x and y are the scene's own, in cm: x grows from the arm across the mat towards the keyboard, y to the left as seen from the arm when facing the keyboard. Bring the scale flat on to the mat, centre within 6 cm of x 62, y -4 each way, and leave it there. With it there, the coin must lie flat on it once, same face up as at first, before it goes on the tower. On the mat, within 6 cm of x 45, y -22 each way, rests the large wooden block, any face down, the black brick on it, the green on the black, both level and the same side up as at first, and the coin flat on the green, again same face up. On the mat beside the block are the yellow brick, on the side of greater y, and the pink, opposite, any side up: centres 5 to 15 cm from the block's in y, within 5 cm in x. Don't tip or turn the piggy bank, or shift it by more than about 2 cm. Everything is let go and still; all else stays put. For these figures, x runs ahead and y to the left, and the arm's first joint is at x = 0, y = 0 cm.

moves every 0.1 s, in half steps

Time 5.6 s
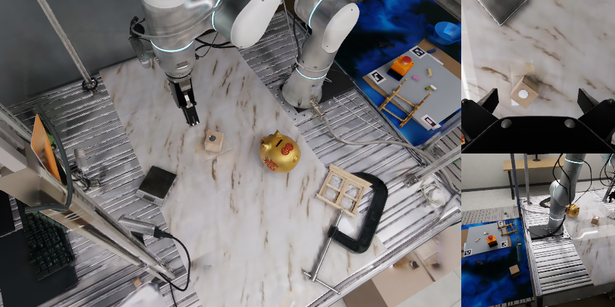C563 R471698385499600499547500412096e562550443

R495506490500496500500
R489512482499492502500
R474530456499484502500
R467544437499476502500
R454564412499468502492
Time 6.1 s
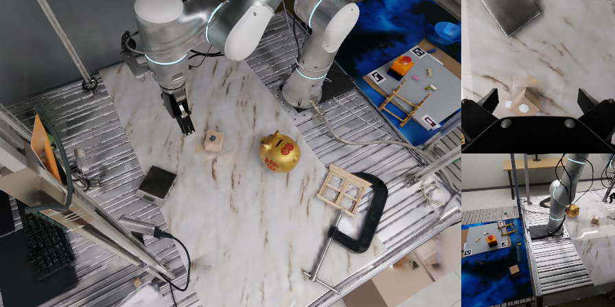C563 R464704376497600498558500419096e555553437

R445574395497462503492
R439582385497458503489
R439586385497458501500
R438586382496460501492
R437584380495460503495
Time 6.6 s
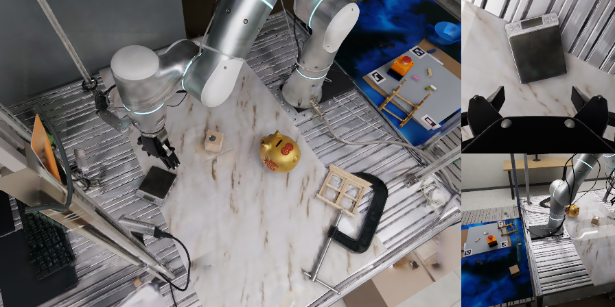C563 R448721350494600493584501445082e533565419

R436584382495462503492
R438584382494464500500
R445574395496480499500
R450562411
R465540437
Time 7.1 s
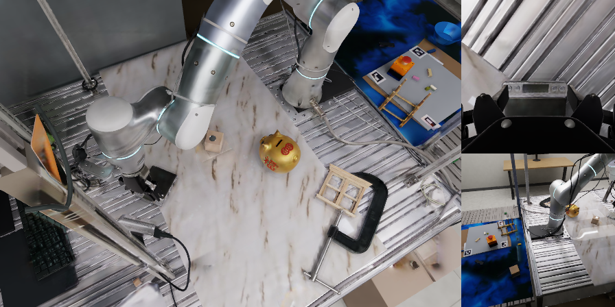C563 R435737327496599490593500463076e517584406

R478526456
R488512479
R494506492
hold
hold
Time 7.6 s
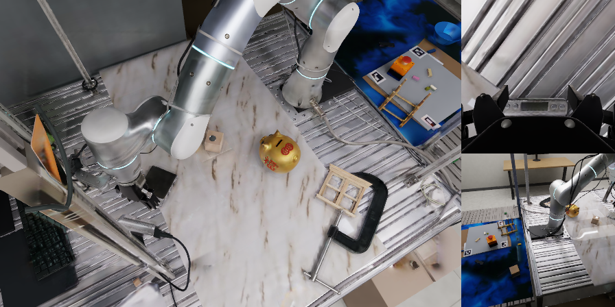C563 R433739323495599489593500463076e515588403

hold
R500514500
R500526500
R503540503
R506546508
R511534520
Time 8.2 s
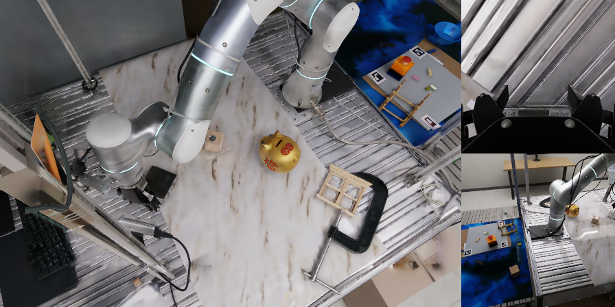C563 R433745323495599489593501463076e513590402

R514518529
R511506539
R504498547
R502496561
R503498572
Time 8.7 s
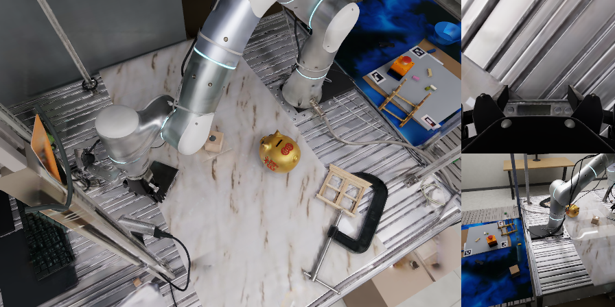C563 R436747332495599489593501463076e514588405

R502498576
R504500576
R504500575
R506498575
R504498575
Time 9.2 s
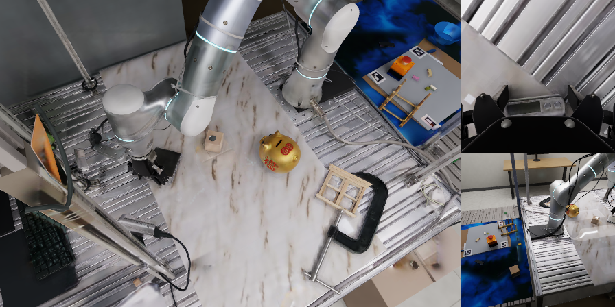C563 R437747348495599489593501463076e514583412

R504498575
R505500573
R505500573
R504496554
R502494534
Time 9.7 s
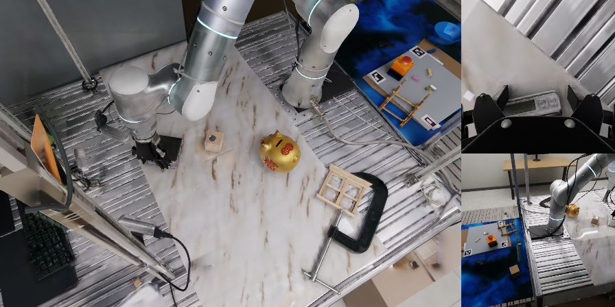C563 R438747362496599490593500463076e515579418

R500486506
R499478491
R499482489
R497488489
R500494494
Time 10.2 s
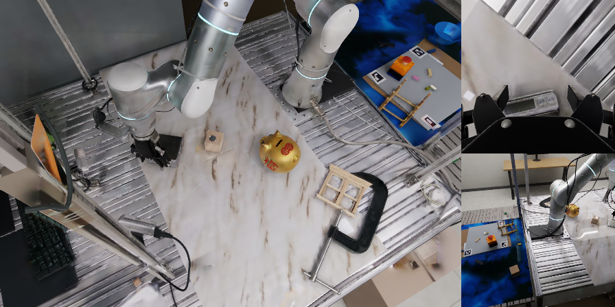C563 R437745362495599490593501463076e516578419

R501496496
R501496496
R501496496
R501498496
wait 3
R500488500
R500476500
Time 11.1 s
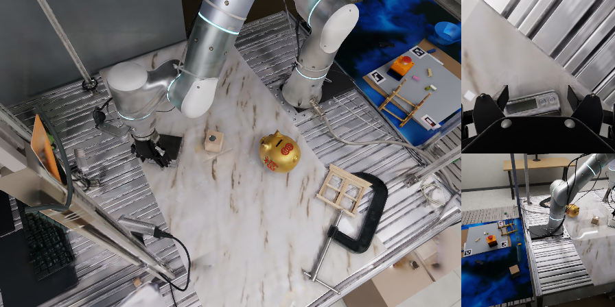C563 R438744362496599490593500463076e517576420

R505456512498514499500
R511442526500528500500
R527454567502536501500
R543472599502538501500
R564496637503544499500
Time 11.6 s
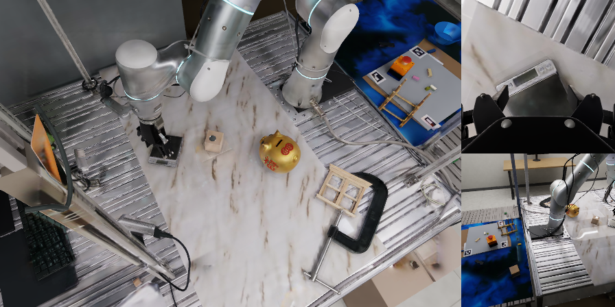C563 R443734373493599490579499438076e527567425

R574504655505548497500
R579506663505548497500
R579504658505548497500
R581506659503548497500
R581506657503550497500
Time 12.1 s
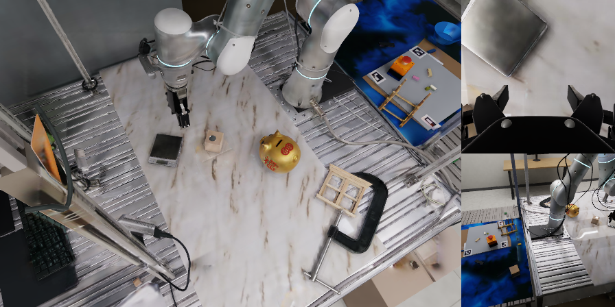C563 R460734407491599494545499411076e540558432

R581504659504552495500
R579504658503550497500
R575502655503550499500
R581504657501552496500
R581504657501552496500
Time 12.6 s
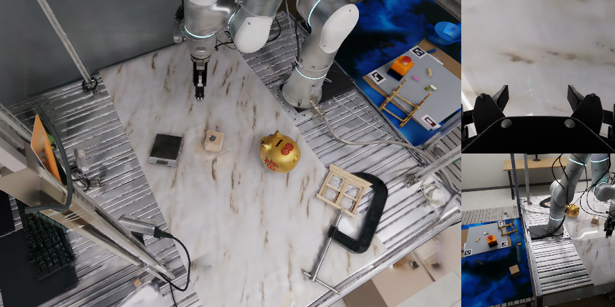C563 R477735441491600499504499400076e549553440

R576502653501552496500
R579502652501552496500
R578502654501554498500
R579502652501556498505
R577500651501556498505
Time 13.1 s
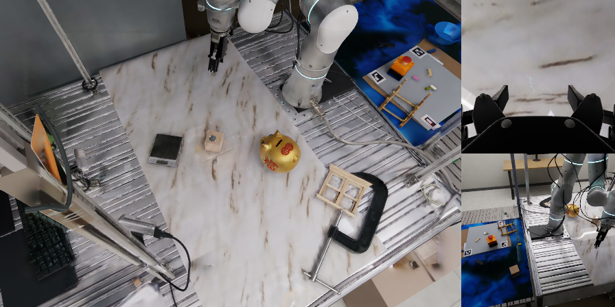C563 R494736475495600501461499408079e554551448

R575498649502554501505
R580500648504556501500
R592502642504556499500
R604502637503556497500
R617502628503558497500
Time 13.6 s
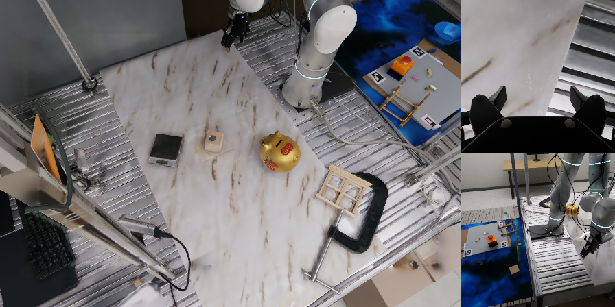C563 R514736507496600502425499433081e554552455

R624504620503556499500e473508519
R634504608501556498500
R641504600501558496500
R647502587501558498500
R655502573499556497500
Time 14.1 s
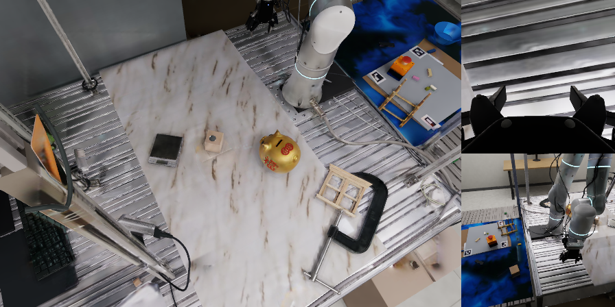C563 R544737528499600503404500472081e551553462

R661500562499556497500
R662500559499556497500
R664500553498556499500
R666500553501556498500
R666498553501558498500e484526571
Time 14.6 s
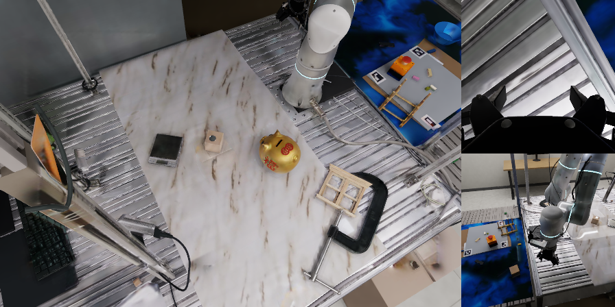C563 R580737539499600501401499517081e552556475

R666500551501556498500e484532579
R671496561501556496500
R673496558501556496500
R671500555501554496505
R671504551501550498505
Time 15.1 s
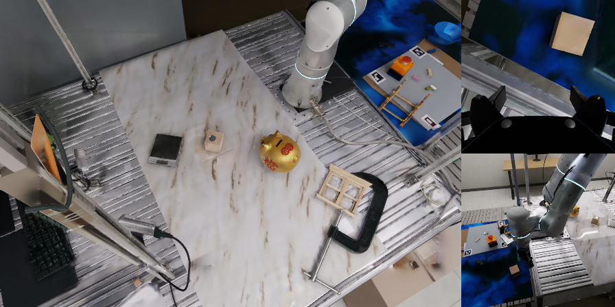C563 R615738550499600500418499558084e552564494

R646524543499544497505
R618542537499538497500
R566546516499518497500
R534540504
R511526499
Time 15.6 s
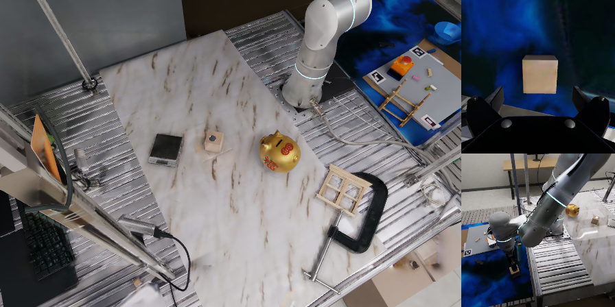C563 R633745556500600500432500573086e557575511

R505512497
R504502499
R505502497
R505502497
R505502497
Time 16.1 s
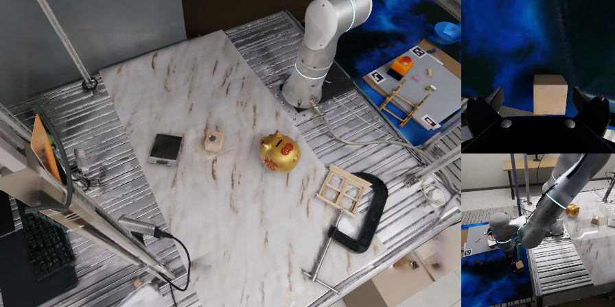C563 R634746556500600500432500573086e557576512

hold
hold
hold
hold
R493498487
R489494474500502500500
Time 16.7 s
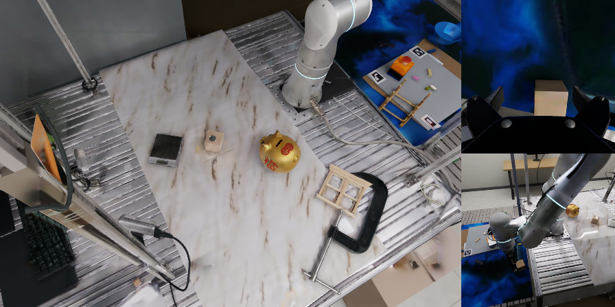C563 R634746555501600500432501573086e557576512

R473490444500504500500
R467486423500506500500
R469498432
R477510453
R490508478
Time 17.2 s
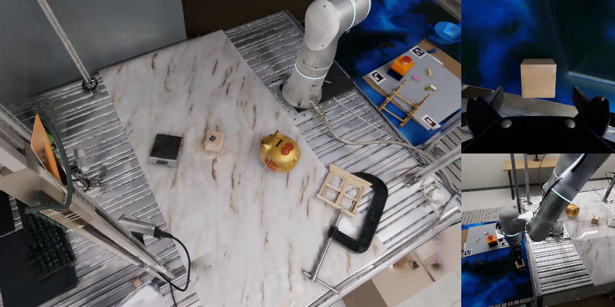C563 R629746543501600500434501575086e555571506

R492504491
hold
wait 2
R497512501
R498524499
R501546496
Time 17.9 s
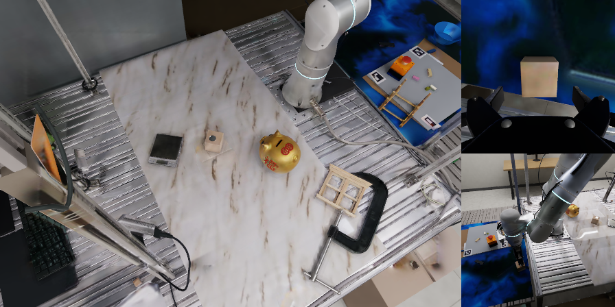C563 R628749543500600501434500575086e555574509

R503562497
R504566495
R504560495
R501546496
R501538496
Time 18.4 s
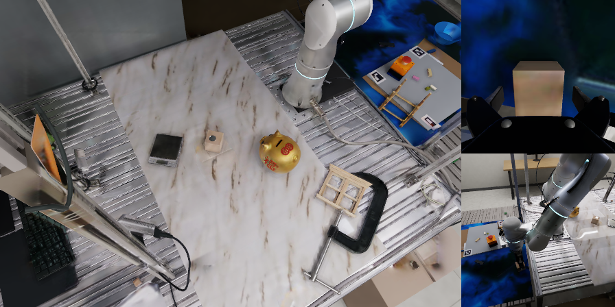C563 R628762542501600500434500575086e555583518

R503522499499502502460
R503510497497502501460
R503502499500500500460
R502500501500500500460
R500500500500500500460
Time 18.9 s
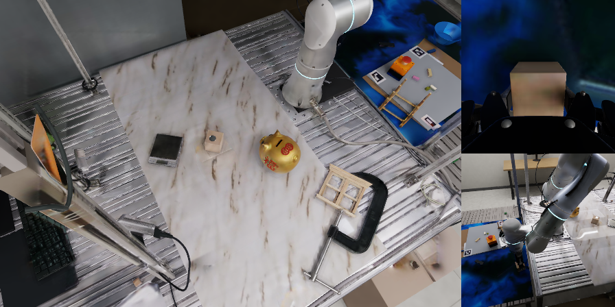C563 R628764542500600500434500575061e556585520

R501500498500502500460
R501500498500500500460
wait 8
R500488500
R500478500
R501448504500488500490
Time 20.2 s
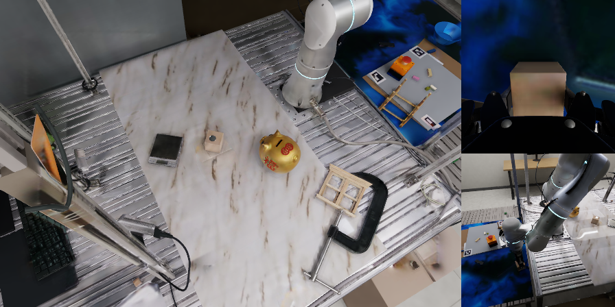C563 R629761541500600498432501574061e556582517

R500426508502478501490
R493392510504466499490
R487370509504458501490
R455376505505452504490
R430394501505452504490
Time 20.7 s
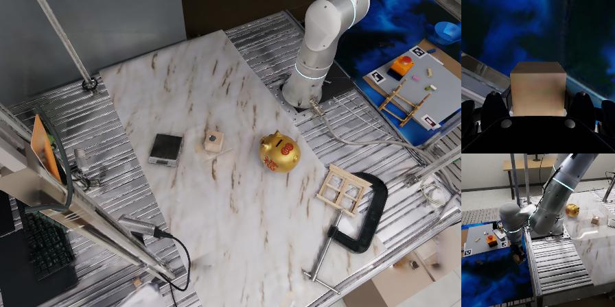C563 R626736541502600498411503545061e559562494

R385434487503450505490
R353464482503448505490
R335488472500448506490
R327502465500448508490
R330506462498450506490e421498436
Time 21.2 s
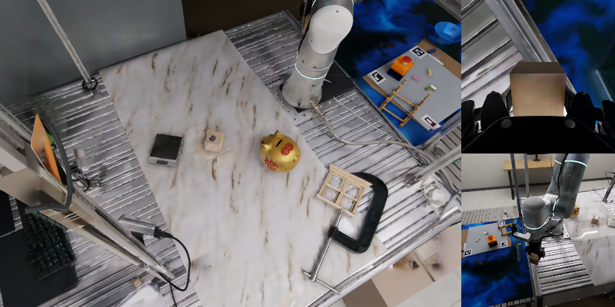C563 R595729537500600499400500504061e564550468

R334500469499446502490e387510432
R327496478503440499490e389514418
R329494483503442497490e413514415
R339494478503444497490
R346494471503444499490
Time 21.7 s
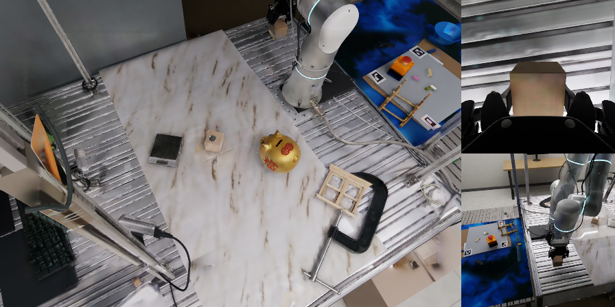C563 R558729530500600500408500461061e546553451

R347496453502442501490
R351496441500442500490e470514409
R358496425500442500490e471518399
R364494424504442499490
R371494410504444499490
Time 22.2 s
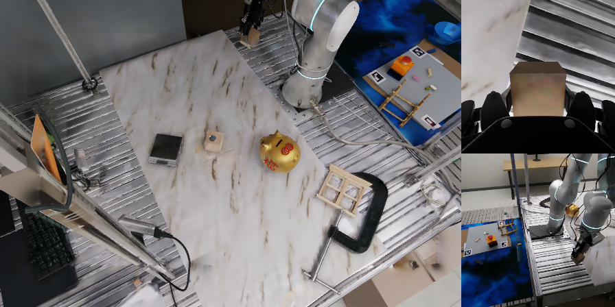C563 R526729513500600500435500424061e542555432

R379496396502444501490
R384496389500444500490e519514412
R384498387500446500490e517516417
R382494394504446501490
R379496389502444501490
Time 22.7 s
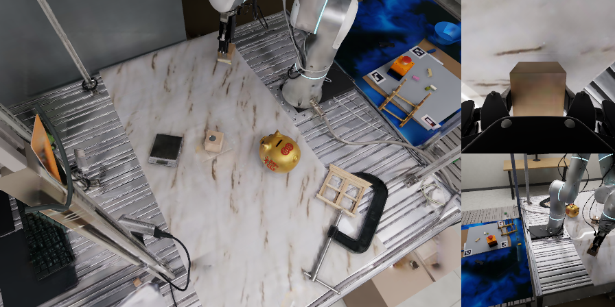C563 R500729488500600500473500404061e547557415

R384498382500444500490
R382498382502442501490e508514461
R382498380501444503490e502518461
R382498380501444503490
R384496382500446500490
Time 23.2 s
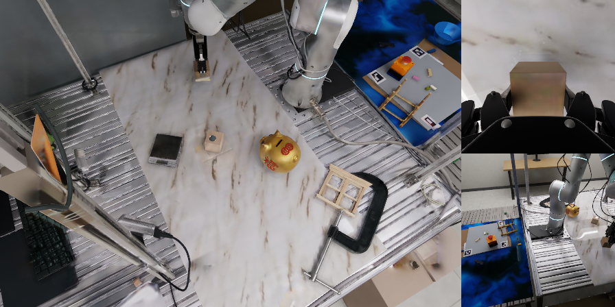C563 R475729461500600500518500402061e548560408

R385496385500448500490
R395502400501456503490
R411508414501462503490
R446518445500476500490e473520487
R468522469500488500490e475516494
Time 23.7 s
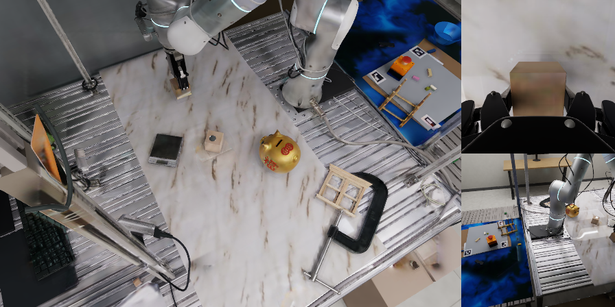C563 R457731443500600500547500412061e542565402

R486516490
R494506494
R493500496
R495498496
R494498498
R494498498
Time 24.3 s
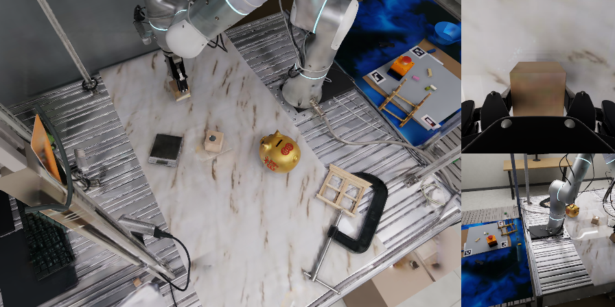C563 R456732442500600500548500412061e541567402

R496498499
hold
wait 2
R500510500
R500522500
R503528499
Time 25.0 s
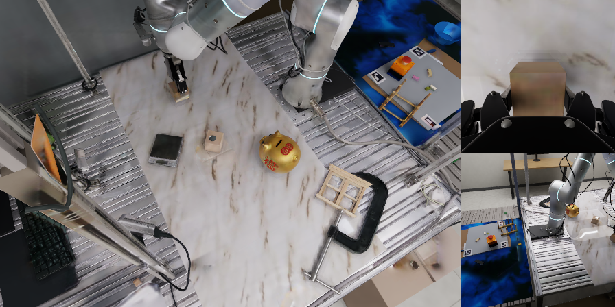C563 R456734442500600500548500412061e539568401

R502526501
R500518500
R499514502
R500508500500500500517
R502504501500500500517
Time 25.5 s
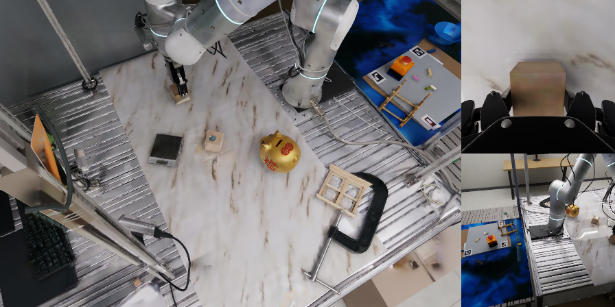C563 R456738442500600500548500412064e537570400

R500500500500500500517
R502500501500500500511
hold
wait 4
R501488498
R498478499500502500500
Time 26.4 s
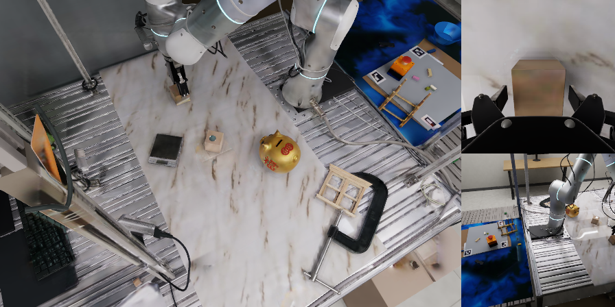C563 R456737442500600501548500412078e538569400

R503454505499514502500
R509436511499526502500
R532442533497532501500
R549456553497536501500
R580480586498542499495
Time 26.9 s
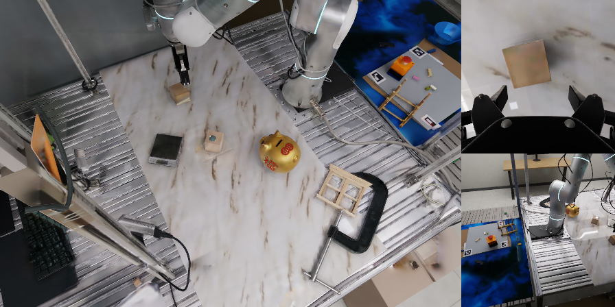C563 R462726449500600501526501403078e547561406

R598494602500546500495e533462556
R614502613498550499493e528466557
R622508607496548499500
R620506613499550497500
R616506611499552497500
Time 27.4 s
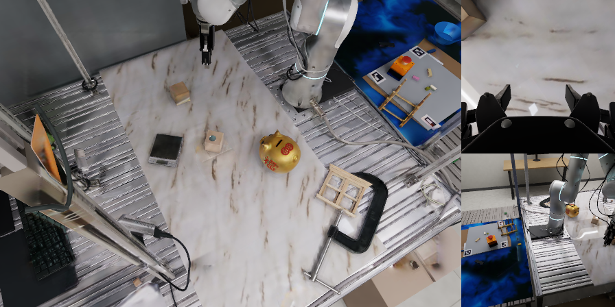C563 R487726474500600501487501401071e552555416

R614504613498552499495
R613504615500552500495
R613502617500554500493e465510506
R612502618500554500500e452512514
R612500625503554499500
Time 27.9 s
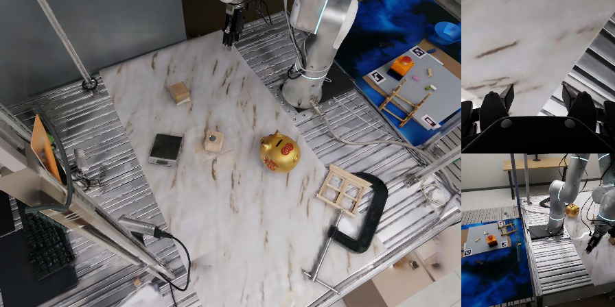C563 R512726500500600500448500415064e546556420

R616502620503554499500
R624504607500554500495
R627506596498554499495e456506574
R635508584498554499493e457510572
R640506583501552498500
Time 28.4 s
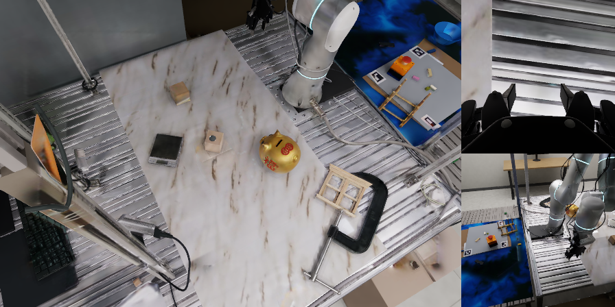C563 R540728523500600500417500444058e537557436

R647508566501552498495
R649512552500554500500
R653514533500554500495e484510591
R657516521500552500500e484516591
R663512513499552497500
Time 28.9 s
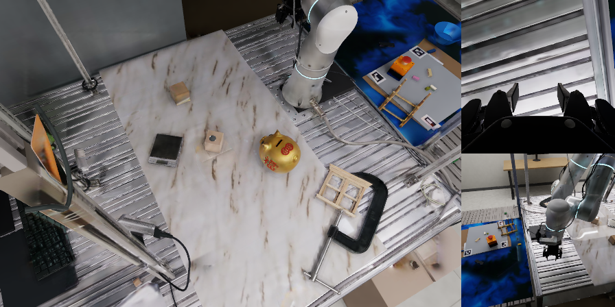C563 R575730533500600500401500484051e535558457

R662512504499554497500
R659512486500554500500
R658512476500552500500
R655512460498552499493e516524597
R653512451499552497493e517530600
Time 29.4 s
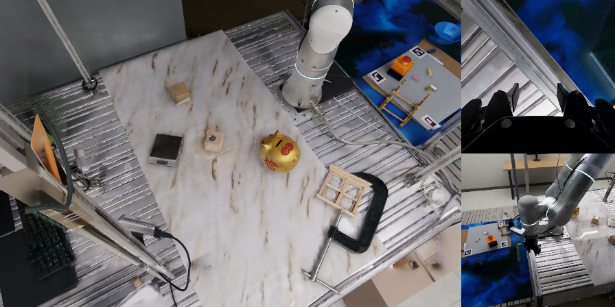C563 R610733528499600500403499526048e541561479

R655510439499552496491
R646510426499552497500
R635510410498554499495
R629510402500554500500
R617514394500554500495e573528583
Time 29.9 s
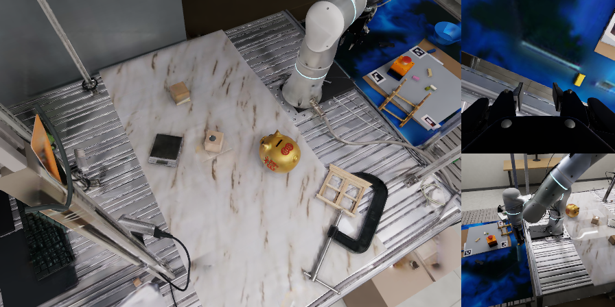C563 R641736510500600501423499564039e554566499

R606518386498554499500e579534583
R591544403497542497500
R570570421498532499500
R538590445496516501500
R521596465496506501500
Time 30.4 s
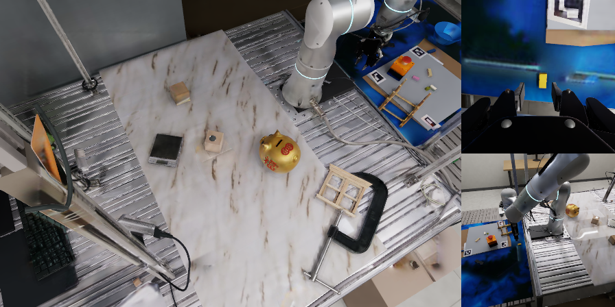C563 R657750494501600502443499582037e572578518

R506576481495500503500
R502552486495500503500
R502526494
R499510496
hold
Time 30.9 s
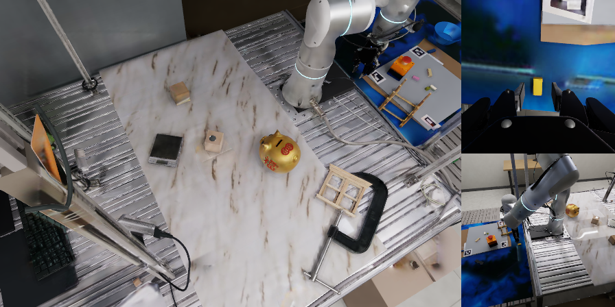C563 R658758492500600500443500582037e578587527

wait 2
R495514496
R489526495
R483542486
R480554483
R486548483
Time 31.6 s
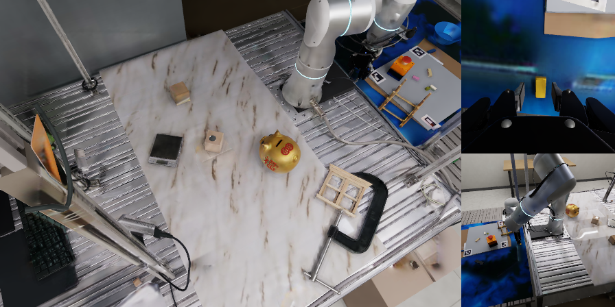C563 R654766490500600501443499582037e579593530

R493538487
R501524496
R501516498
R501508498498500499464
R501504498498500499464
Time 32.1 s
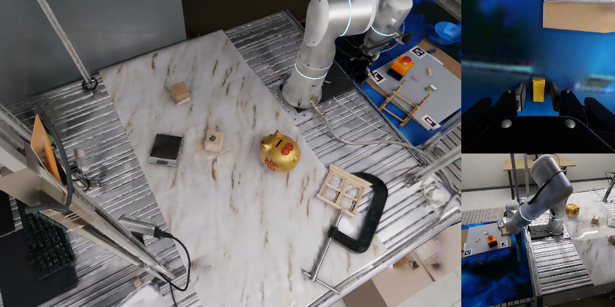C563 R654771489500600500443500582025e581598533

R500502500500500500466
R499500502500500500484
R499500502500500500486
R499500502500500500486
R499500502500498500486
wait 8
R500490500
R500478500
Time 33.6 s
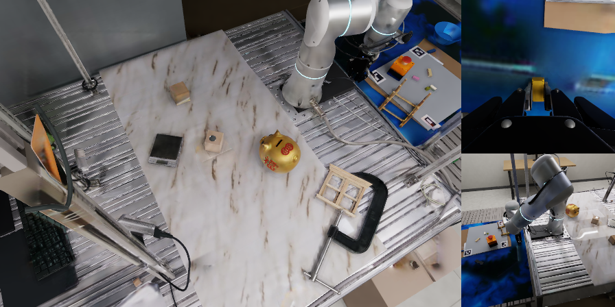C563 R654770489500600499442501581015e580596532

R504452501500498500490
R508430502501494498490
R509398511503488499490
R508374515504484499490
R494376540506484500490
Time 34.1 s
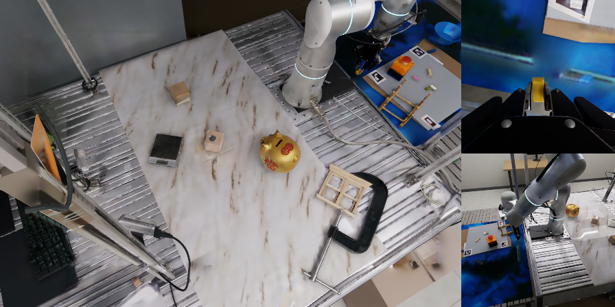C563 R656749490500600496432503574015e572579519

R478390556508484500490
R454430582506480500490
R438462598506480500490
R411482604504474501490
R394486605502472501490
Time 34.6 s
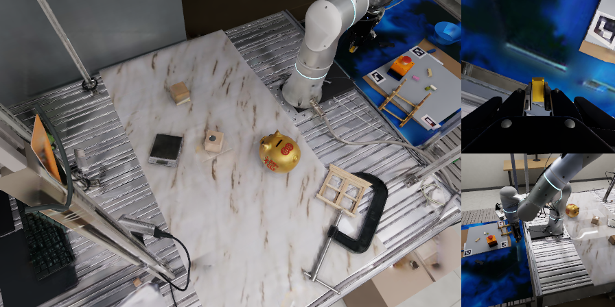C563 R643735510501600499421501561015e555566499

R375490593502472501490
R367490584500472500490
R359490569499474502490e403504420
R355490562500474500490e405508416
R358488552503476499490
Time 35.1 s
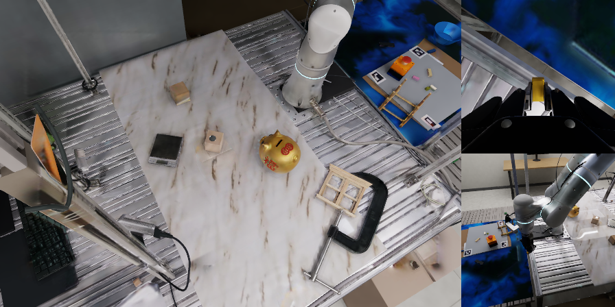C563 R611733528500600500410500544015e534565481

R352488544500474500490
R349490527500474500490
R349488522502472501490e438514389
R346488503500470500490e443516380
R352486498503472499490
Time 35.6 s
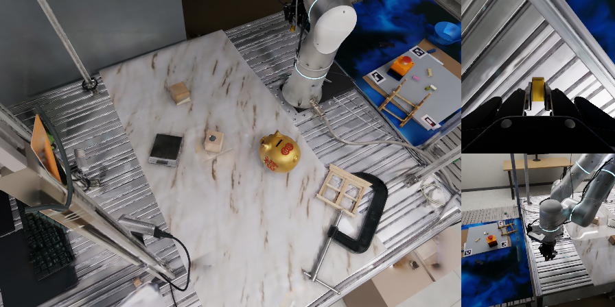C563 R575731533500600499403500525015e521567456

R350486483503472499490
R349488468501474498490
R353488454501472498490
R357488447502472501490
R364488433502472501490
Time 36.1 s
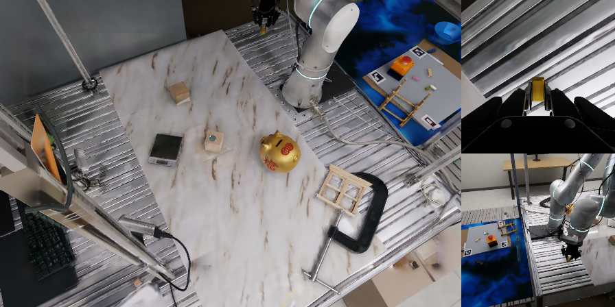C563 R540729523500600499400501504015e520569426

R367490423502472501490e525524365
R375490409502472501490e536528364
R385488406503472499490
R393490393502472501490
R399492385502472501490
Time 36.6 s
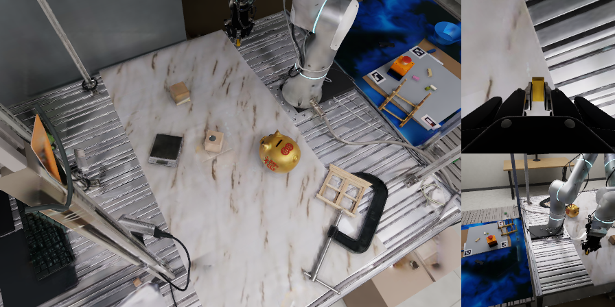C563 R513727500501600499401501483015e532574398

R411494374502474501490
R417494370502474501490
R420494366502472501490
R419494368499472502490
R420496366499472502490
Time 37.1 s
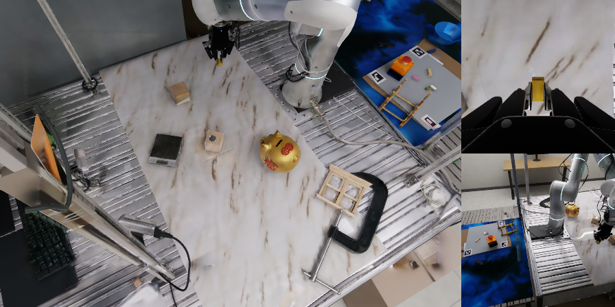C563 R493726469500600499407500464015e552578378

R422496365500474500490e570524449
R421496363502472501490e562526456
R417496368504472501490
R420496366502474501490
R424498368500474500490
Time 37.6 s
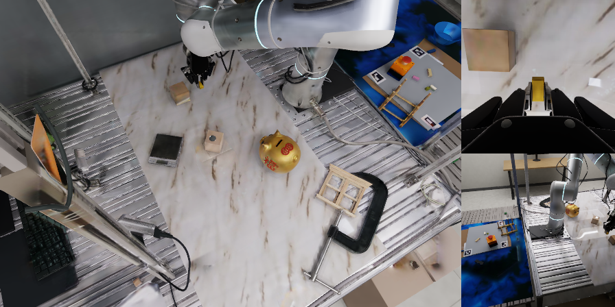C563 R475725438500600500416500446015e564582370

R434510389500476500490
R446522410500480500490e494510494
R470552449500490500490e475520492
R485574472
R504568499
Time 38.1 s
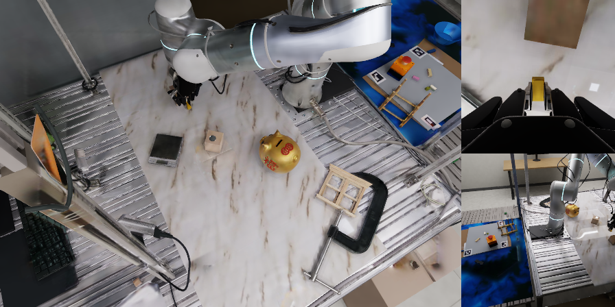C563 R466734421499600499422499437015e561586368

R506550508
R502524507
R502510507
R498500506
R498500506
R498500506
R498500506
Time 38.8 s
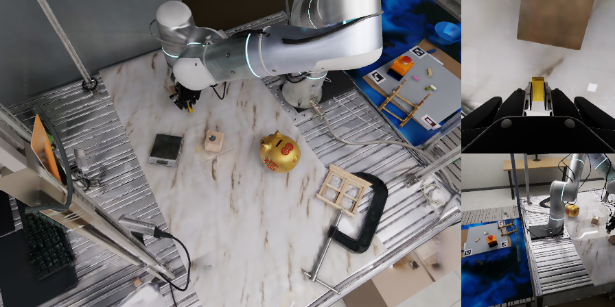C563 R466739422500600500422500437015e559590366

R499500504
hold
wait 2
R499510502
R499520502
R502526501
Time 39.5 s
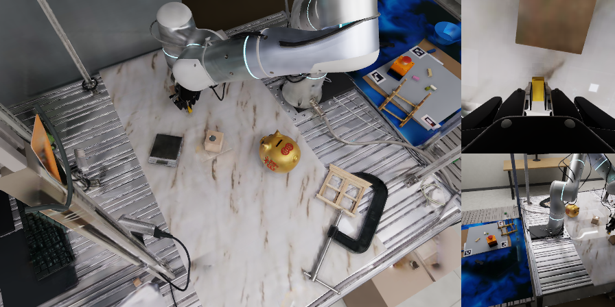C563 R466741422500600500422499438015e557591366

R504526499
R503520499
R503516499
R501508498501500498519
R503504499501500498519
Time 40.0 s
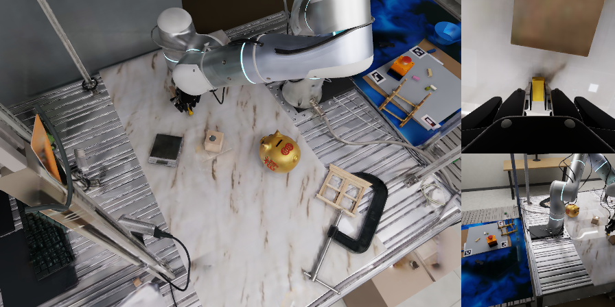C563 R466745422500600500422500438020e556593365

R503500499500500500519
R503500499500500500508
hold
R501500496
R501500496
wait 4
R501490498
R500478500
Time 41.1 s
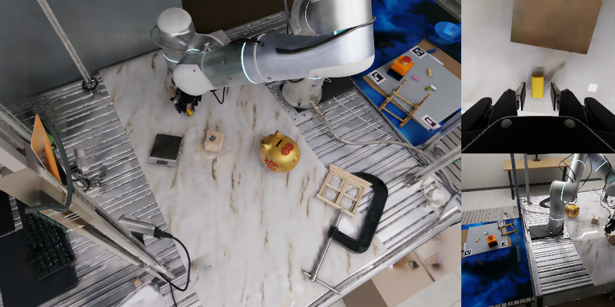C563 R466744422501600500422501438034e557592365

R497446501500508500500
R497422503499516502500
R502414513499520504500
R512416529499524504500
R534446567497526501500e521452534
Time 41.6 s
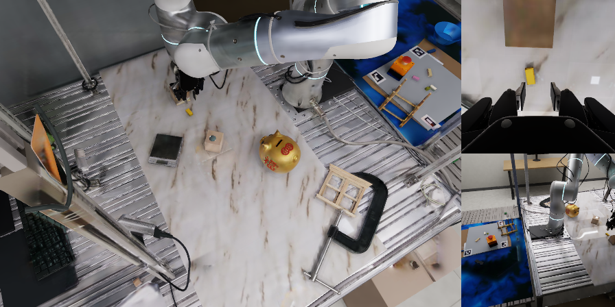C563 R469727426501600501414501450034e564584369

R548472594497528501500e500458534
R573496623497534501500
R581502638500534500500
R587506646500536500500
R584504647500536500500
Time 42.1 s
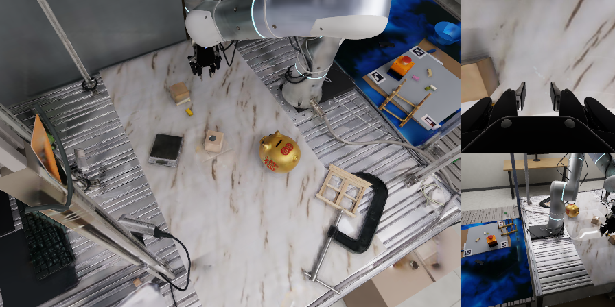C563 R485726454500600501404501472034e559578376

R587504646498538499500
R587504646500538500500
R585504646499538502500
R587506644500538500500
R590506641500540500505
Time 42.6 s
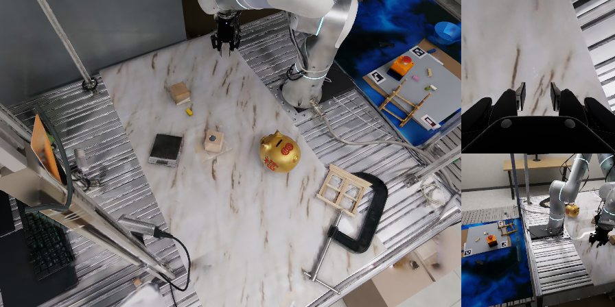C563 R503727488500600500400500499034e540576388

R593506638500538500505
R605508629498538499505
R613510621498538499500
R625514610500538500500e418500617
R632514600500538500500e427504622
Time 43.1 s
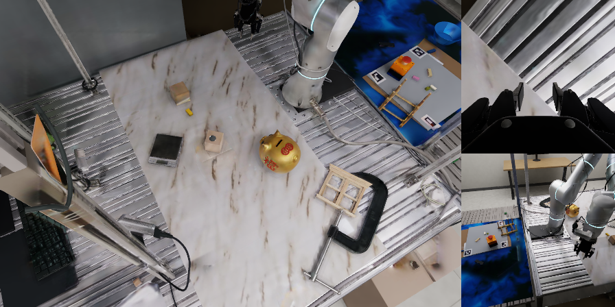C563 R527729516500600500404500527039e521574413

R645516587501540498500
R650516578501538498500
R657516561498538499500
R660516552498538499500
R662514538500538500500
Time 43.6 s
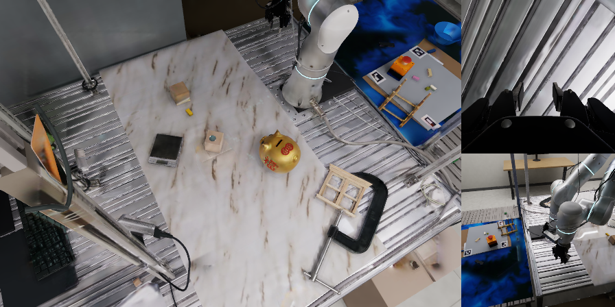C563 R562732532500600500415500553039e512574444

R662514525500538500500
R666512505500540500505
R667510493498540499505
R666506478498538499505
R664506469500536500500
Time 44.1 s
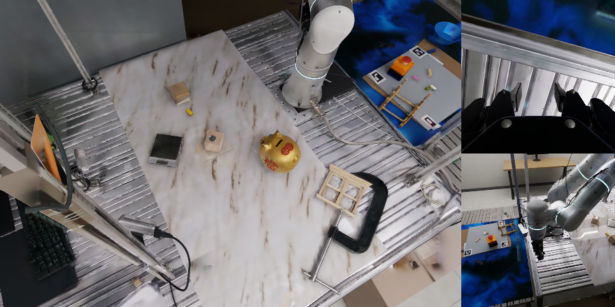C563 R599734532500600499433500574044e518575475

R663504460501538498500e555512626
R664504457501538498500e567516628
R664502457501536498500
R666502457500538500500
R664502457498538499500
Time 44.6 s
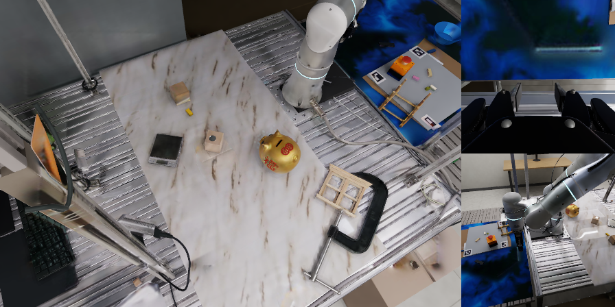C563 R635735523500600500456500590045e536577503

R666504457499536497500
R664504457501534498500
R663504454500534500500
R667502455500536500500
R669502456499534497500
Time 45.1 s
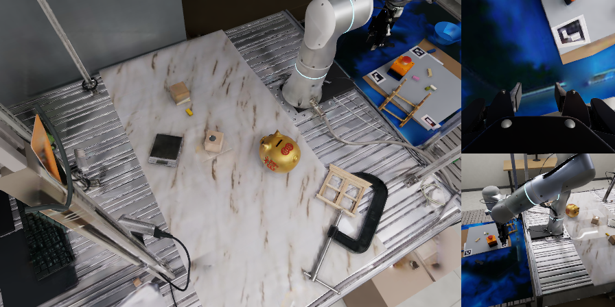C563 R671736514499600500483500599045e567584523

R669502456499534497505
R665504455499532497505e648536529
R667504455499532497505e652536518
R662504456501532498500
R662508456501532498500
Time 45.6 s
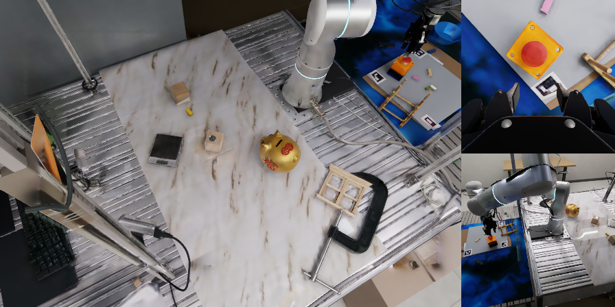C563 R708736504499600500512500599050e599594529

R665508453499532497500
R645534457498526499500
R624558465498522499500
R575588475498512499500
R541602483
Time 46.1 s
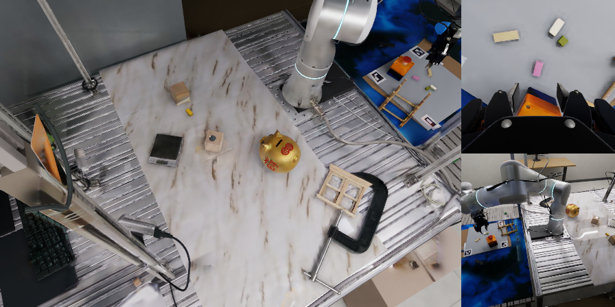C563 R735744498501600500530500595050e623607529

R509584490e540546498
R499560491e526528496
R499528496
R499514496
R502504494
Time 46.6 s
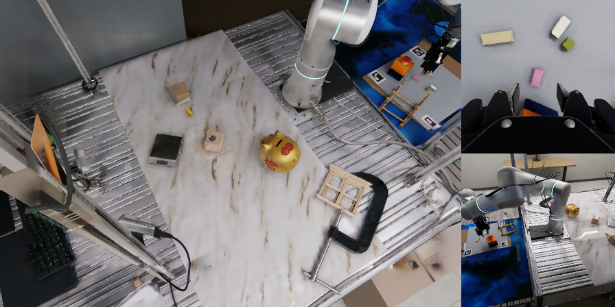C563 R736756497500600499530501596050e628613529

R502504494
R502504494
R501502496
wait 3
R501514498
R499528497
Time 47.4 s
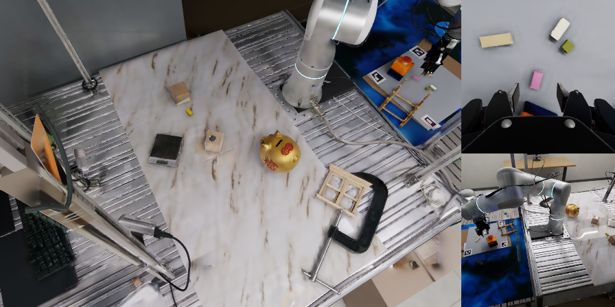C563 R737758497501600499530500595050e629615529

R497546497
R495558496
R495550496
R495536496
R500520500
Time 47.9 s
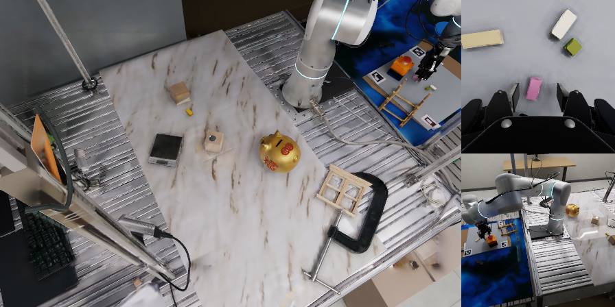C563 R736768496500600499530501595050e631621529

R502514501
R500508500500500500460
R498504499499500502460
R500500500500500500460
R500500500500500500471
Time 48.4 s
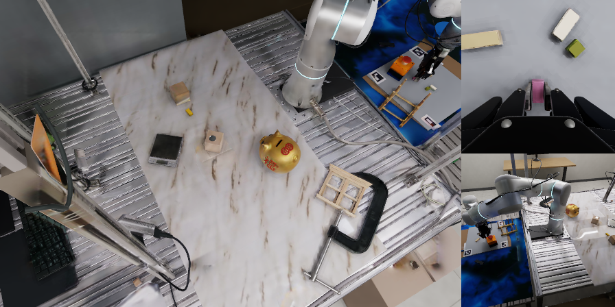C563 R736769496500600499530501595015e632622529

R500500500500500500486
R497500501500500500486
R497500501500500500486
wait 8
R500488500
R500478500
R504446499500492500490
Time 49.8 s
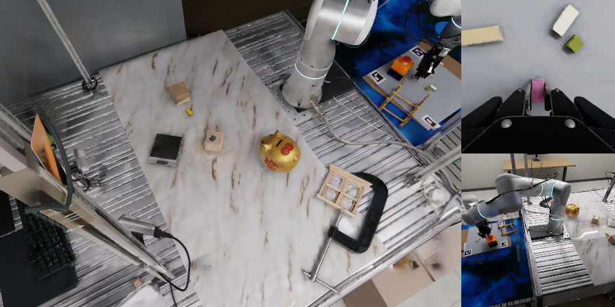C563 R735767496499600499529501596015e631619529

R507420498500486500490
R512382502501480498490
R510358503503474497490
R488364511503472497490
R464382514503474497490
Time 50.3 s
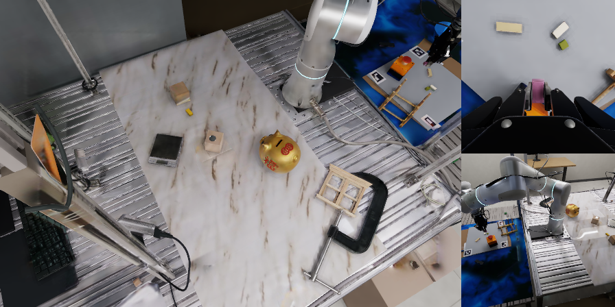C563 R733741497499600499507502600015e622603526

R416428526503472499490
R382460535503472499490
R352488538500472500490
R340500538499470502490e377430485
R336504537499470502490e381432473
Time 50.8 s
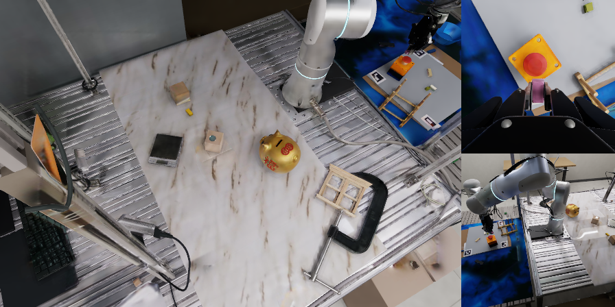C563 R706734505502600499481501598015e597587524

R333506540501470504490
R331506540501468504490
R336502537501468503490
R336502535499468502490
R339504534499468502490
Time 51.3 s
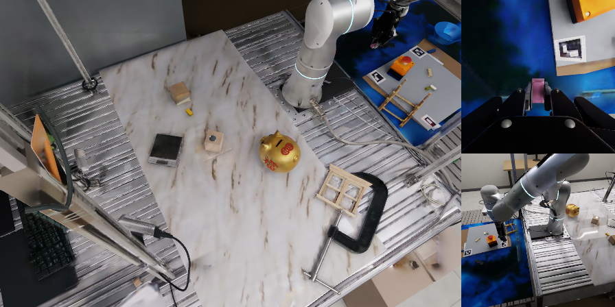C563 R668735515501600499456501590015e570574514

R338504536499468502490
R338504536499468502490
R340504536499466502490e408464413
R340504536499466502490e413470408
R340504536501466503490
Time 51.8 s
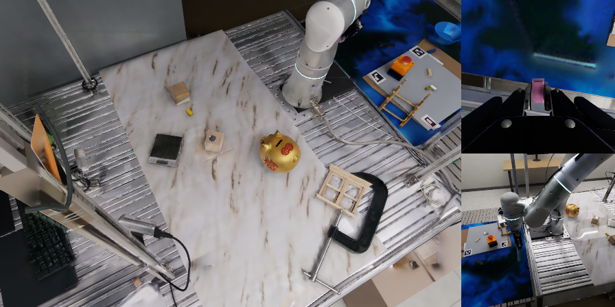C563 R632736524501600500434501575015e547567496

R342502537500464500490
R342502537500464500490
R341502539500464500490
R341502533500464500490e432502410
R341502526500462500490e438506410
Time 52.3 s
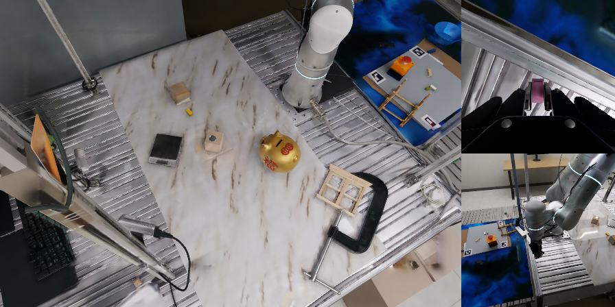C563 R595737532500600500417500555015e531565475

R343500514500464500490
R341498505500464500490
R340498488500462500490
R339498478500462500490
R343498460500462500490e486502389
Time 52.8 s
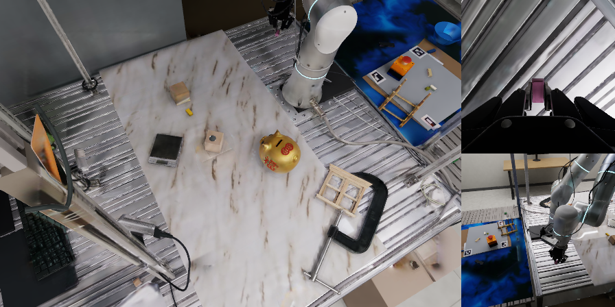C563 R558737530500600499405501531015e524564452

R345498448500462500490e493502389
R354498436502464501490
R359498427502464501490
R363498416500464500490
R364498412500462500490
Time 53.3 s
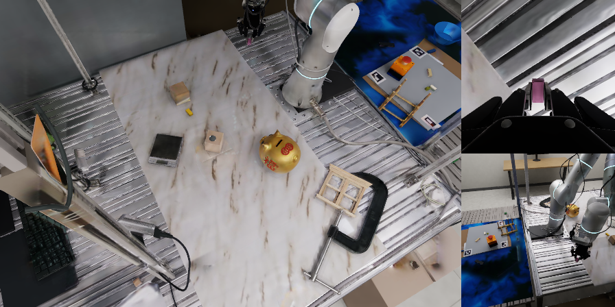C563 R525736514501600500400501504015e526565428

R362498411500462500490
R363500409500462500490e520512420
R361500413502462501490
R361498415502464501490
R361498413500464500490
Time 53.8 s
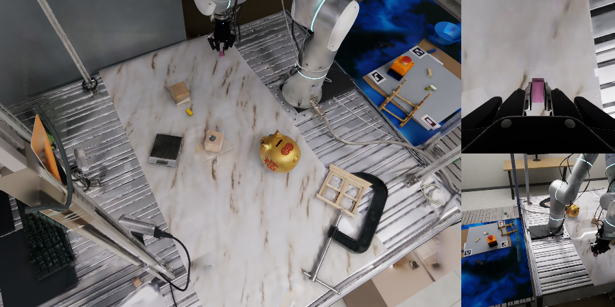C563 R494736493501600499403501476015e531567412

R360498413502464501490
R359498414502464501490
R360498411502464501490
R359498414501466503490
R360498413501466503490e479524485
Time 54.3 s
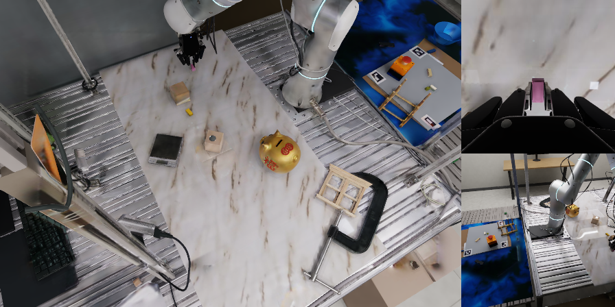C563 R463736472501600500413501451015e529573403

R379502425502470501490e475524492
R395506434500476500490
R433516460500486500490
R457520483499490502490
R486516498
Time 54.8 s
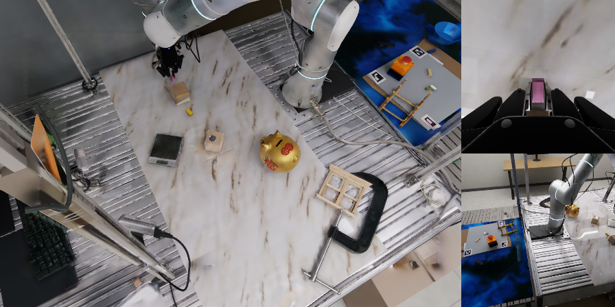C563 R446739460500600499422500438015e525577402

R494506505
R496502505
R496500505
R498500506
R498500506
R498500506
R499500504
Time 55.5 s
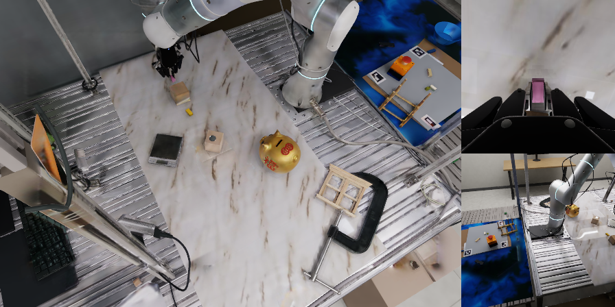C563 R445739461500600500422500438015e524578402

hold
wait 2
R499510502
R499520502
R503526499
R503526497
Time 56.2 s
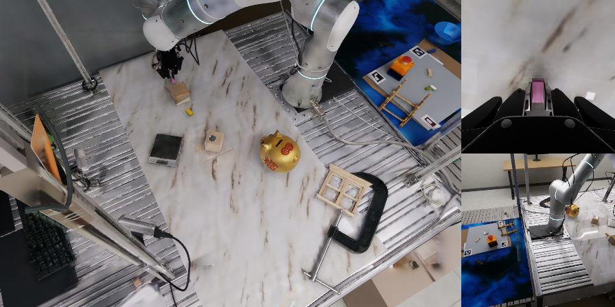C563 R445742461500600500422500438015e522580401

R503520499
R503516499
R501508498501502498519
R501504498501500498519
R501500498500500500519
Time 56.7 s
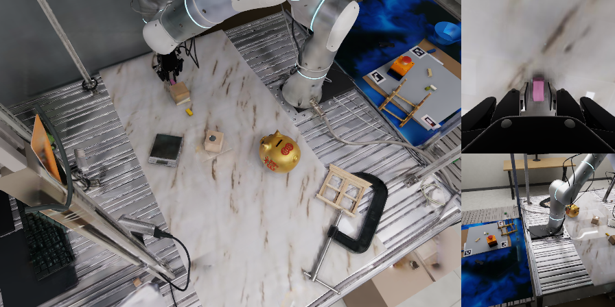C563 R445745461500600500422500438030e520582401

R501500498500500500508
hold
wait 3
R501488498
R501478498
R512460510499510502500
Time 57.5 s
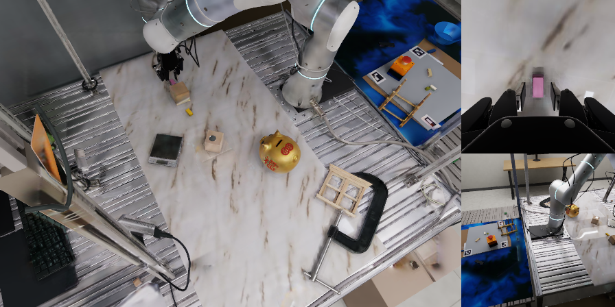C563 R446742461501600500421501439034e522580401

R527450521499520502500
R563462547499524502500
R591478566499526502500
R623492582500532500500
R636498588501536498500
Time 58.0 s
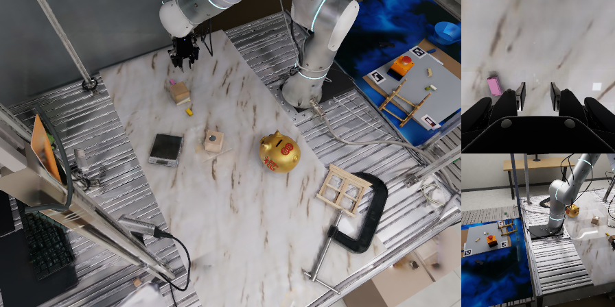C563 R463736474500600500410500456034e529572405

R640500589499538497500e523460549
R640500589498536499500e518462556
R640500587498536499500
R642502588498538499500
R640500589500538500500
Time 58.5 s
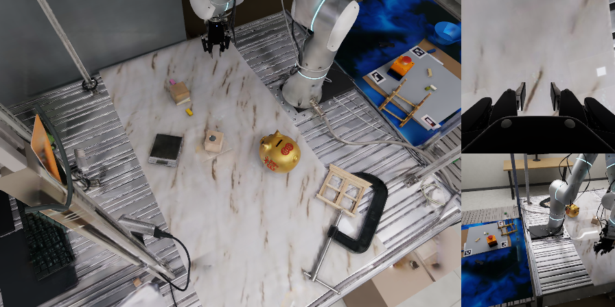C563 R494736494500600500401500483034e532565416

R639500591500538500500
R640500589498538499500
R640500589498540499500
R637500591500540500500
R637500591500540500500
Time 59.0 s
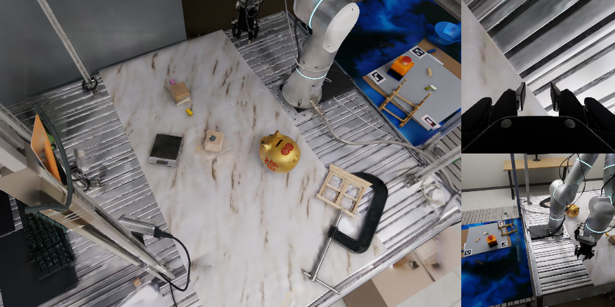C563 R525737514501600499401501511034e528563431

R640500587500540500500
R644500582502540501500
R650500570502540501500
R658500559501540498500e479514594
R662500546501540498505e485516596
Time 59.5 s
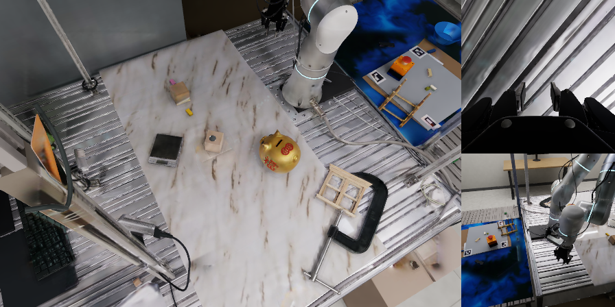C563 R558737530500600499408500539034e524564452

R663498542501540498505
R663498534500540500505
R664498532502540501500
R664498530503540499500
R665500528501540498500e529528622
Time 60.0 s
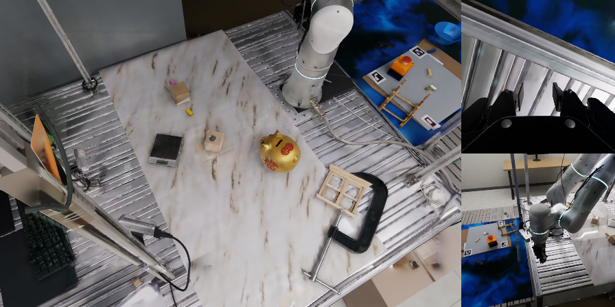C563 R594737537500600499424500565039e528568477

R664500530501538498500
R668498531501538498500
R666498531501538498500
R666498531501536498500
R666498531501536498500
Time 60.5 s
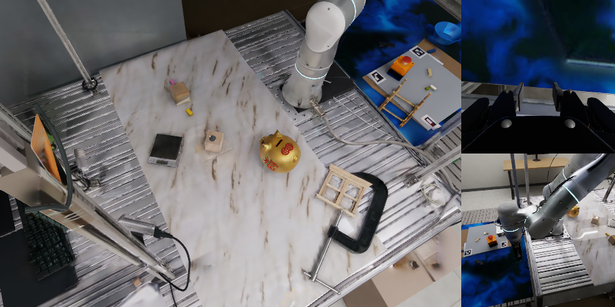C563 R630737543499600499446501584039e541576504

R668500531501536498500
R669500529501534498500e606540591
R669500529501534498500e611540580
R665500528501534498500
R667500529501534496500
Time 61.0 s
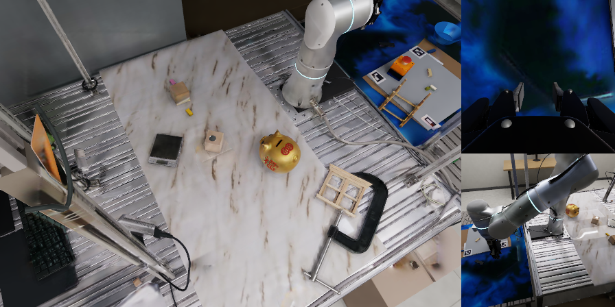C563 R667737550499600499474501597039e564586524

R669500529501532496500
R668500527501532498500
R668504527501532498500e629556538
R666510526501532498500e632558528
R635540523501526498505
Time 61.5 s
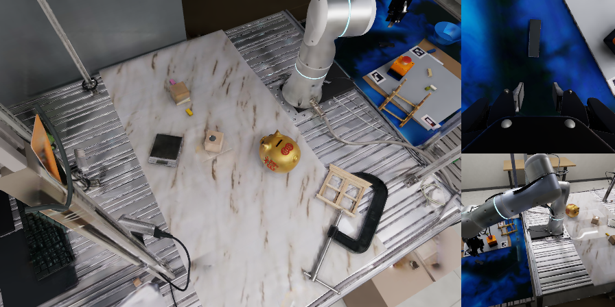C563 R703738556500600500503500600039e590600534

R609568519501518498505
R560594508498508499500
R531602501
R509582497
R501556496
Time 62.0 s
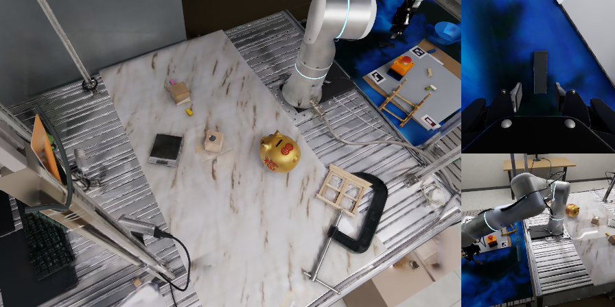C563 R714756558500600499509501600044e603614539

R503526497
R503508499
R503502499e508494496
Re508494496
hold
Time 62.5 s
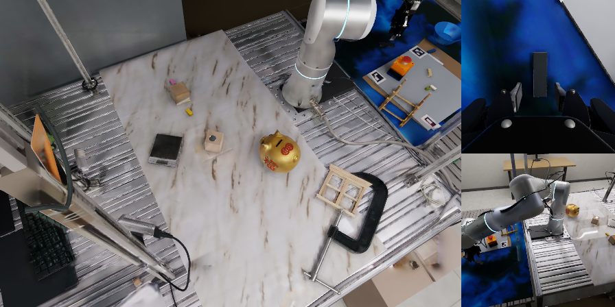C563 R714759558500600499508501600044e604616539

hold
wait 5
R501512498
R501524498
R499546497
R498560499
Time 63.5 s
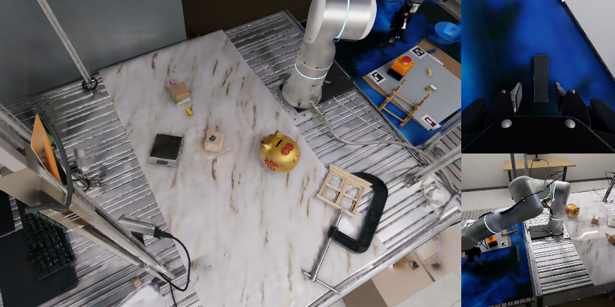C563 R715763558501600500509500600044e605618539

R497556497
R497544497
R499526497
R500518500
R500510500500500500460
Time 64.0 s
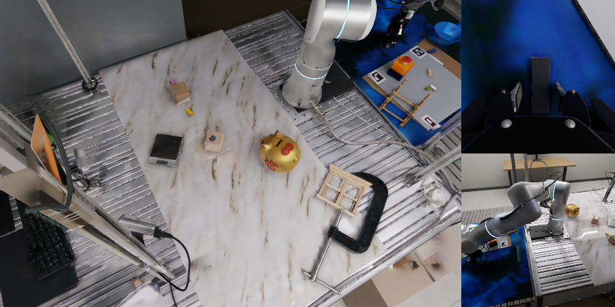C563 R715770558500600499509501600043e607623540

R500506500500500500460
R500504500500500500460
R500504500500500500477
R501504498500500500478
R499504497500500500478
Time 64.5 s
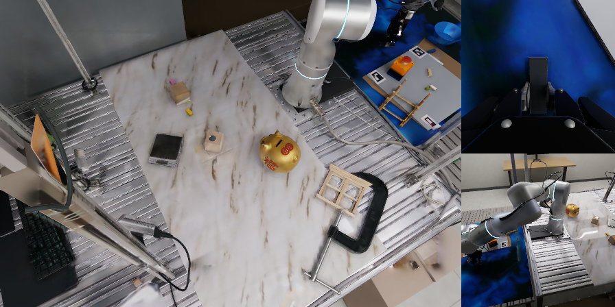C563 R715771558500600500509500600023e607622540

hold
R499502497
hold
R499502497
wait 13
R499492497
R499480497499498502490
R498450499499488502490
R505422506501478498490
R505382510503468497490
R495360509503460499490
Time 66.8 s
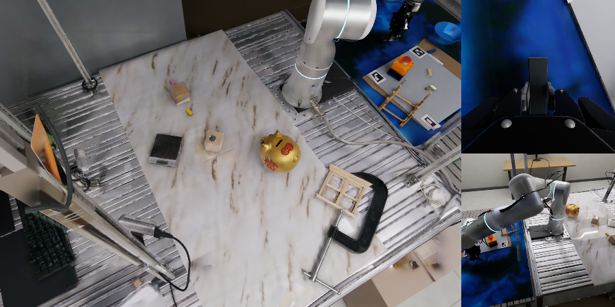C563 R713757556499600498489502599023e604613537

R469364507504456499490
R443380503504454499490
R394422492504454501490
R364452487504454501490e407396448
R339476478501456503490e403402441
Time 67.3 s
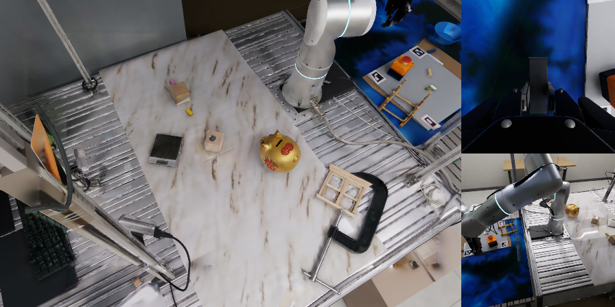C563 R696736554502600499449502586023e588590528

R327490476501456504490
R326496475499456504490
R329494472499454504490
R333492471499454504490
R334492469501456504490
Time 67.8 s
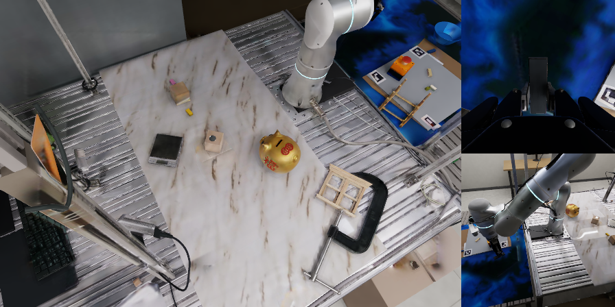C563 R659735548502600499419502559023e568573512

R334492469501454503490e446428397
R334492469499452504490
R327496470498452506490
R331496471501452504490
R332494467501452504490
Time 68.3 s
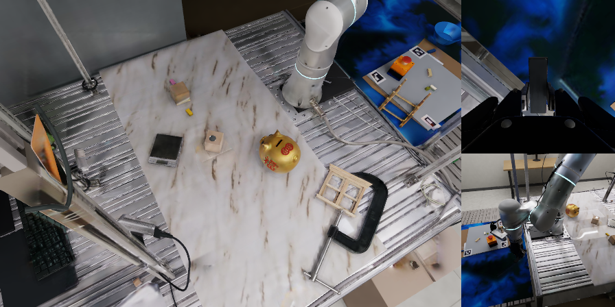C563 R623733543502600500403502523023e558560489

R331496464499452504490
R333496465499452504490
R333496465499450504490
R333496463499450504490
R336498462499450504490e471486424
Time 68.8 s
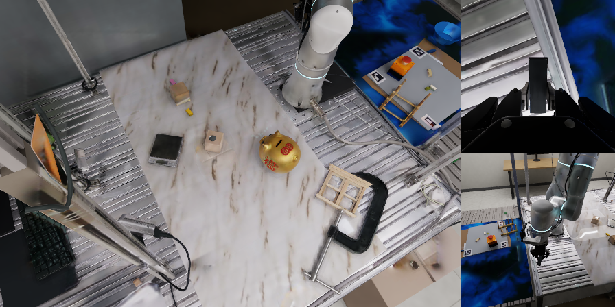C563 R586731537501600500402501482023e557552468

R338498462499450504490e441500425
R343492472500452500490
R346490471500450500490
R347490461500448500490
R351490448500448500490e459510408
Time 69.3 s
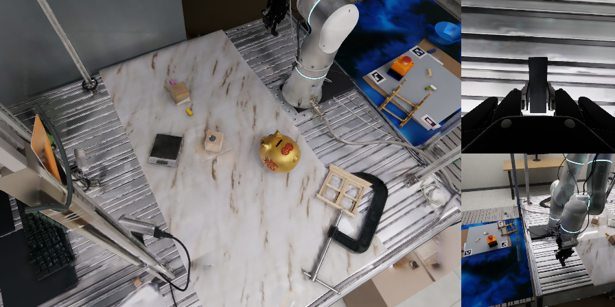C563 R551730527500600499417500444023e548552451

R353490440502446501490e460514400
R362486432504448501490
R365486421502448501490
R377488403500448500490e503514390
R381488398500448500490e508518387
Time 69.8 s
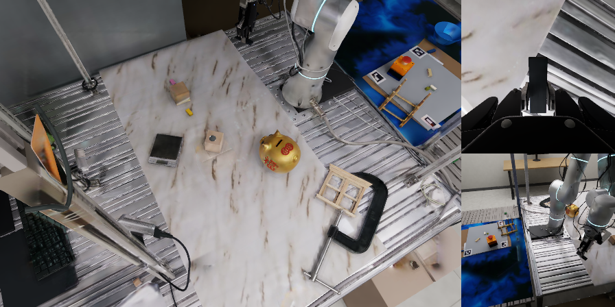C563 R520728507501600499448499415023e544555428

R385484399502450501490
R383484397504450501490
R386486389501450503490e534512425
R387488383500448500490e530512438
R386486389502448501490
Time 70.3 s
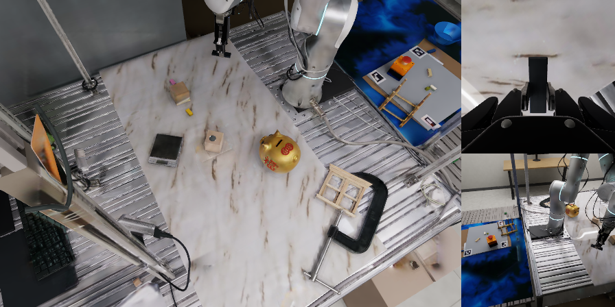C563 R495725482501600500486500401023e550558410

R382486386501448503490
R386488381499448502490
R387490379500448500490
R388490382500448500490
R389488386500450500490
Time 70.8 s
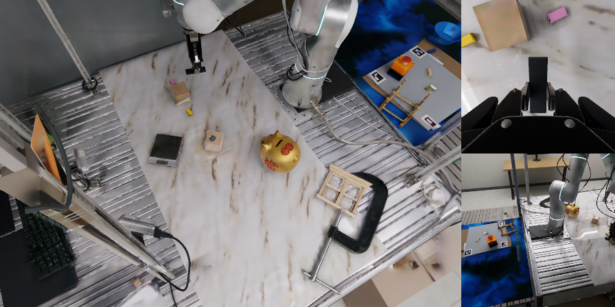C563 R470723456501600500527500404023e551560406

R401492400499458502490
R413496415499466502490
R446508445500478500490
R466516468502486501490
R486512490
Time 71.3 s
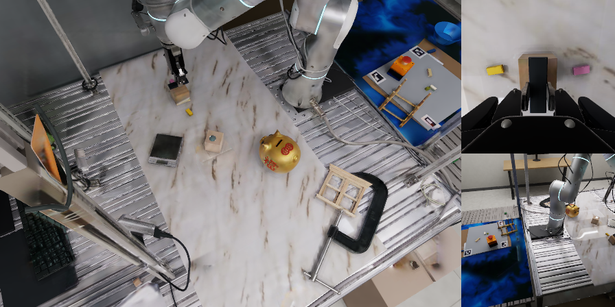C563 R456724442500600501547500412023e547564402

R495504496e494500505
R496498499e499494510
R497498497
hold
hold
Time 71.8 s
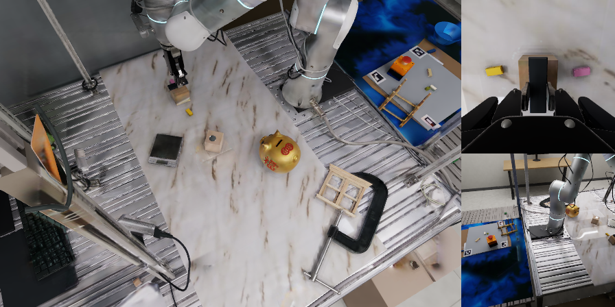C563 R456725442500600501548501412023e546564402

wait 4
R500510500
R500520500
R502524501
R501524503
R499520502
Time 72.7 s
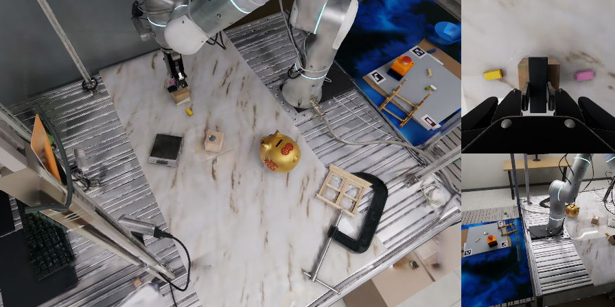C563 R455728441500600500548500412023e544566401

R501516503
R501510503500500500519
R502504501500500500519
R501502503500500500519
R502500501500500500509
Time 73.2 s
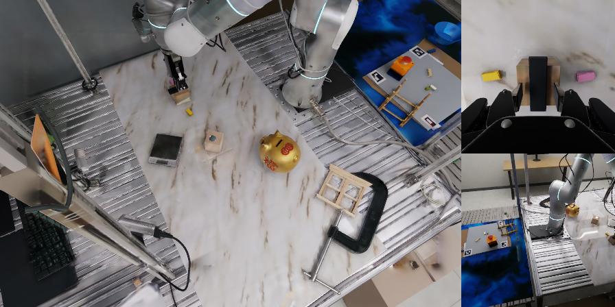C563 R455730441500600500548500412042e543567400

hold
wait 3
R500488500
R500478500
R499452491
R500434485
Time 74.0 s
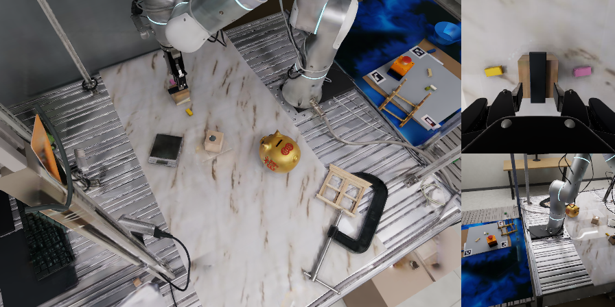C563 R456724441501600501548501412041e546564402

R499442449497498501500
R502458419
R508480379497494501500e547484502
R510492354497492501500e542492492
R517500338498492499506
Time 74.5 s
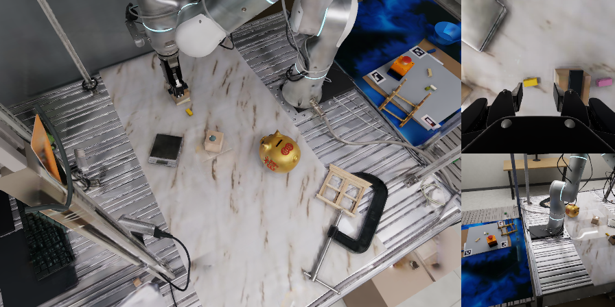C563 R457717419499600500547500412042e557559403

R517500331501490498506
R520500333502490501507
R524500336502490501500e532508472
R543502342500490500500e534504483
R557502344498490499500
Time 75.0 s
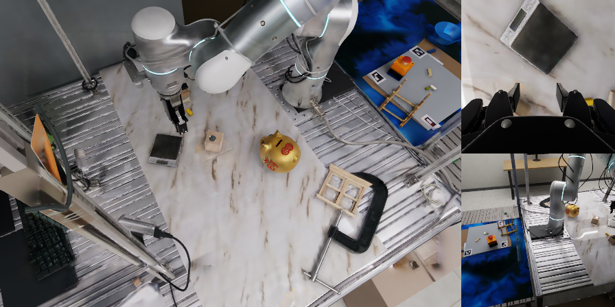C563 R463717382499600500550500413049e565561397

R577502352500492500500
R588500358500492500500
R605502371501490498500e550490507
R614500381500490500500e547488517
R630500392500490500500
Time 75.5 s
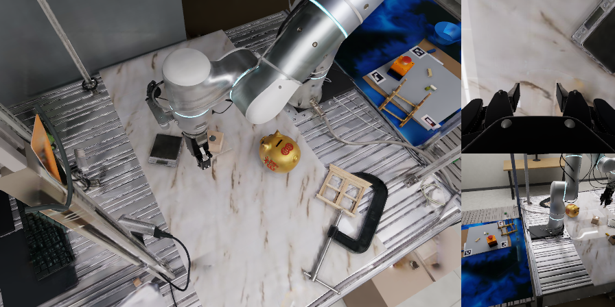C563 R484717352499600500551501414049e577560396

R641502401501490498500
R644502408501490498500
R641502410501492498500
R646502415501492498500e533488527
R648502422500490500500e528488530
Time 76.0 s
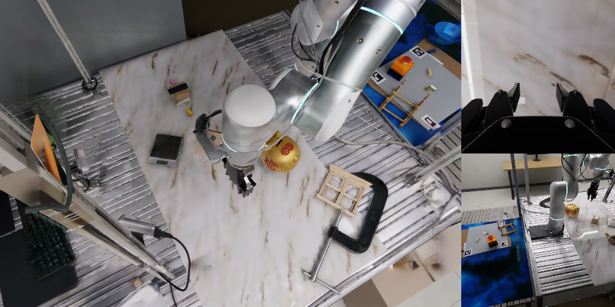C563 R515717331499600501553501415049e588558401

R660502436499488497500
R665504453501490498500
R667504474501490498500
R669506489500490500500
R667508514501492498500
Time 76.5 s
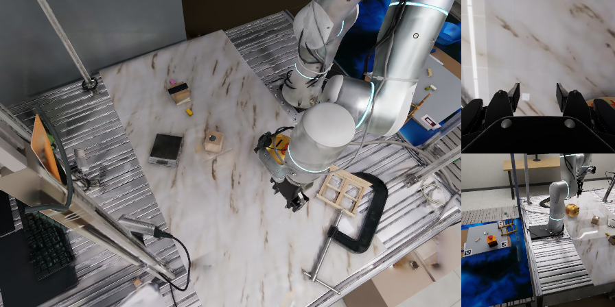C563 R551717323499600500556500417049e594554410

R668510533501490498500
R662510550501490498500e475476568
R662512565503490499500e463478566
R661512575503490497500
R659512574503488497500
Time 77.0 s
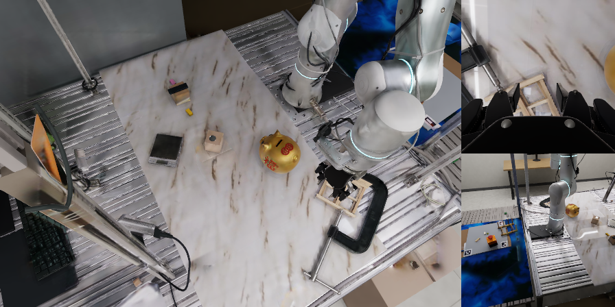C563 R587719334499600500557500418049e590550423

R654510577501488498500
R650510578501490498500
R646510591503488499500
R638508595502488501500
R631504603500488500500
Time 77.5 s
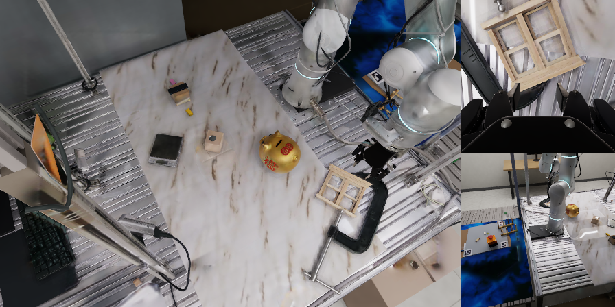C563 R620721352499600500559500419049e586549431

R624504614501488498500
R614502625501488498500
R607500629500488500500
R601500634500486500500
R597500635500486500500
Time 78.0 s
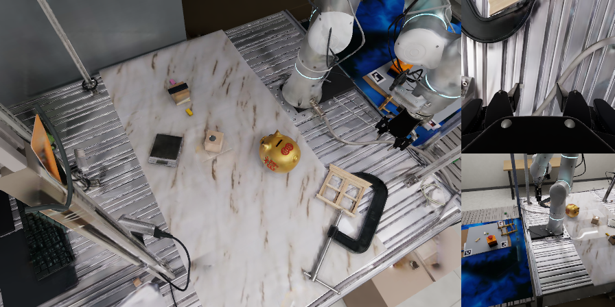C563 R645722380500600500561500421049e581548435

R592500637500488500500
R588500640500490500500
R581502644499490502500
R576504647497490503500
R570504652497492503500
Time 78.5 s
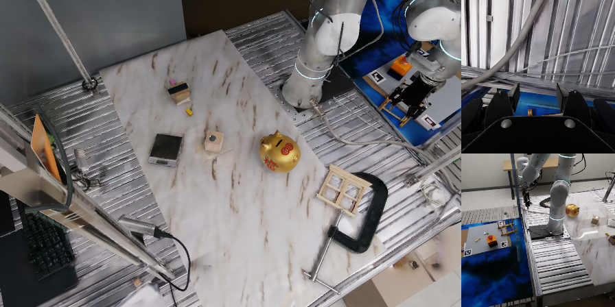C563 R664722412499600499560500420049e585548437

R565504654497490503500
R579508636497492503500
R597512620499492504500e591514482
R623518576498494506500e619524468
R645522551e639536457
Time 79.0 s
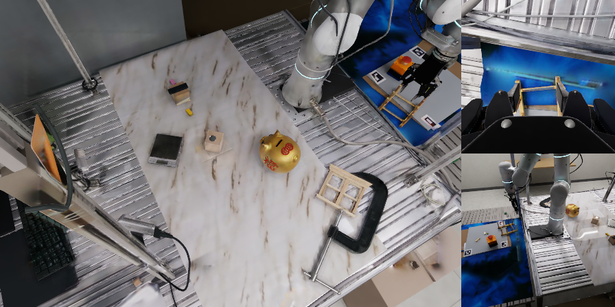C563 R685724435495600495563499422049e601551437

R648522535504500501500
R622520506
R579514495
R555510492499502502500
R526504496
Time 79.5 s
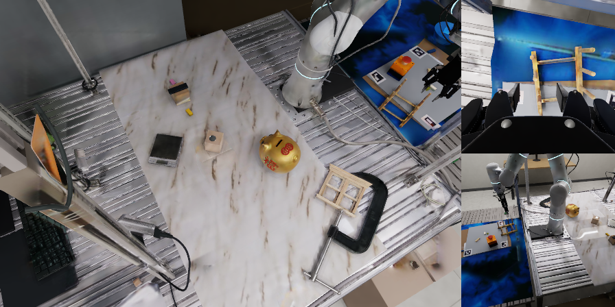C563 R706727436494600496562500422049e620557432

R515502500
hold
hold
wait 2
R511502493
R521504488497502503500
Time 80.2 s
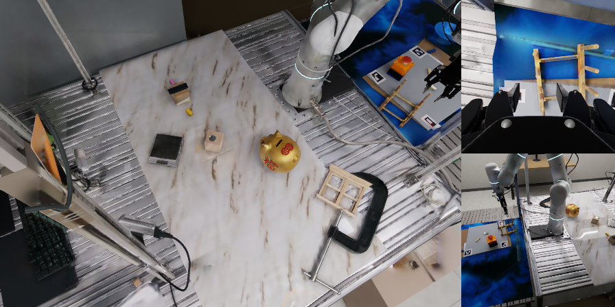C563 R708728436494600495562500422049e623558432

R550510467496504507500
R575514454493504508500
R596518433493508508500
R599520424494510506500
R594522412497514503500
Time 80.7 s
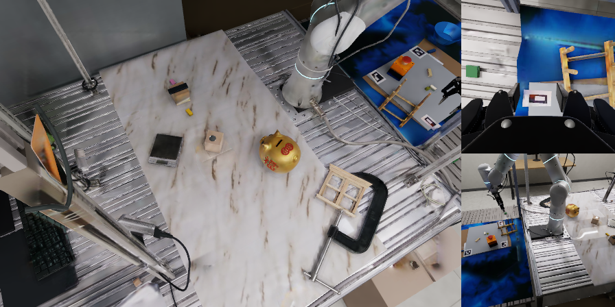C563 R724732423485598490558501419049e638567430

R581522406498516499500
R567524397501518498500
R558524392500518500500
R554532393500518500500
R555540398499518497500
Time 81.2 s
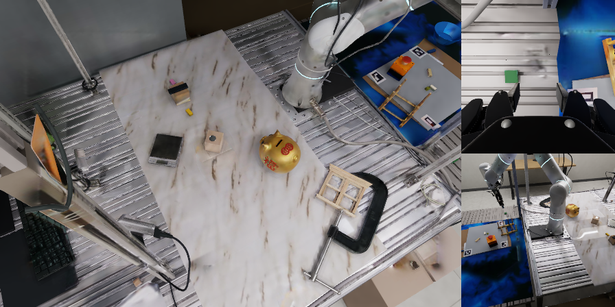C563 R738738400484598492547500412049e650580424

R542560417501516498500
R529576434500512500500
R517588459e551564499
R507592477e546560508
R501570490
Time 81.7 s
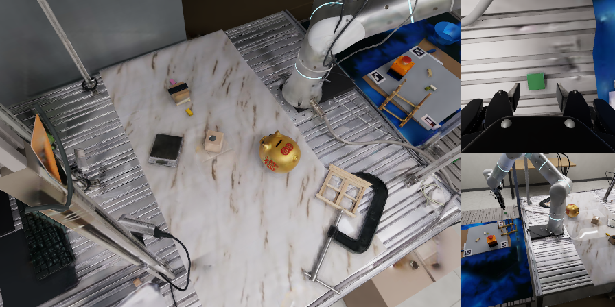C563 R744755389484599493541500409049e661593421

R497550497
R501522498
R501508498
hold
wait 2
R502510501500498500500
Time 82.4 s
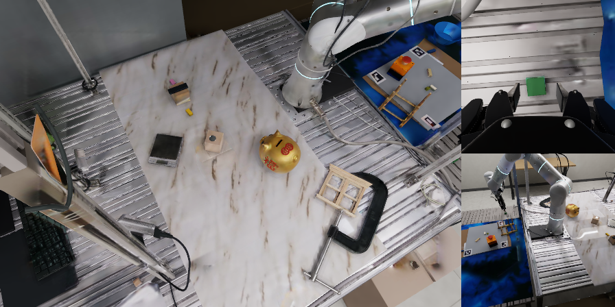C563 R744760389484598493541500409049e663597421

R504522501500496500500
R501538503500494500500
R499550502500494500500
R495546503
R494538500
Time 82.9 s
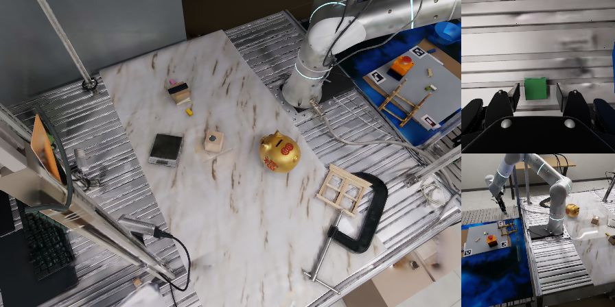C563 R744768389485599492544500410049e666601421

R498522499
R502514501
R502506501500500500460e507506511
R502502501500500500460e505504510
R501500498500498500460
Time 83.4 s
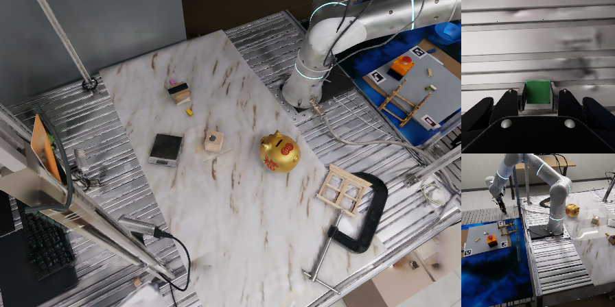C563 R745770389485599492544500410031e667603422

R501500498500498500469
R500500500500500500469
R498500499500500500469
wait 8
R503488499
R503476499
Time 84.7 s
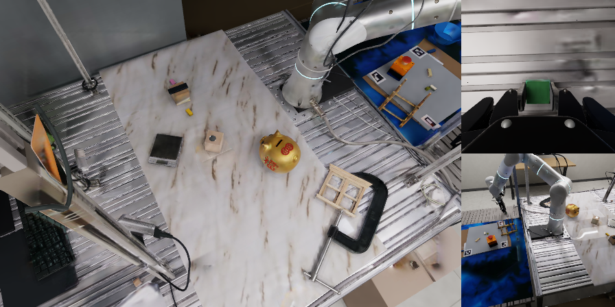C563 R744770389484598492545500411031e666602422

R504444501
R506418502500496500490
R500382519501490498490
R496360532501488496490
R472364569501488496490
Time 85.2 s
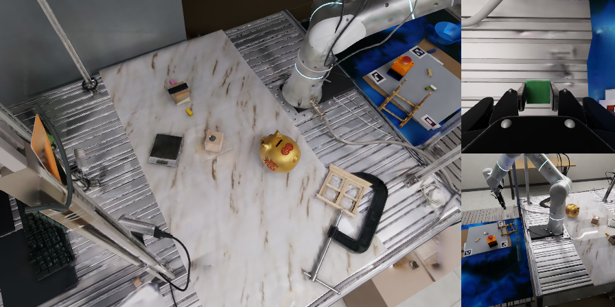C563 R741747391484598491549500413031e657587424

R455380597501488496490
R428418633503486497490
R414444649503486497490
R387464643503486499490
R373470632503484499490e399428517
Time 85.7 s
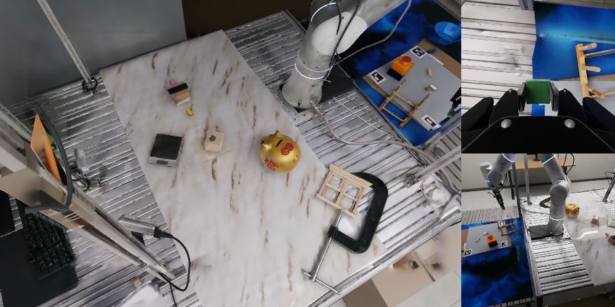C563 R724731419489599491556499417031e636566432

R351474603506486495490e380428503
R336476583511488493490
R317480544509492492490
R313482522507490492490
R322486480506492494490
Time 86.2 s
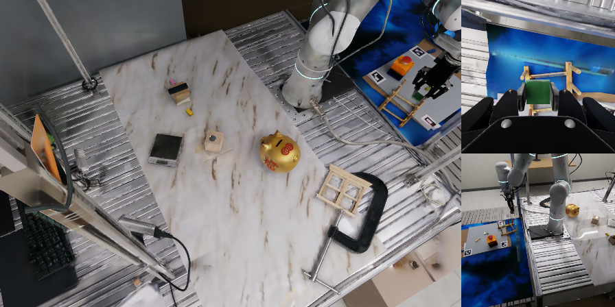C563 R688726433498600499564500423031e606552434

R338488448506496495490
R372488400
R398488370499506497490
R416490351498510499490
R419492343498512499490
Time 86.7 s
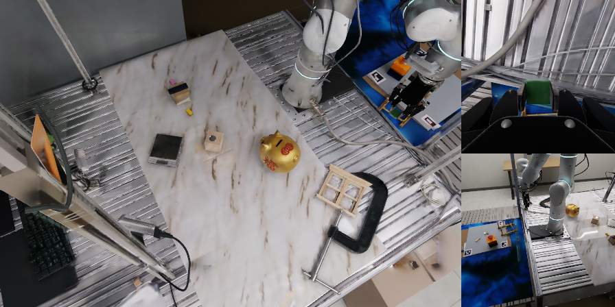C563 R661723407500600500567500425031e584548436

R416492344500512500490
R409492346500512500490
R401492354500514500490
R395492359501514498490
R384492368501514498490
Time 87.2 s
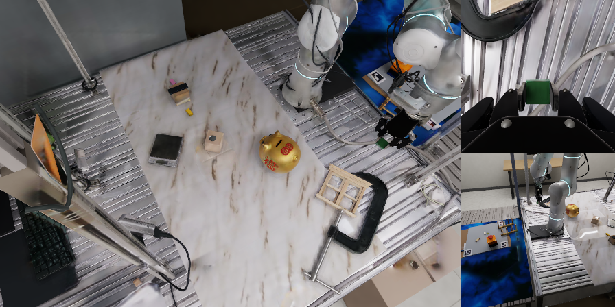C563 R639722374500600500565500424031e581548436

R376492372500514500490
R367492383500514500490
R360492390500512500490
R350492403500512500490
R345492412500514500490e484504478
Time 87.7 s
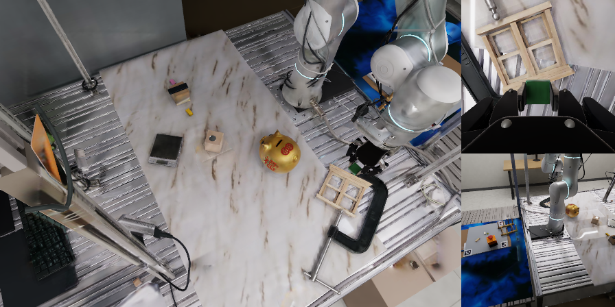C563 R608720349500600500562500422031e580549432

R338492427500514500490e479504479
R330492433500508500490
R320492438500512500490
R326492446500512500490
R328492461500512500490
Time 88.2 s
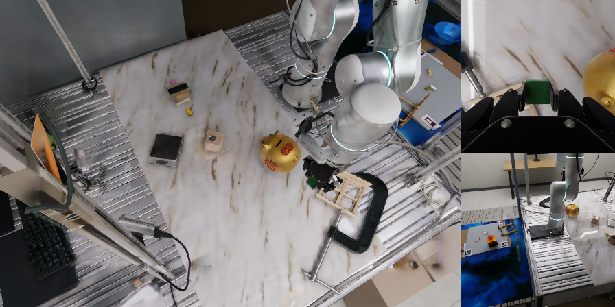C563 R570718336500600501560501420031e577550427

R325490471498512499490
R322492493498512499490
R321492510500512500490
R326494536499512502490
R328494549499512504490e464504501
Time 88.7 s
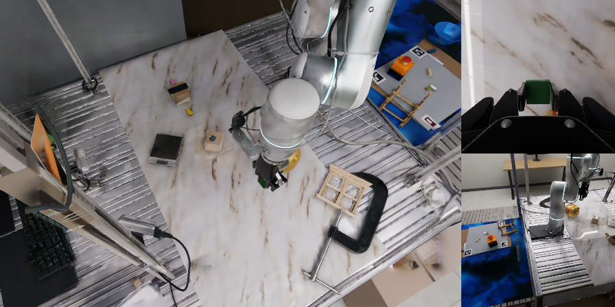C563 R530716338499600500557500418031e572551422

R339498574499510502490e463502512
R350500585500508500490
R357500596499510502490
R357498602499510502490
R363500612499510502490
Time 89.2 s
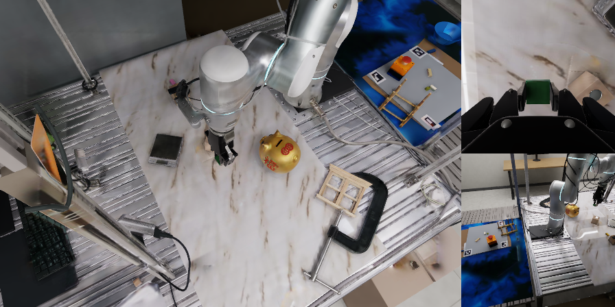C563 R495716358498600499556501417031e565551425

R367500618497510501490
R378502630497510501490
R386504638499512502490
R403506650498512506490
R416508656495510509490
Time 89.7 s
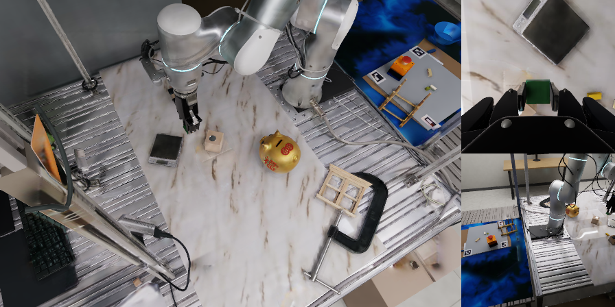C563 R469716388494600497553500415031e560551428

R442512668496510507490
R456512675496510507490
R465512673496510507490
R469512675496512507490
R472512651496510505490
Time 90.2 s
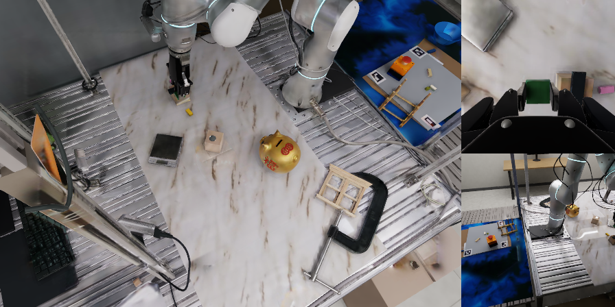C563 R458718427487599492551500414031e556551435

R475514628496510505490
R481520580499506504490e469508507
R490524547e468510501
R498518512
R500510500
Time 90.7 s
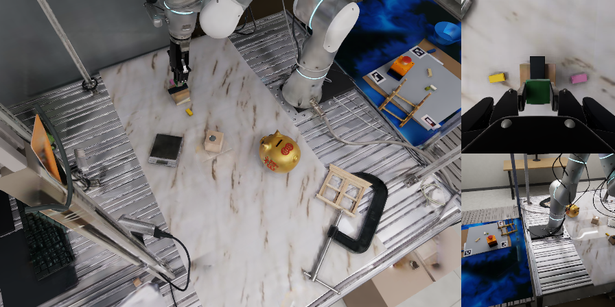C563 R455722442485598492548500412031e551553436

R497502495
R499500496
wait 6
R500512500
R500522500
R500526500
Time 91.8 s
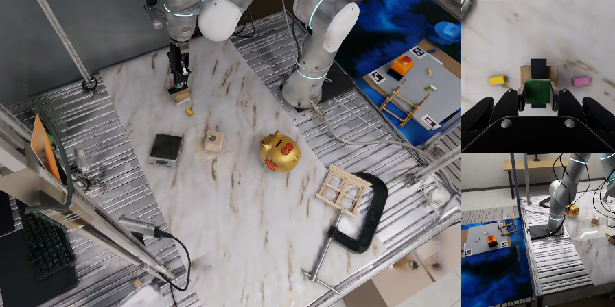C563 R455724441484598492548500412031e549554435

R499524502
R499518502
R501516503
R501508503500502500519
R499504502500502500519
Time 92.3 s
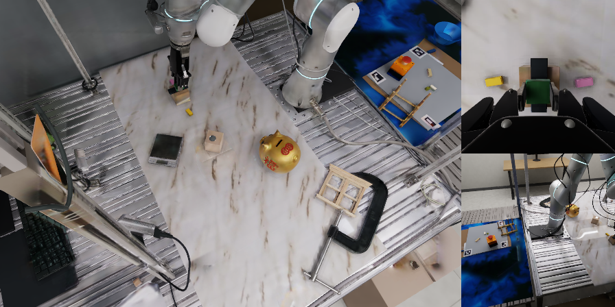C563 R455728441485598492548500412035e545555432

R499500502500500500519
R499500502500500500510
hold
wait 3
R502488501510498482500
R504476501519496464500
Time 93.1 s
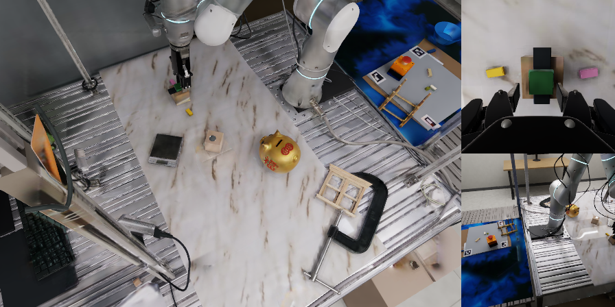C563 R459728442496600497548499412049e546555432

R487450481514488481500
R487440462504482501500
R531462428497478503500
R560482401497476501500
R580496378498470499500
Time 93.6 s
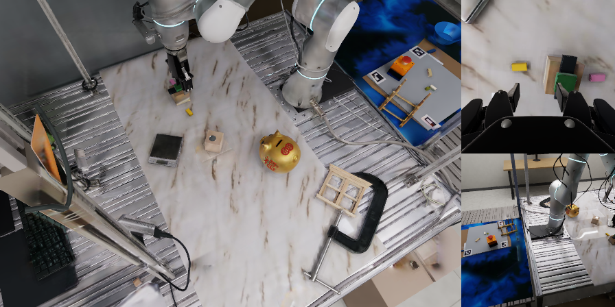C563 R463720429499600501561501421049e554552434

R590500365499464497500
R593502363501464498490
R589500360500464500490
R588500366498464499491
R583500375498466499500
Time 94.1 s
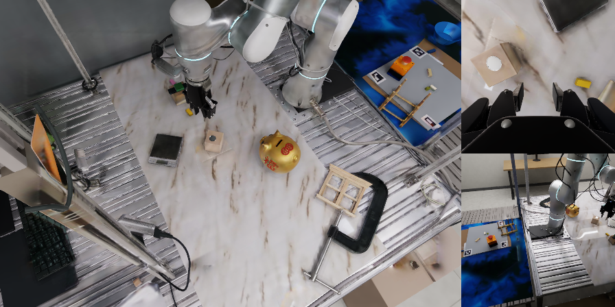C563 R483720398500600500580500440039e562550436

R564506401500474500500
R551514422500478500500
R532526458500488500500
R518532483
R510524501
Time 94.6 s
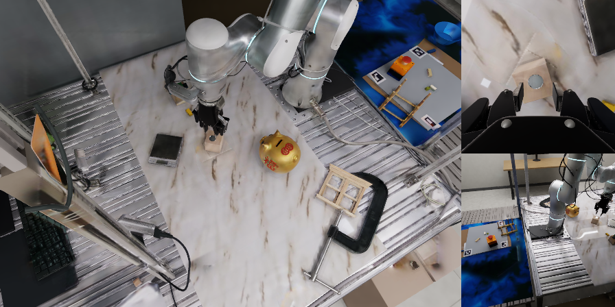C563 R490724385499600499586500450039e562551432

R508512502
R503504499
hold
Re496500507
Re495500509
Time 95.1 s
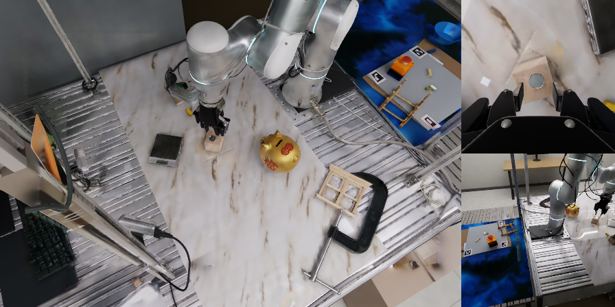C563 R491725385500600500587500450039e561551431

hold
hold
hold
hold
R500512500
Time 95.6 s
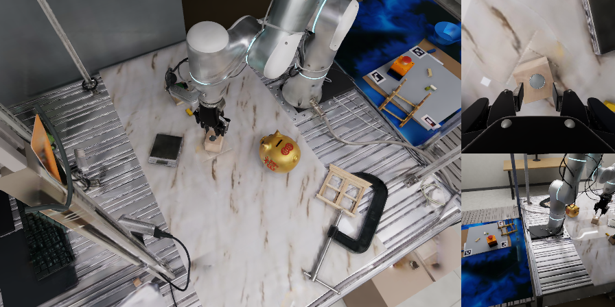C563 R491725385499600500587500450039e561551431

R500526500
R505534504
R506534506
R506524506
R505518506
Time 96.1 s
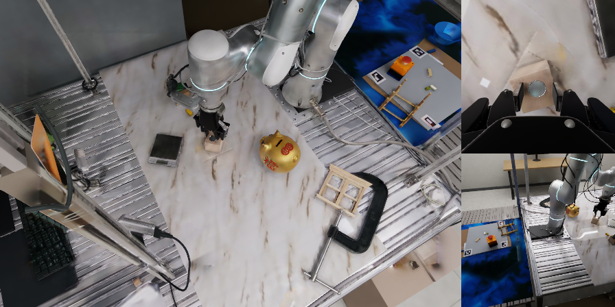C563 R491731385499600500587500450039e557553426

R503510503501498498492
R503506503501498498492
R502500501500500500493
hold
hold
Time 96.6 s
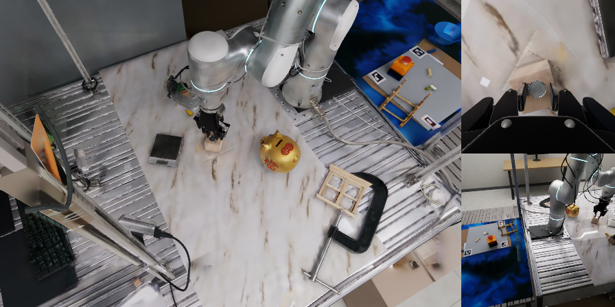C563 R491732385500600500587500450031e557553425

hold
hold
hold
hold
R500500500500500500494
R500500500500502500494
R498500499500502500494
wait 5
R499500502
R499498502
R501494503
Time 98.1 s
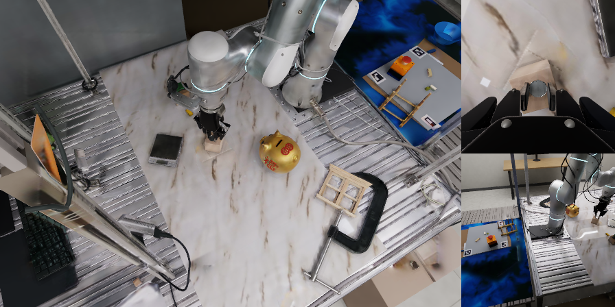C563 R491731385500600500586500450025e557553426

R500488500
R499480497
R497472495
R496468492
R496466492
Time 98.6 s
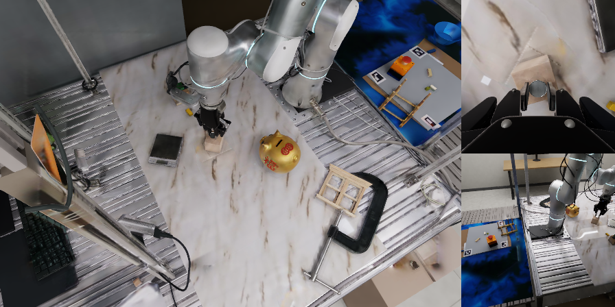C563 R492727386501600501586500450025e559552429

R496478492
R496488492
R497494495
R497496495
R497496495
R499498497
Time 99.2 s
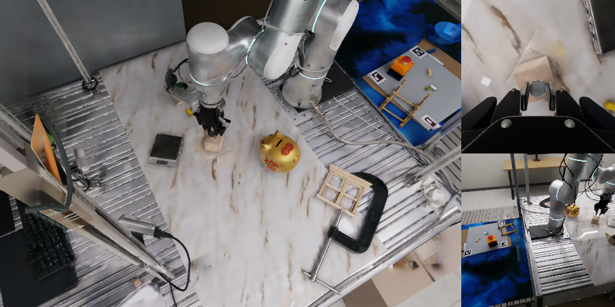C563 R491725385500600500586500450025e560551431

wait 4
R488498498
R475498499
R442500497
R419502498
R397508495
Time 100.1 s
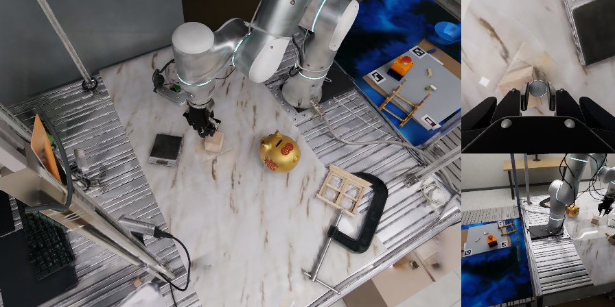C563 R481725384500600500587500451025e556553426

R391516493
R393528494
R395536495
R396540497
R396542497
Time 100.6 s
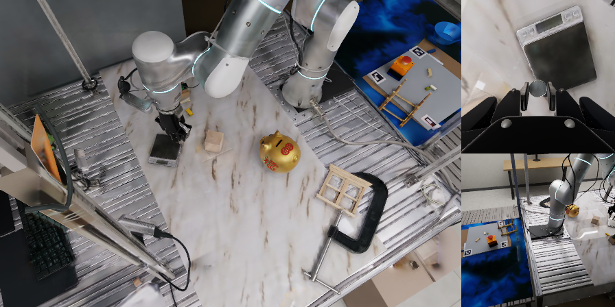C563 R457731382500600500587500451025e542562415

R415542497
R432544498
R465542498
R487540500
R501530498
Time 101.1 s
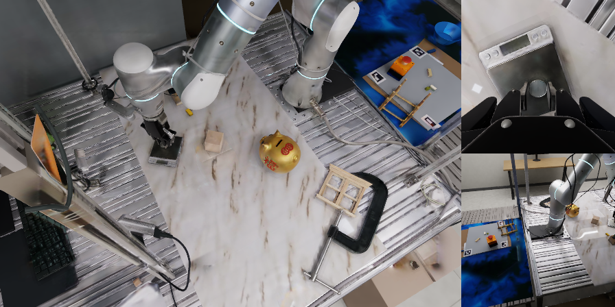C563 R445739381499600500586501450025e532570409

R504522501
R502512501500498500514
R502506501500498500514
R506504502501500498513
R506504502
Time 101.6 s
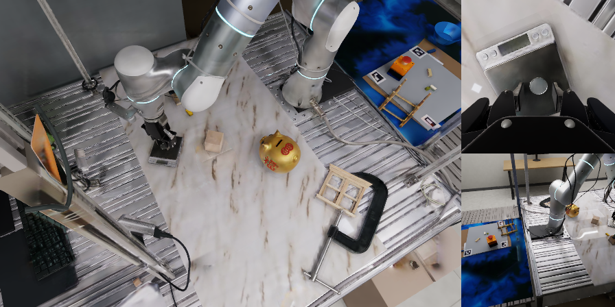C563 R446741381499600500587501450039e531571408

R502504501
hold
hold
hold
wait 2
R502488501
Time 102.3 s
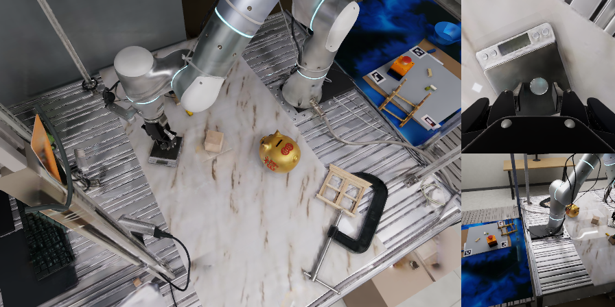C563 R446741381500600500587500450039e531571408

R502476501
R497464497
R495460496
R494474498
R494486498
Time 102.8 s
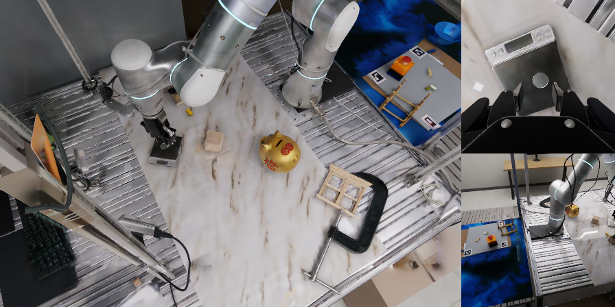C563 R446736381500600500587500450039e533568410

R497496501
R497496501
R497496501
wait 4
R498514499
R496526499
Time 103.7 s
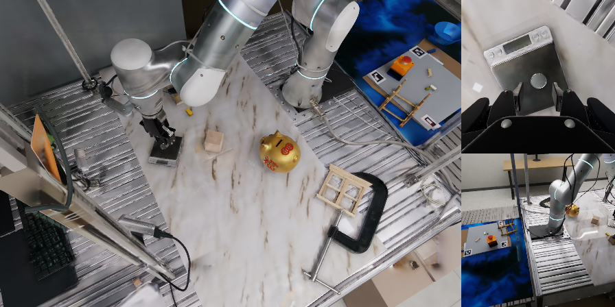C563 R445736381499600500587500450039e533568410

R498536499
R500536500
R503526499
R503520499
R501512498500498500492
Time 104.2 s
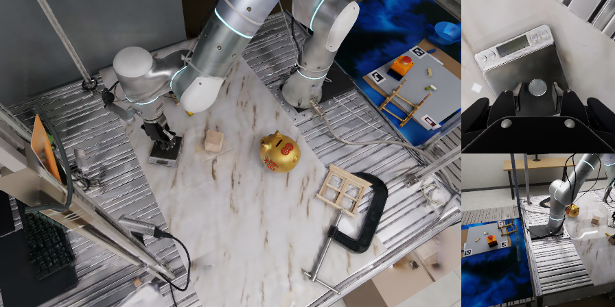C563 R445741381500600500587501450038e530571408

R502508501500498500492
R503504499500498500493
R503504499
hold
hold
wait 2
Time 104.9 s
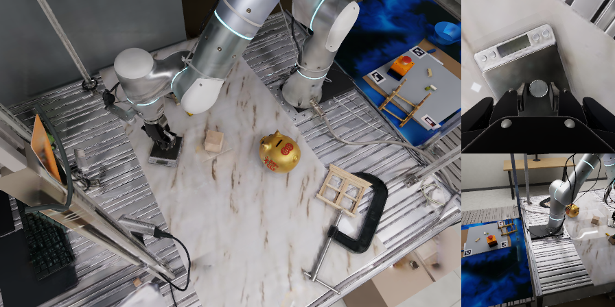C563 R445742381500600500587501451031e530572407

hold
hold
R499500502500502500494
R499500502500502500494
R499500502500502500494
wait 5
R501498503
hold
R499492502
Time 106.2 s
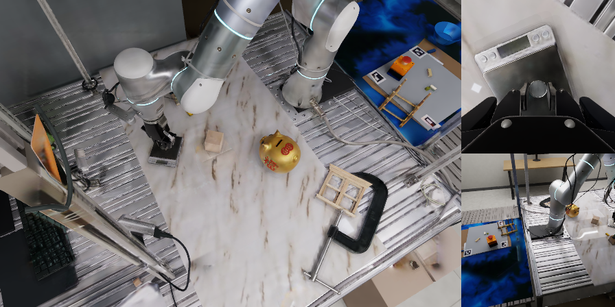C563 R445742381500600500587501450025e530571407

R500488500
R498480499
R497472497
R495466494
R494464492
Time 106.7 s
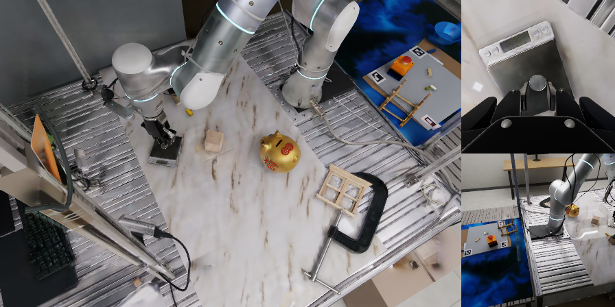C563 R446739382500600501586500450025e531570409

R494476492
R494486492
R497492495
R497494495
R497494495
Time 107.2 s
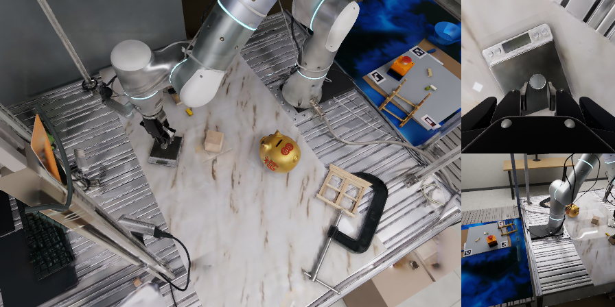C563 R446736382500600500586500450025e533568410

R497496495
R497496497
hold
hold
hold
hold
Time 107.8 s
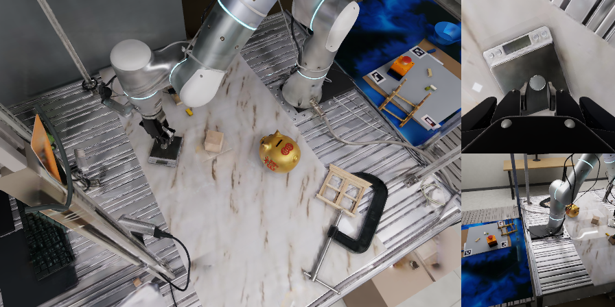C563 R445735381499600500587501450025e533568410

R502514501500500500514
R502526501500500500514
R507536504501500498513
R511538505
R508530502
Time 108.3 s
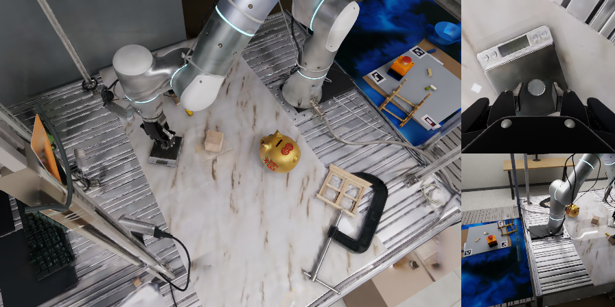C563 R445740381499600500587501450039e531570408

R506522502
R504512501500498500492
R504508501498498499492
R506506502499500497493
R504504501
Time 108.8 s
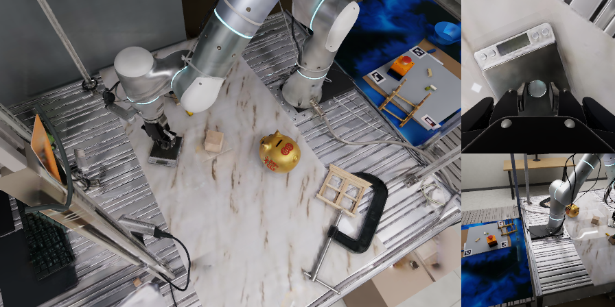C563 R445742381500600500587500451031e530571408

R503504499
R503504499
R504504499
hold
hold
R502502501500500500494
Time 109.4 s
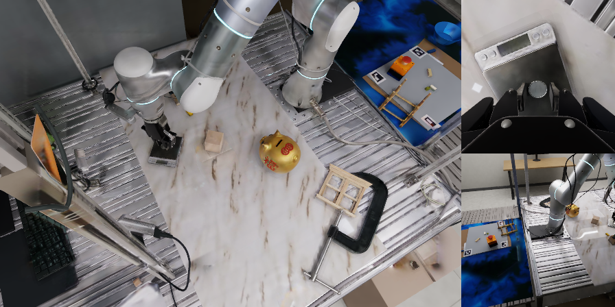C563 R445742381500600500587500450031e530571408

R502502501500500500494
R502502501500500500494
R501502503
R501502503
R501502503
R501502503
R501502503
R501502503
R501502503
R501502503
R501502503
R501502503
R501502503
R501502503
R501502503
R501502503
hold
R501500503
R501496503
R501490503
R501482503
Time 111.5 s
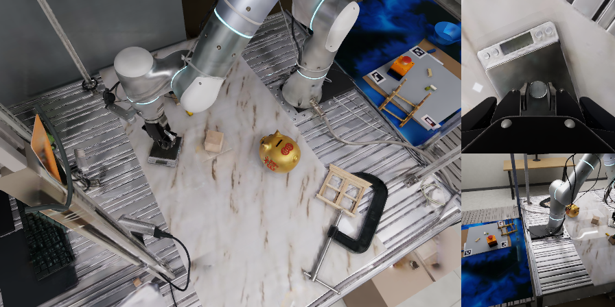C563 R446742381500600500587499450025e530571408

R497472501
R494466498
R492464498
R492476498
R492486498
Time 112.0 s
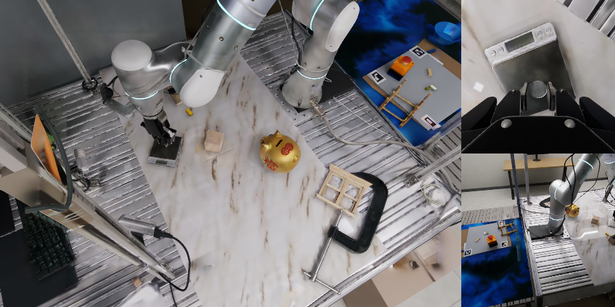C563 R446737381500600500587499450025e532568410

R496492499
R496494499
R496494499
R496496499
R498496499
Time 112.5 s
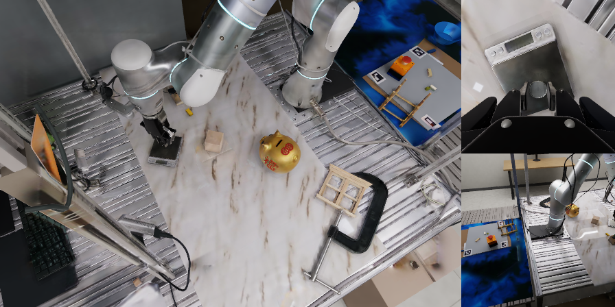C563 R446736381500600500587500450025e533568410

hold
hold
hold
hold
R499490502
R499478502
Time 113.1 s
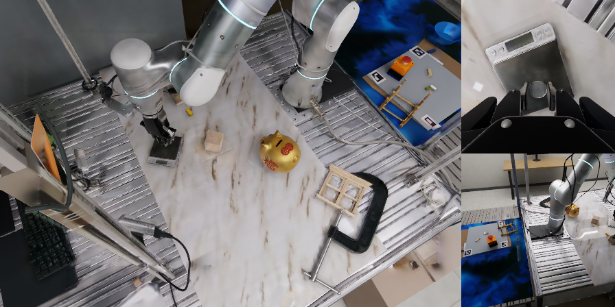C563 R446735382500600500587500450025e534567411

R497448501
R497426503
R498424527
R501434551
R511464591
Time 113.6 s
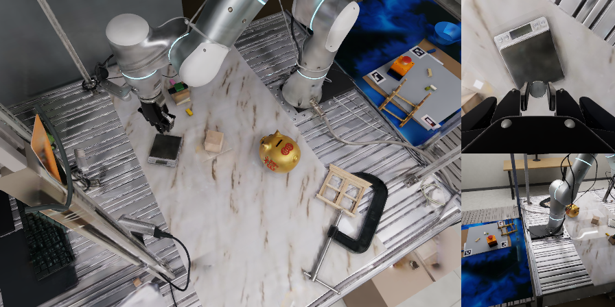C563 R447721388500600500587500452025e540561420

R516486618
R521500634
R524502639
R524502637
R523500637
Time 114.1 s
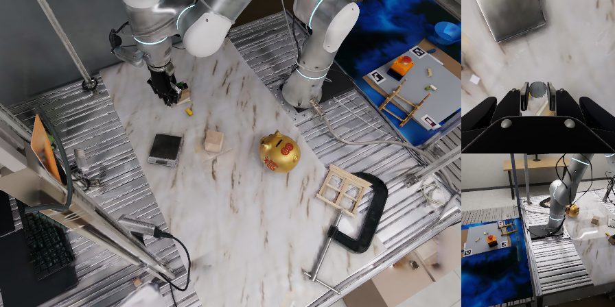C563 R451720417500600500588500452025e545556431

R524500633
R521500628
R519510602
R513518579
R510528543
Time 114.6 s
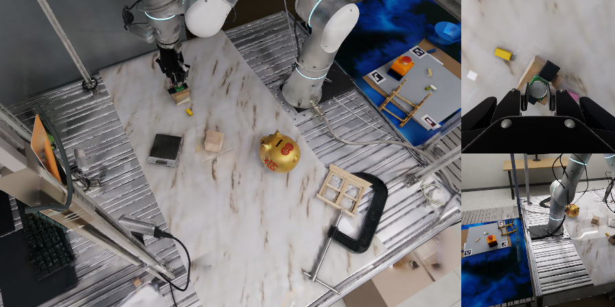C563 R455722440499600499587500451025e547554437

R506532521
R506528506
R506520502
R504510501500500500514
R502506501500500500514
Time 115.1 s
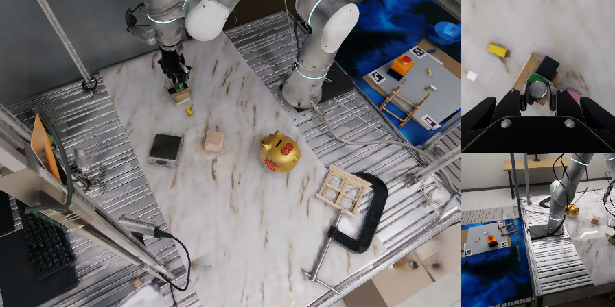C563 R455726442499600500587500450032e544556436

R503504499501500498513
hold
hold
hold
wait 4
R501490503
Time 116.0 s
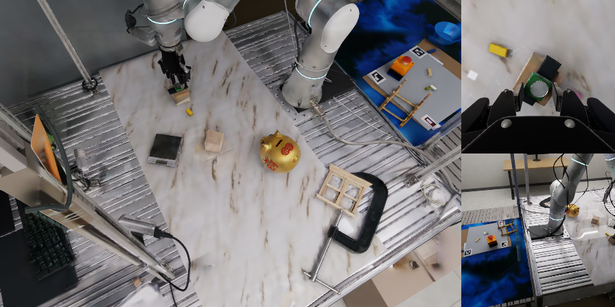C563 R456726441500600500587500450039e544555436

R501480503
R497452495499500502509
R497430491499500502509
R491406468499500504520
R488394450499500504512
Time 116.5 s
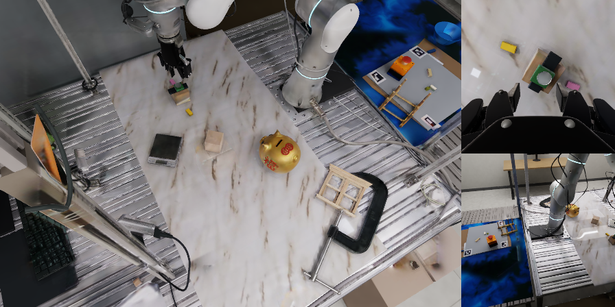C563 R457713439502600501586499449054e553552441

R485402439496498505519
R483416438496498505508
R491444453499498504510
R492462466
R499482483
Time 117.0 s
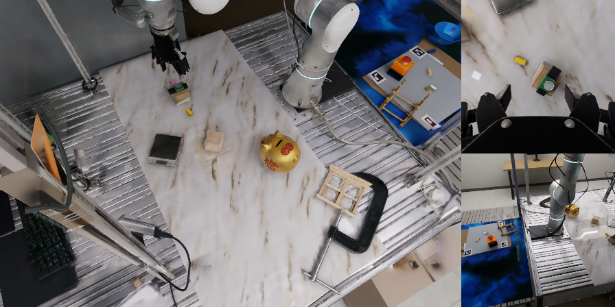C563 R455699430500600500587500450070e562549445

R499492491
R499496496
R501496498
hold
hold
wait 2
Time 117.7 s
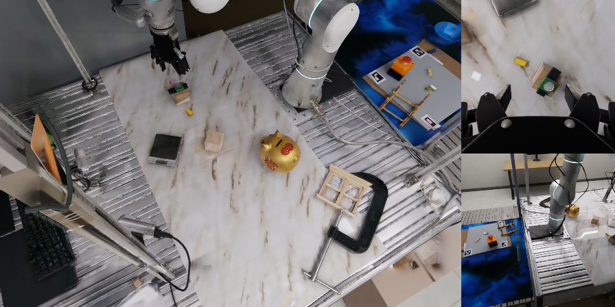C563 R455698429499600500587501450070e562549445

hold
hold
hold
hold
hold
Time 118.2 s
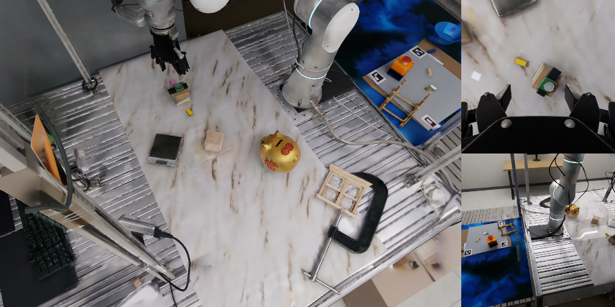C563 R455698429499600500587501450070e563549445

hold
hold
hold
hold
hold
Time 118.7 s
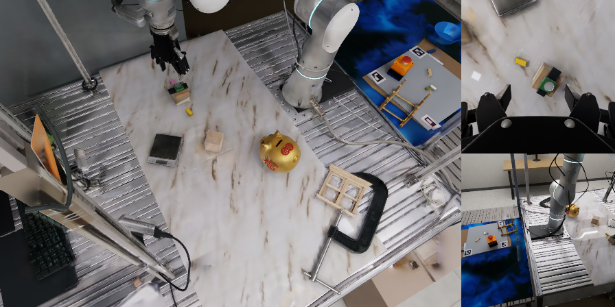C563 R455698429499600500587501450070e563549445

done
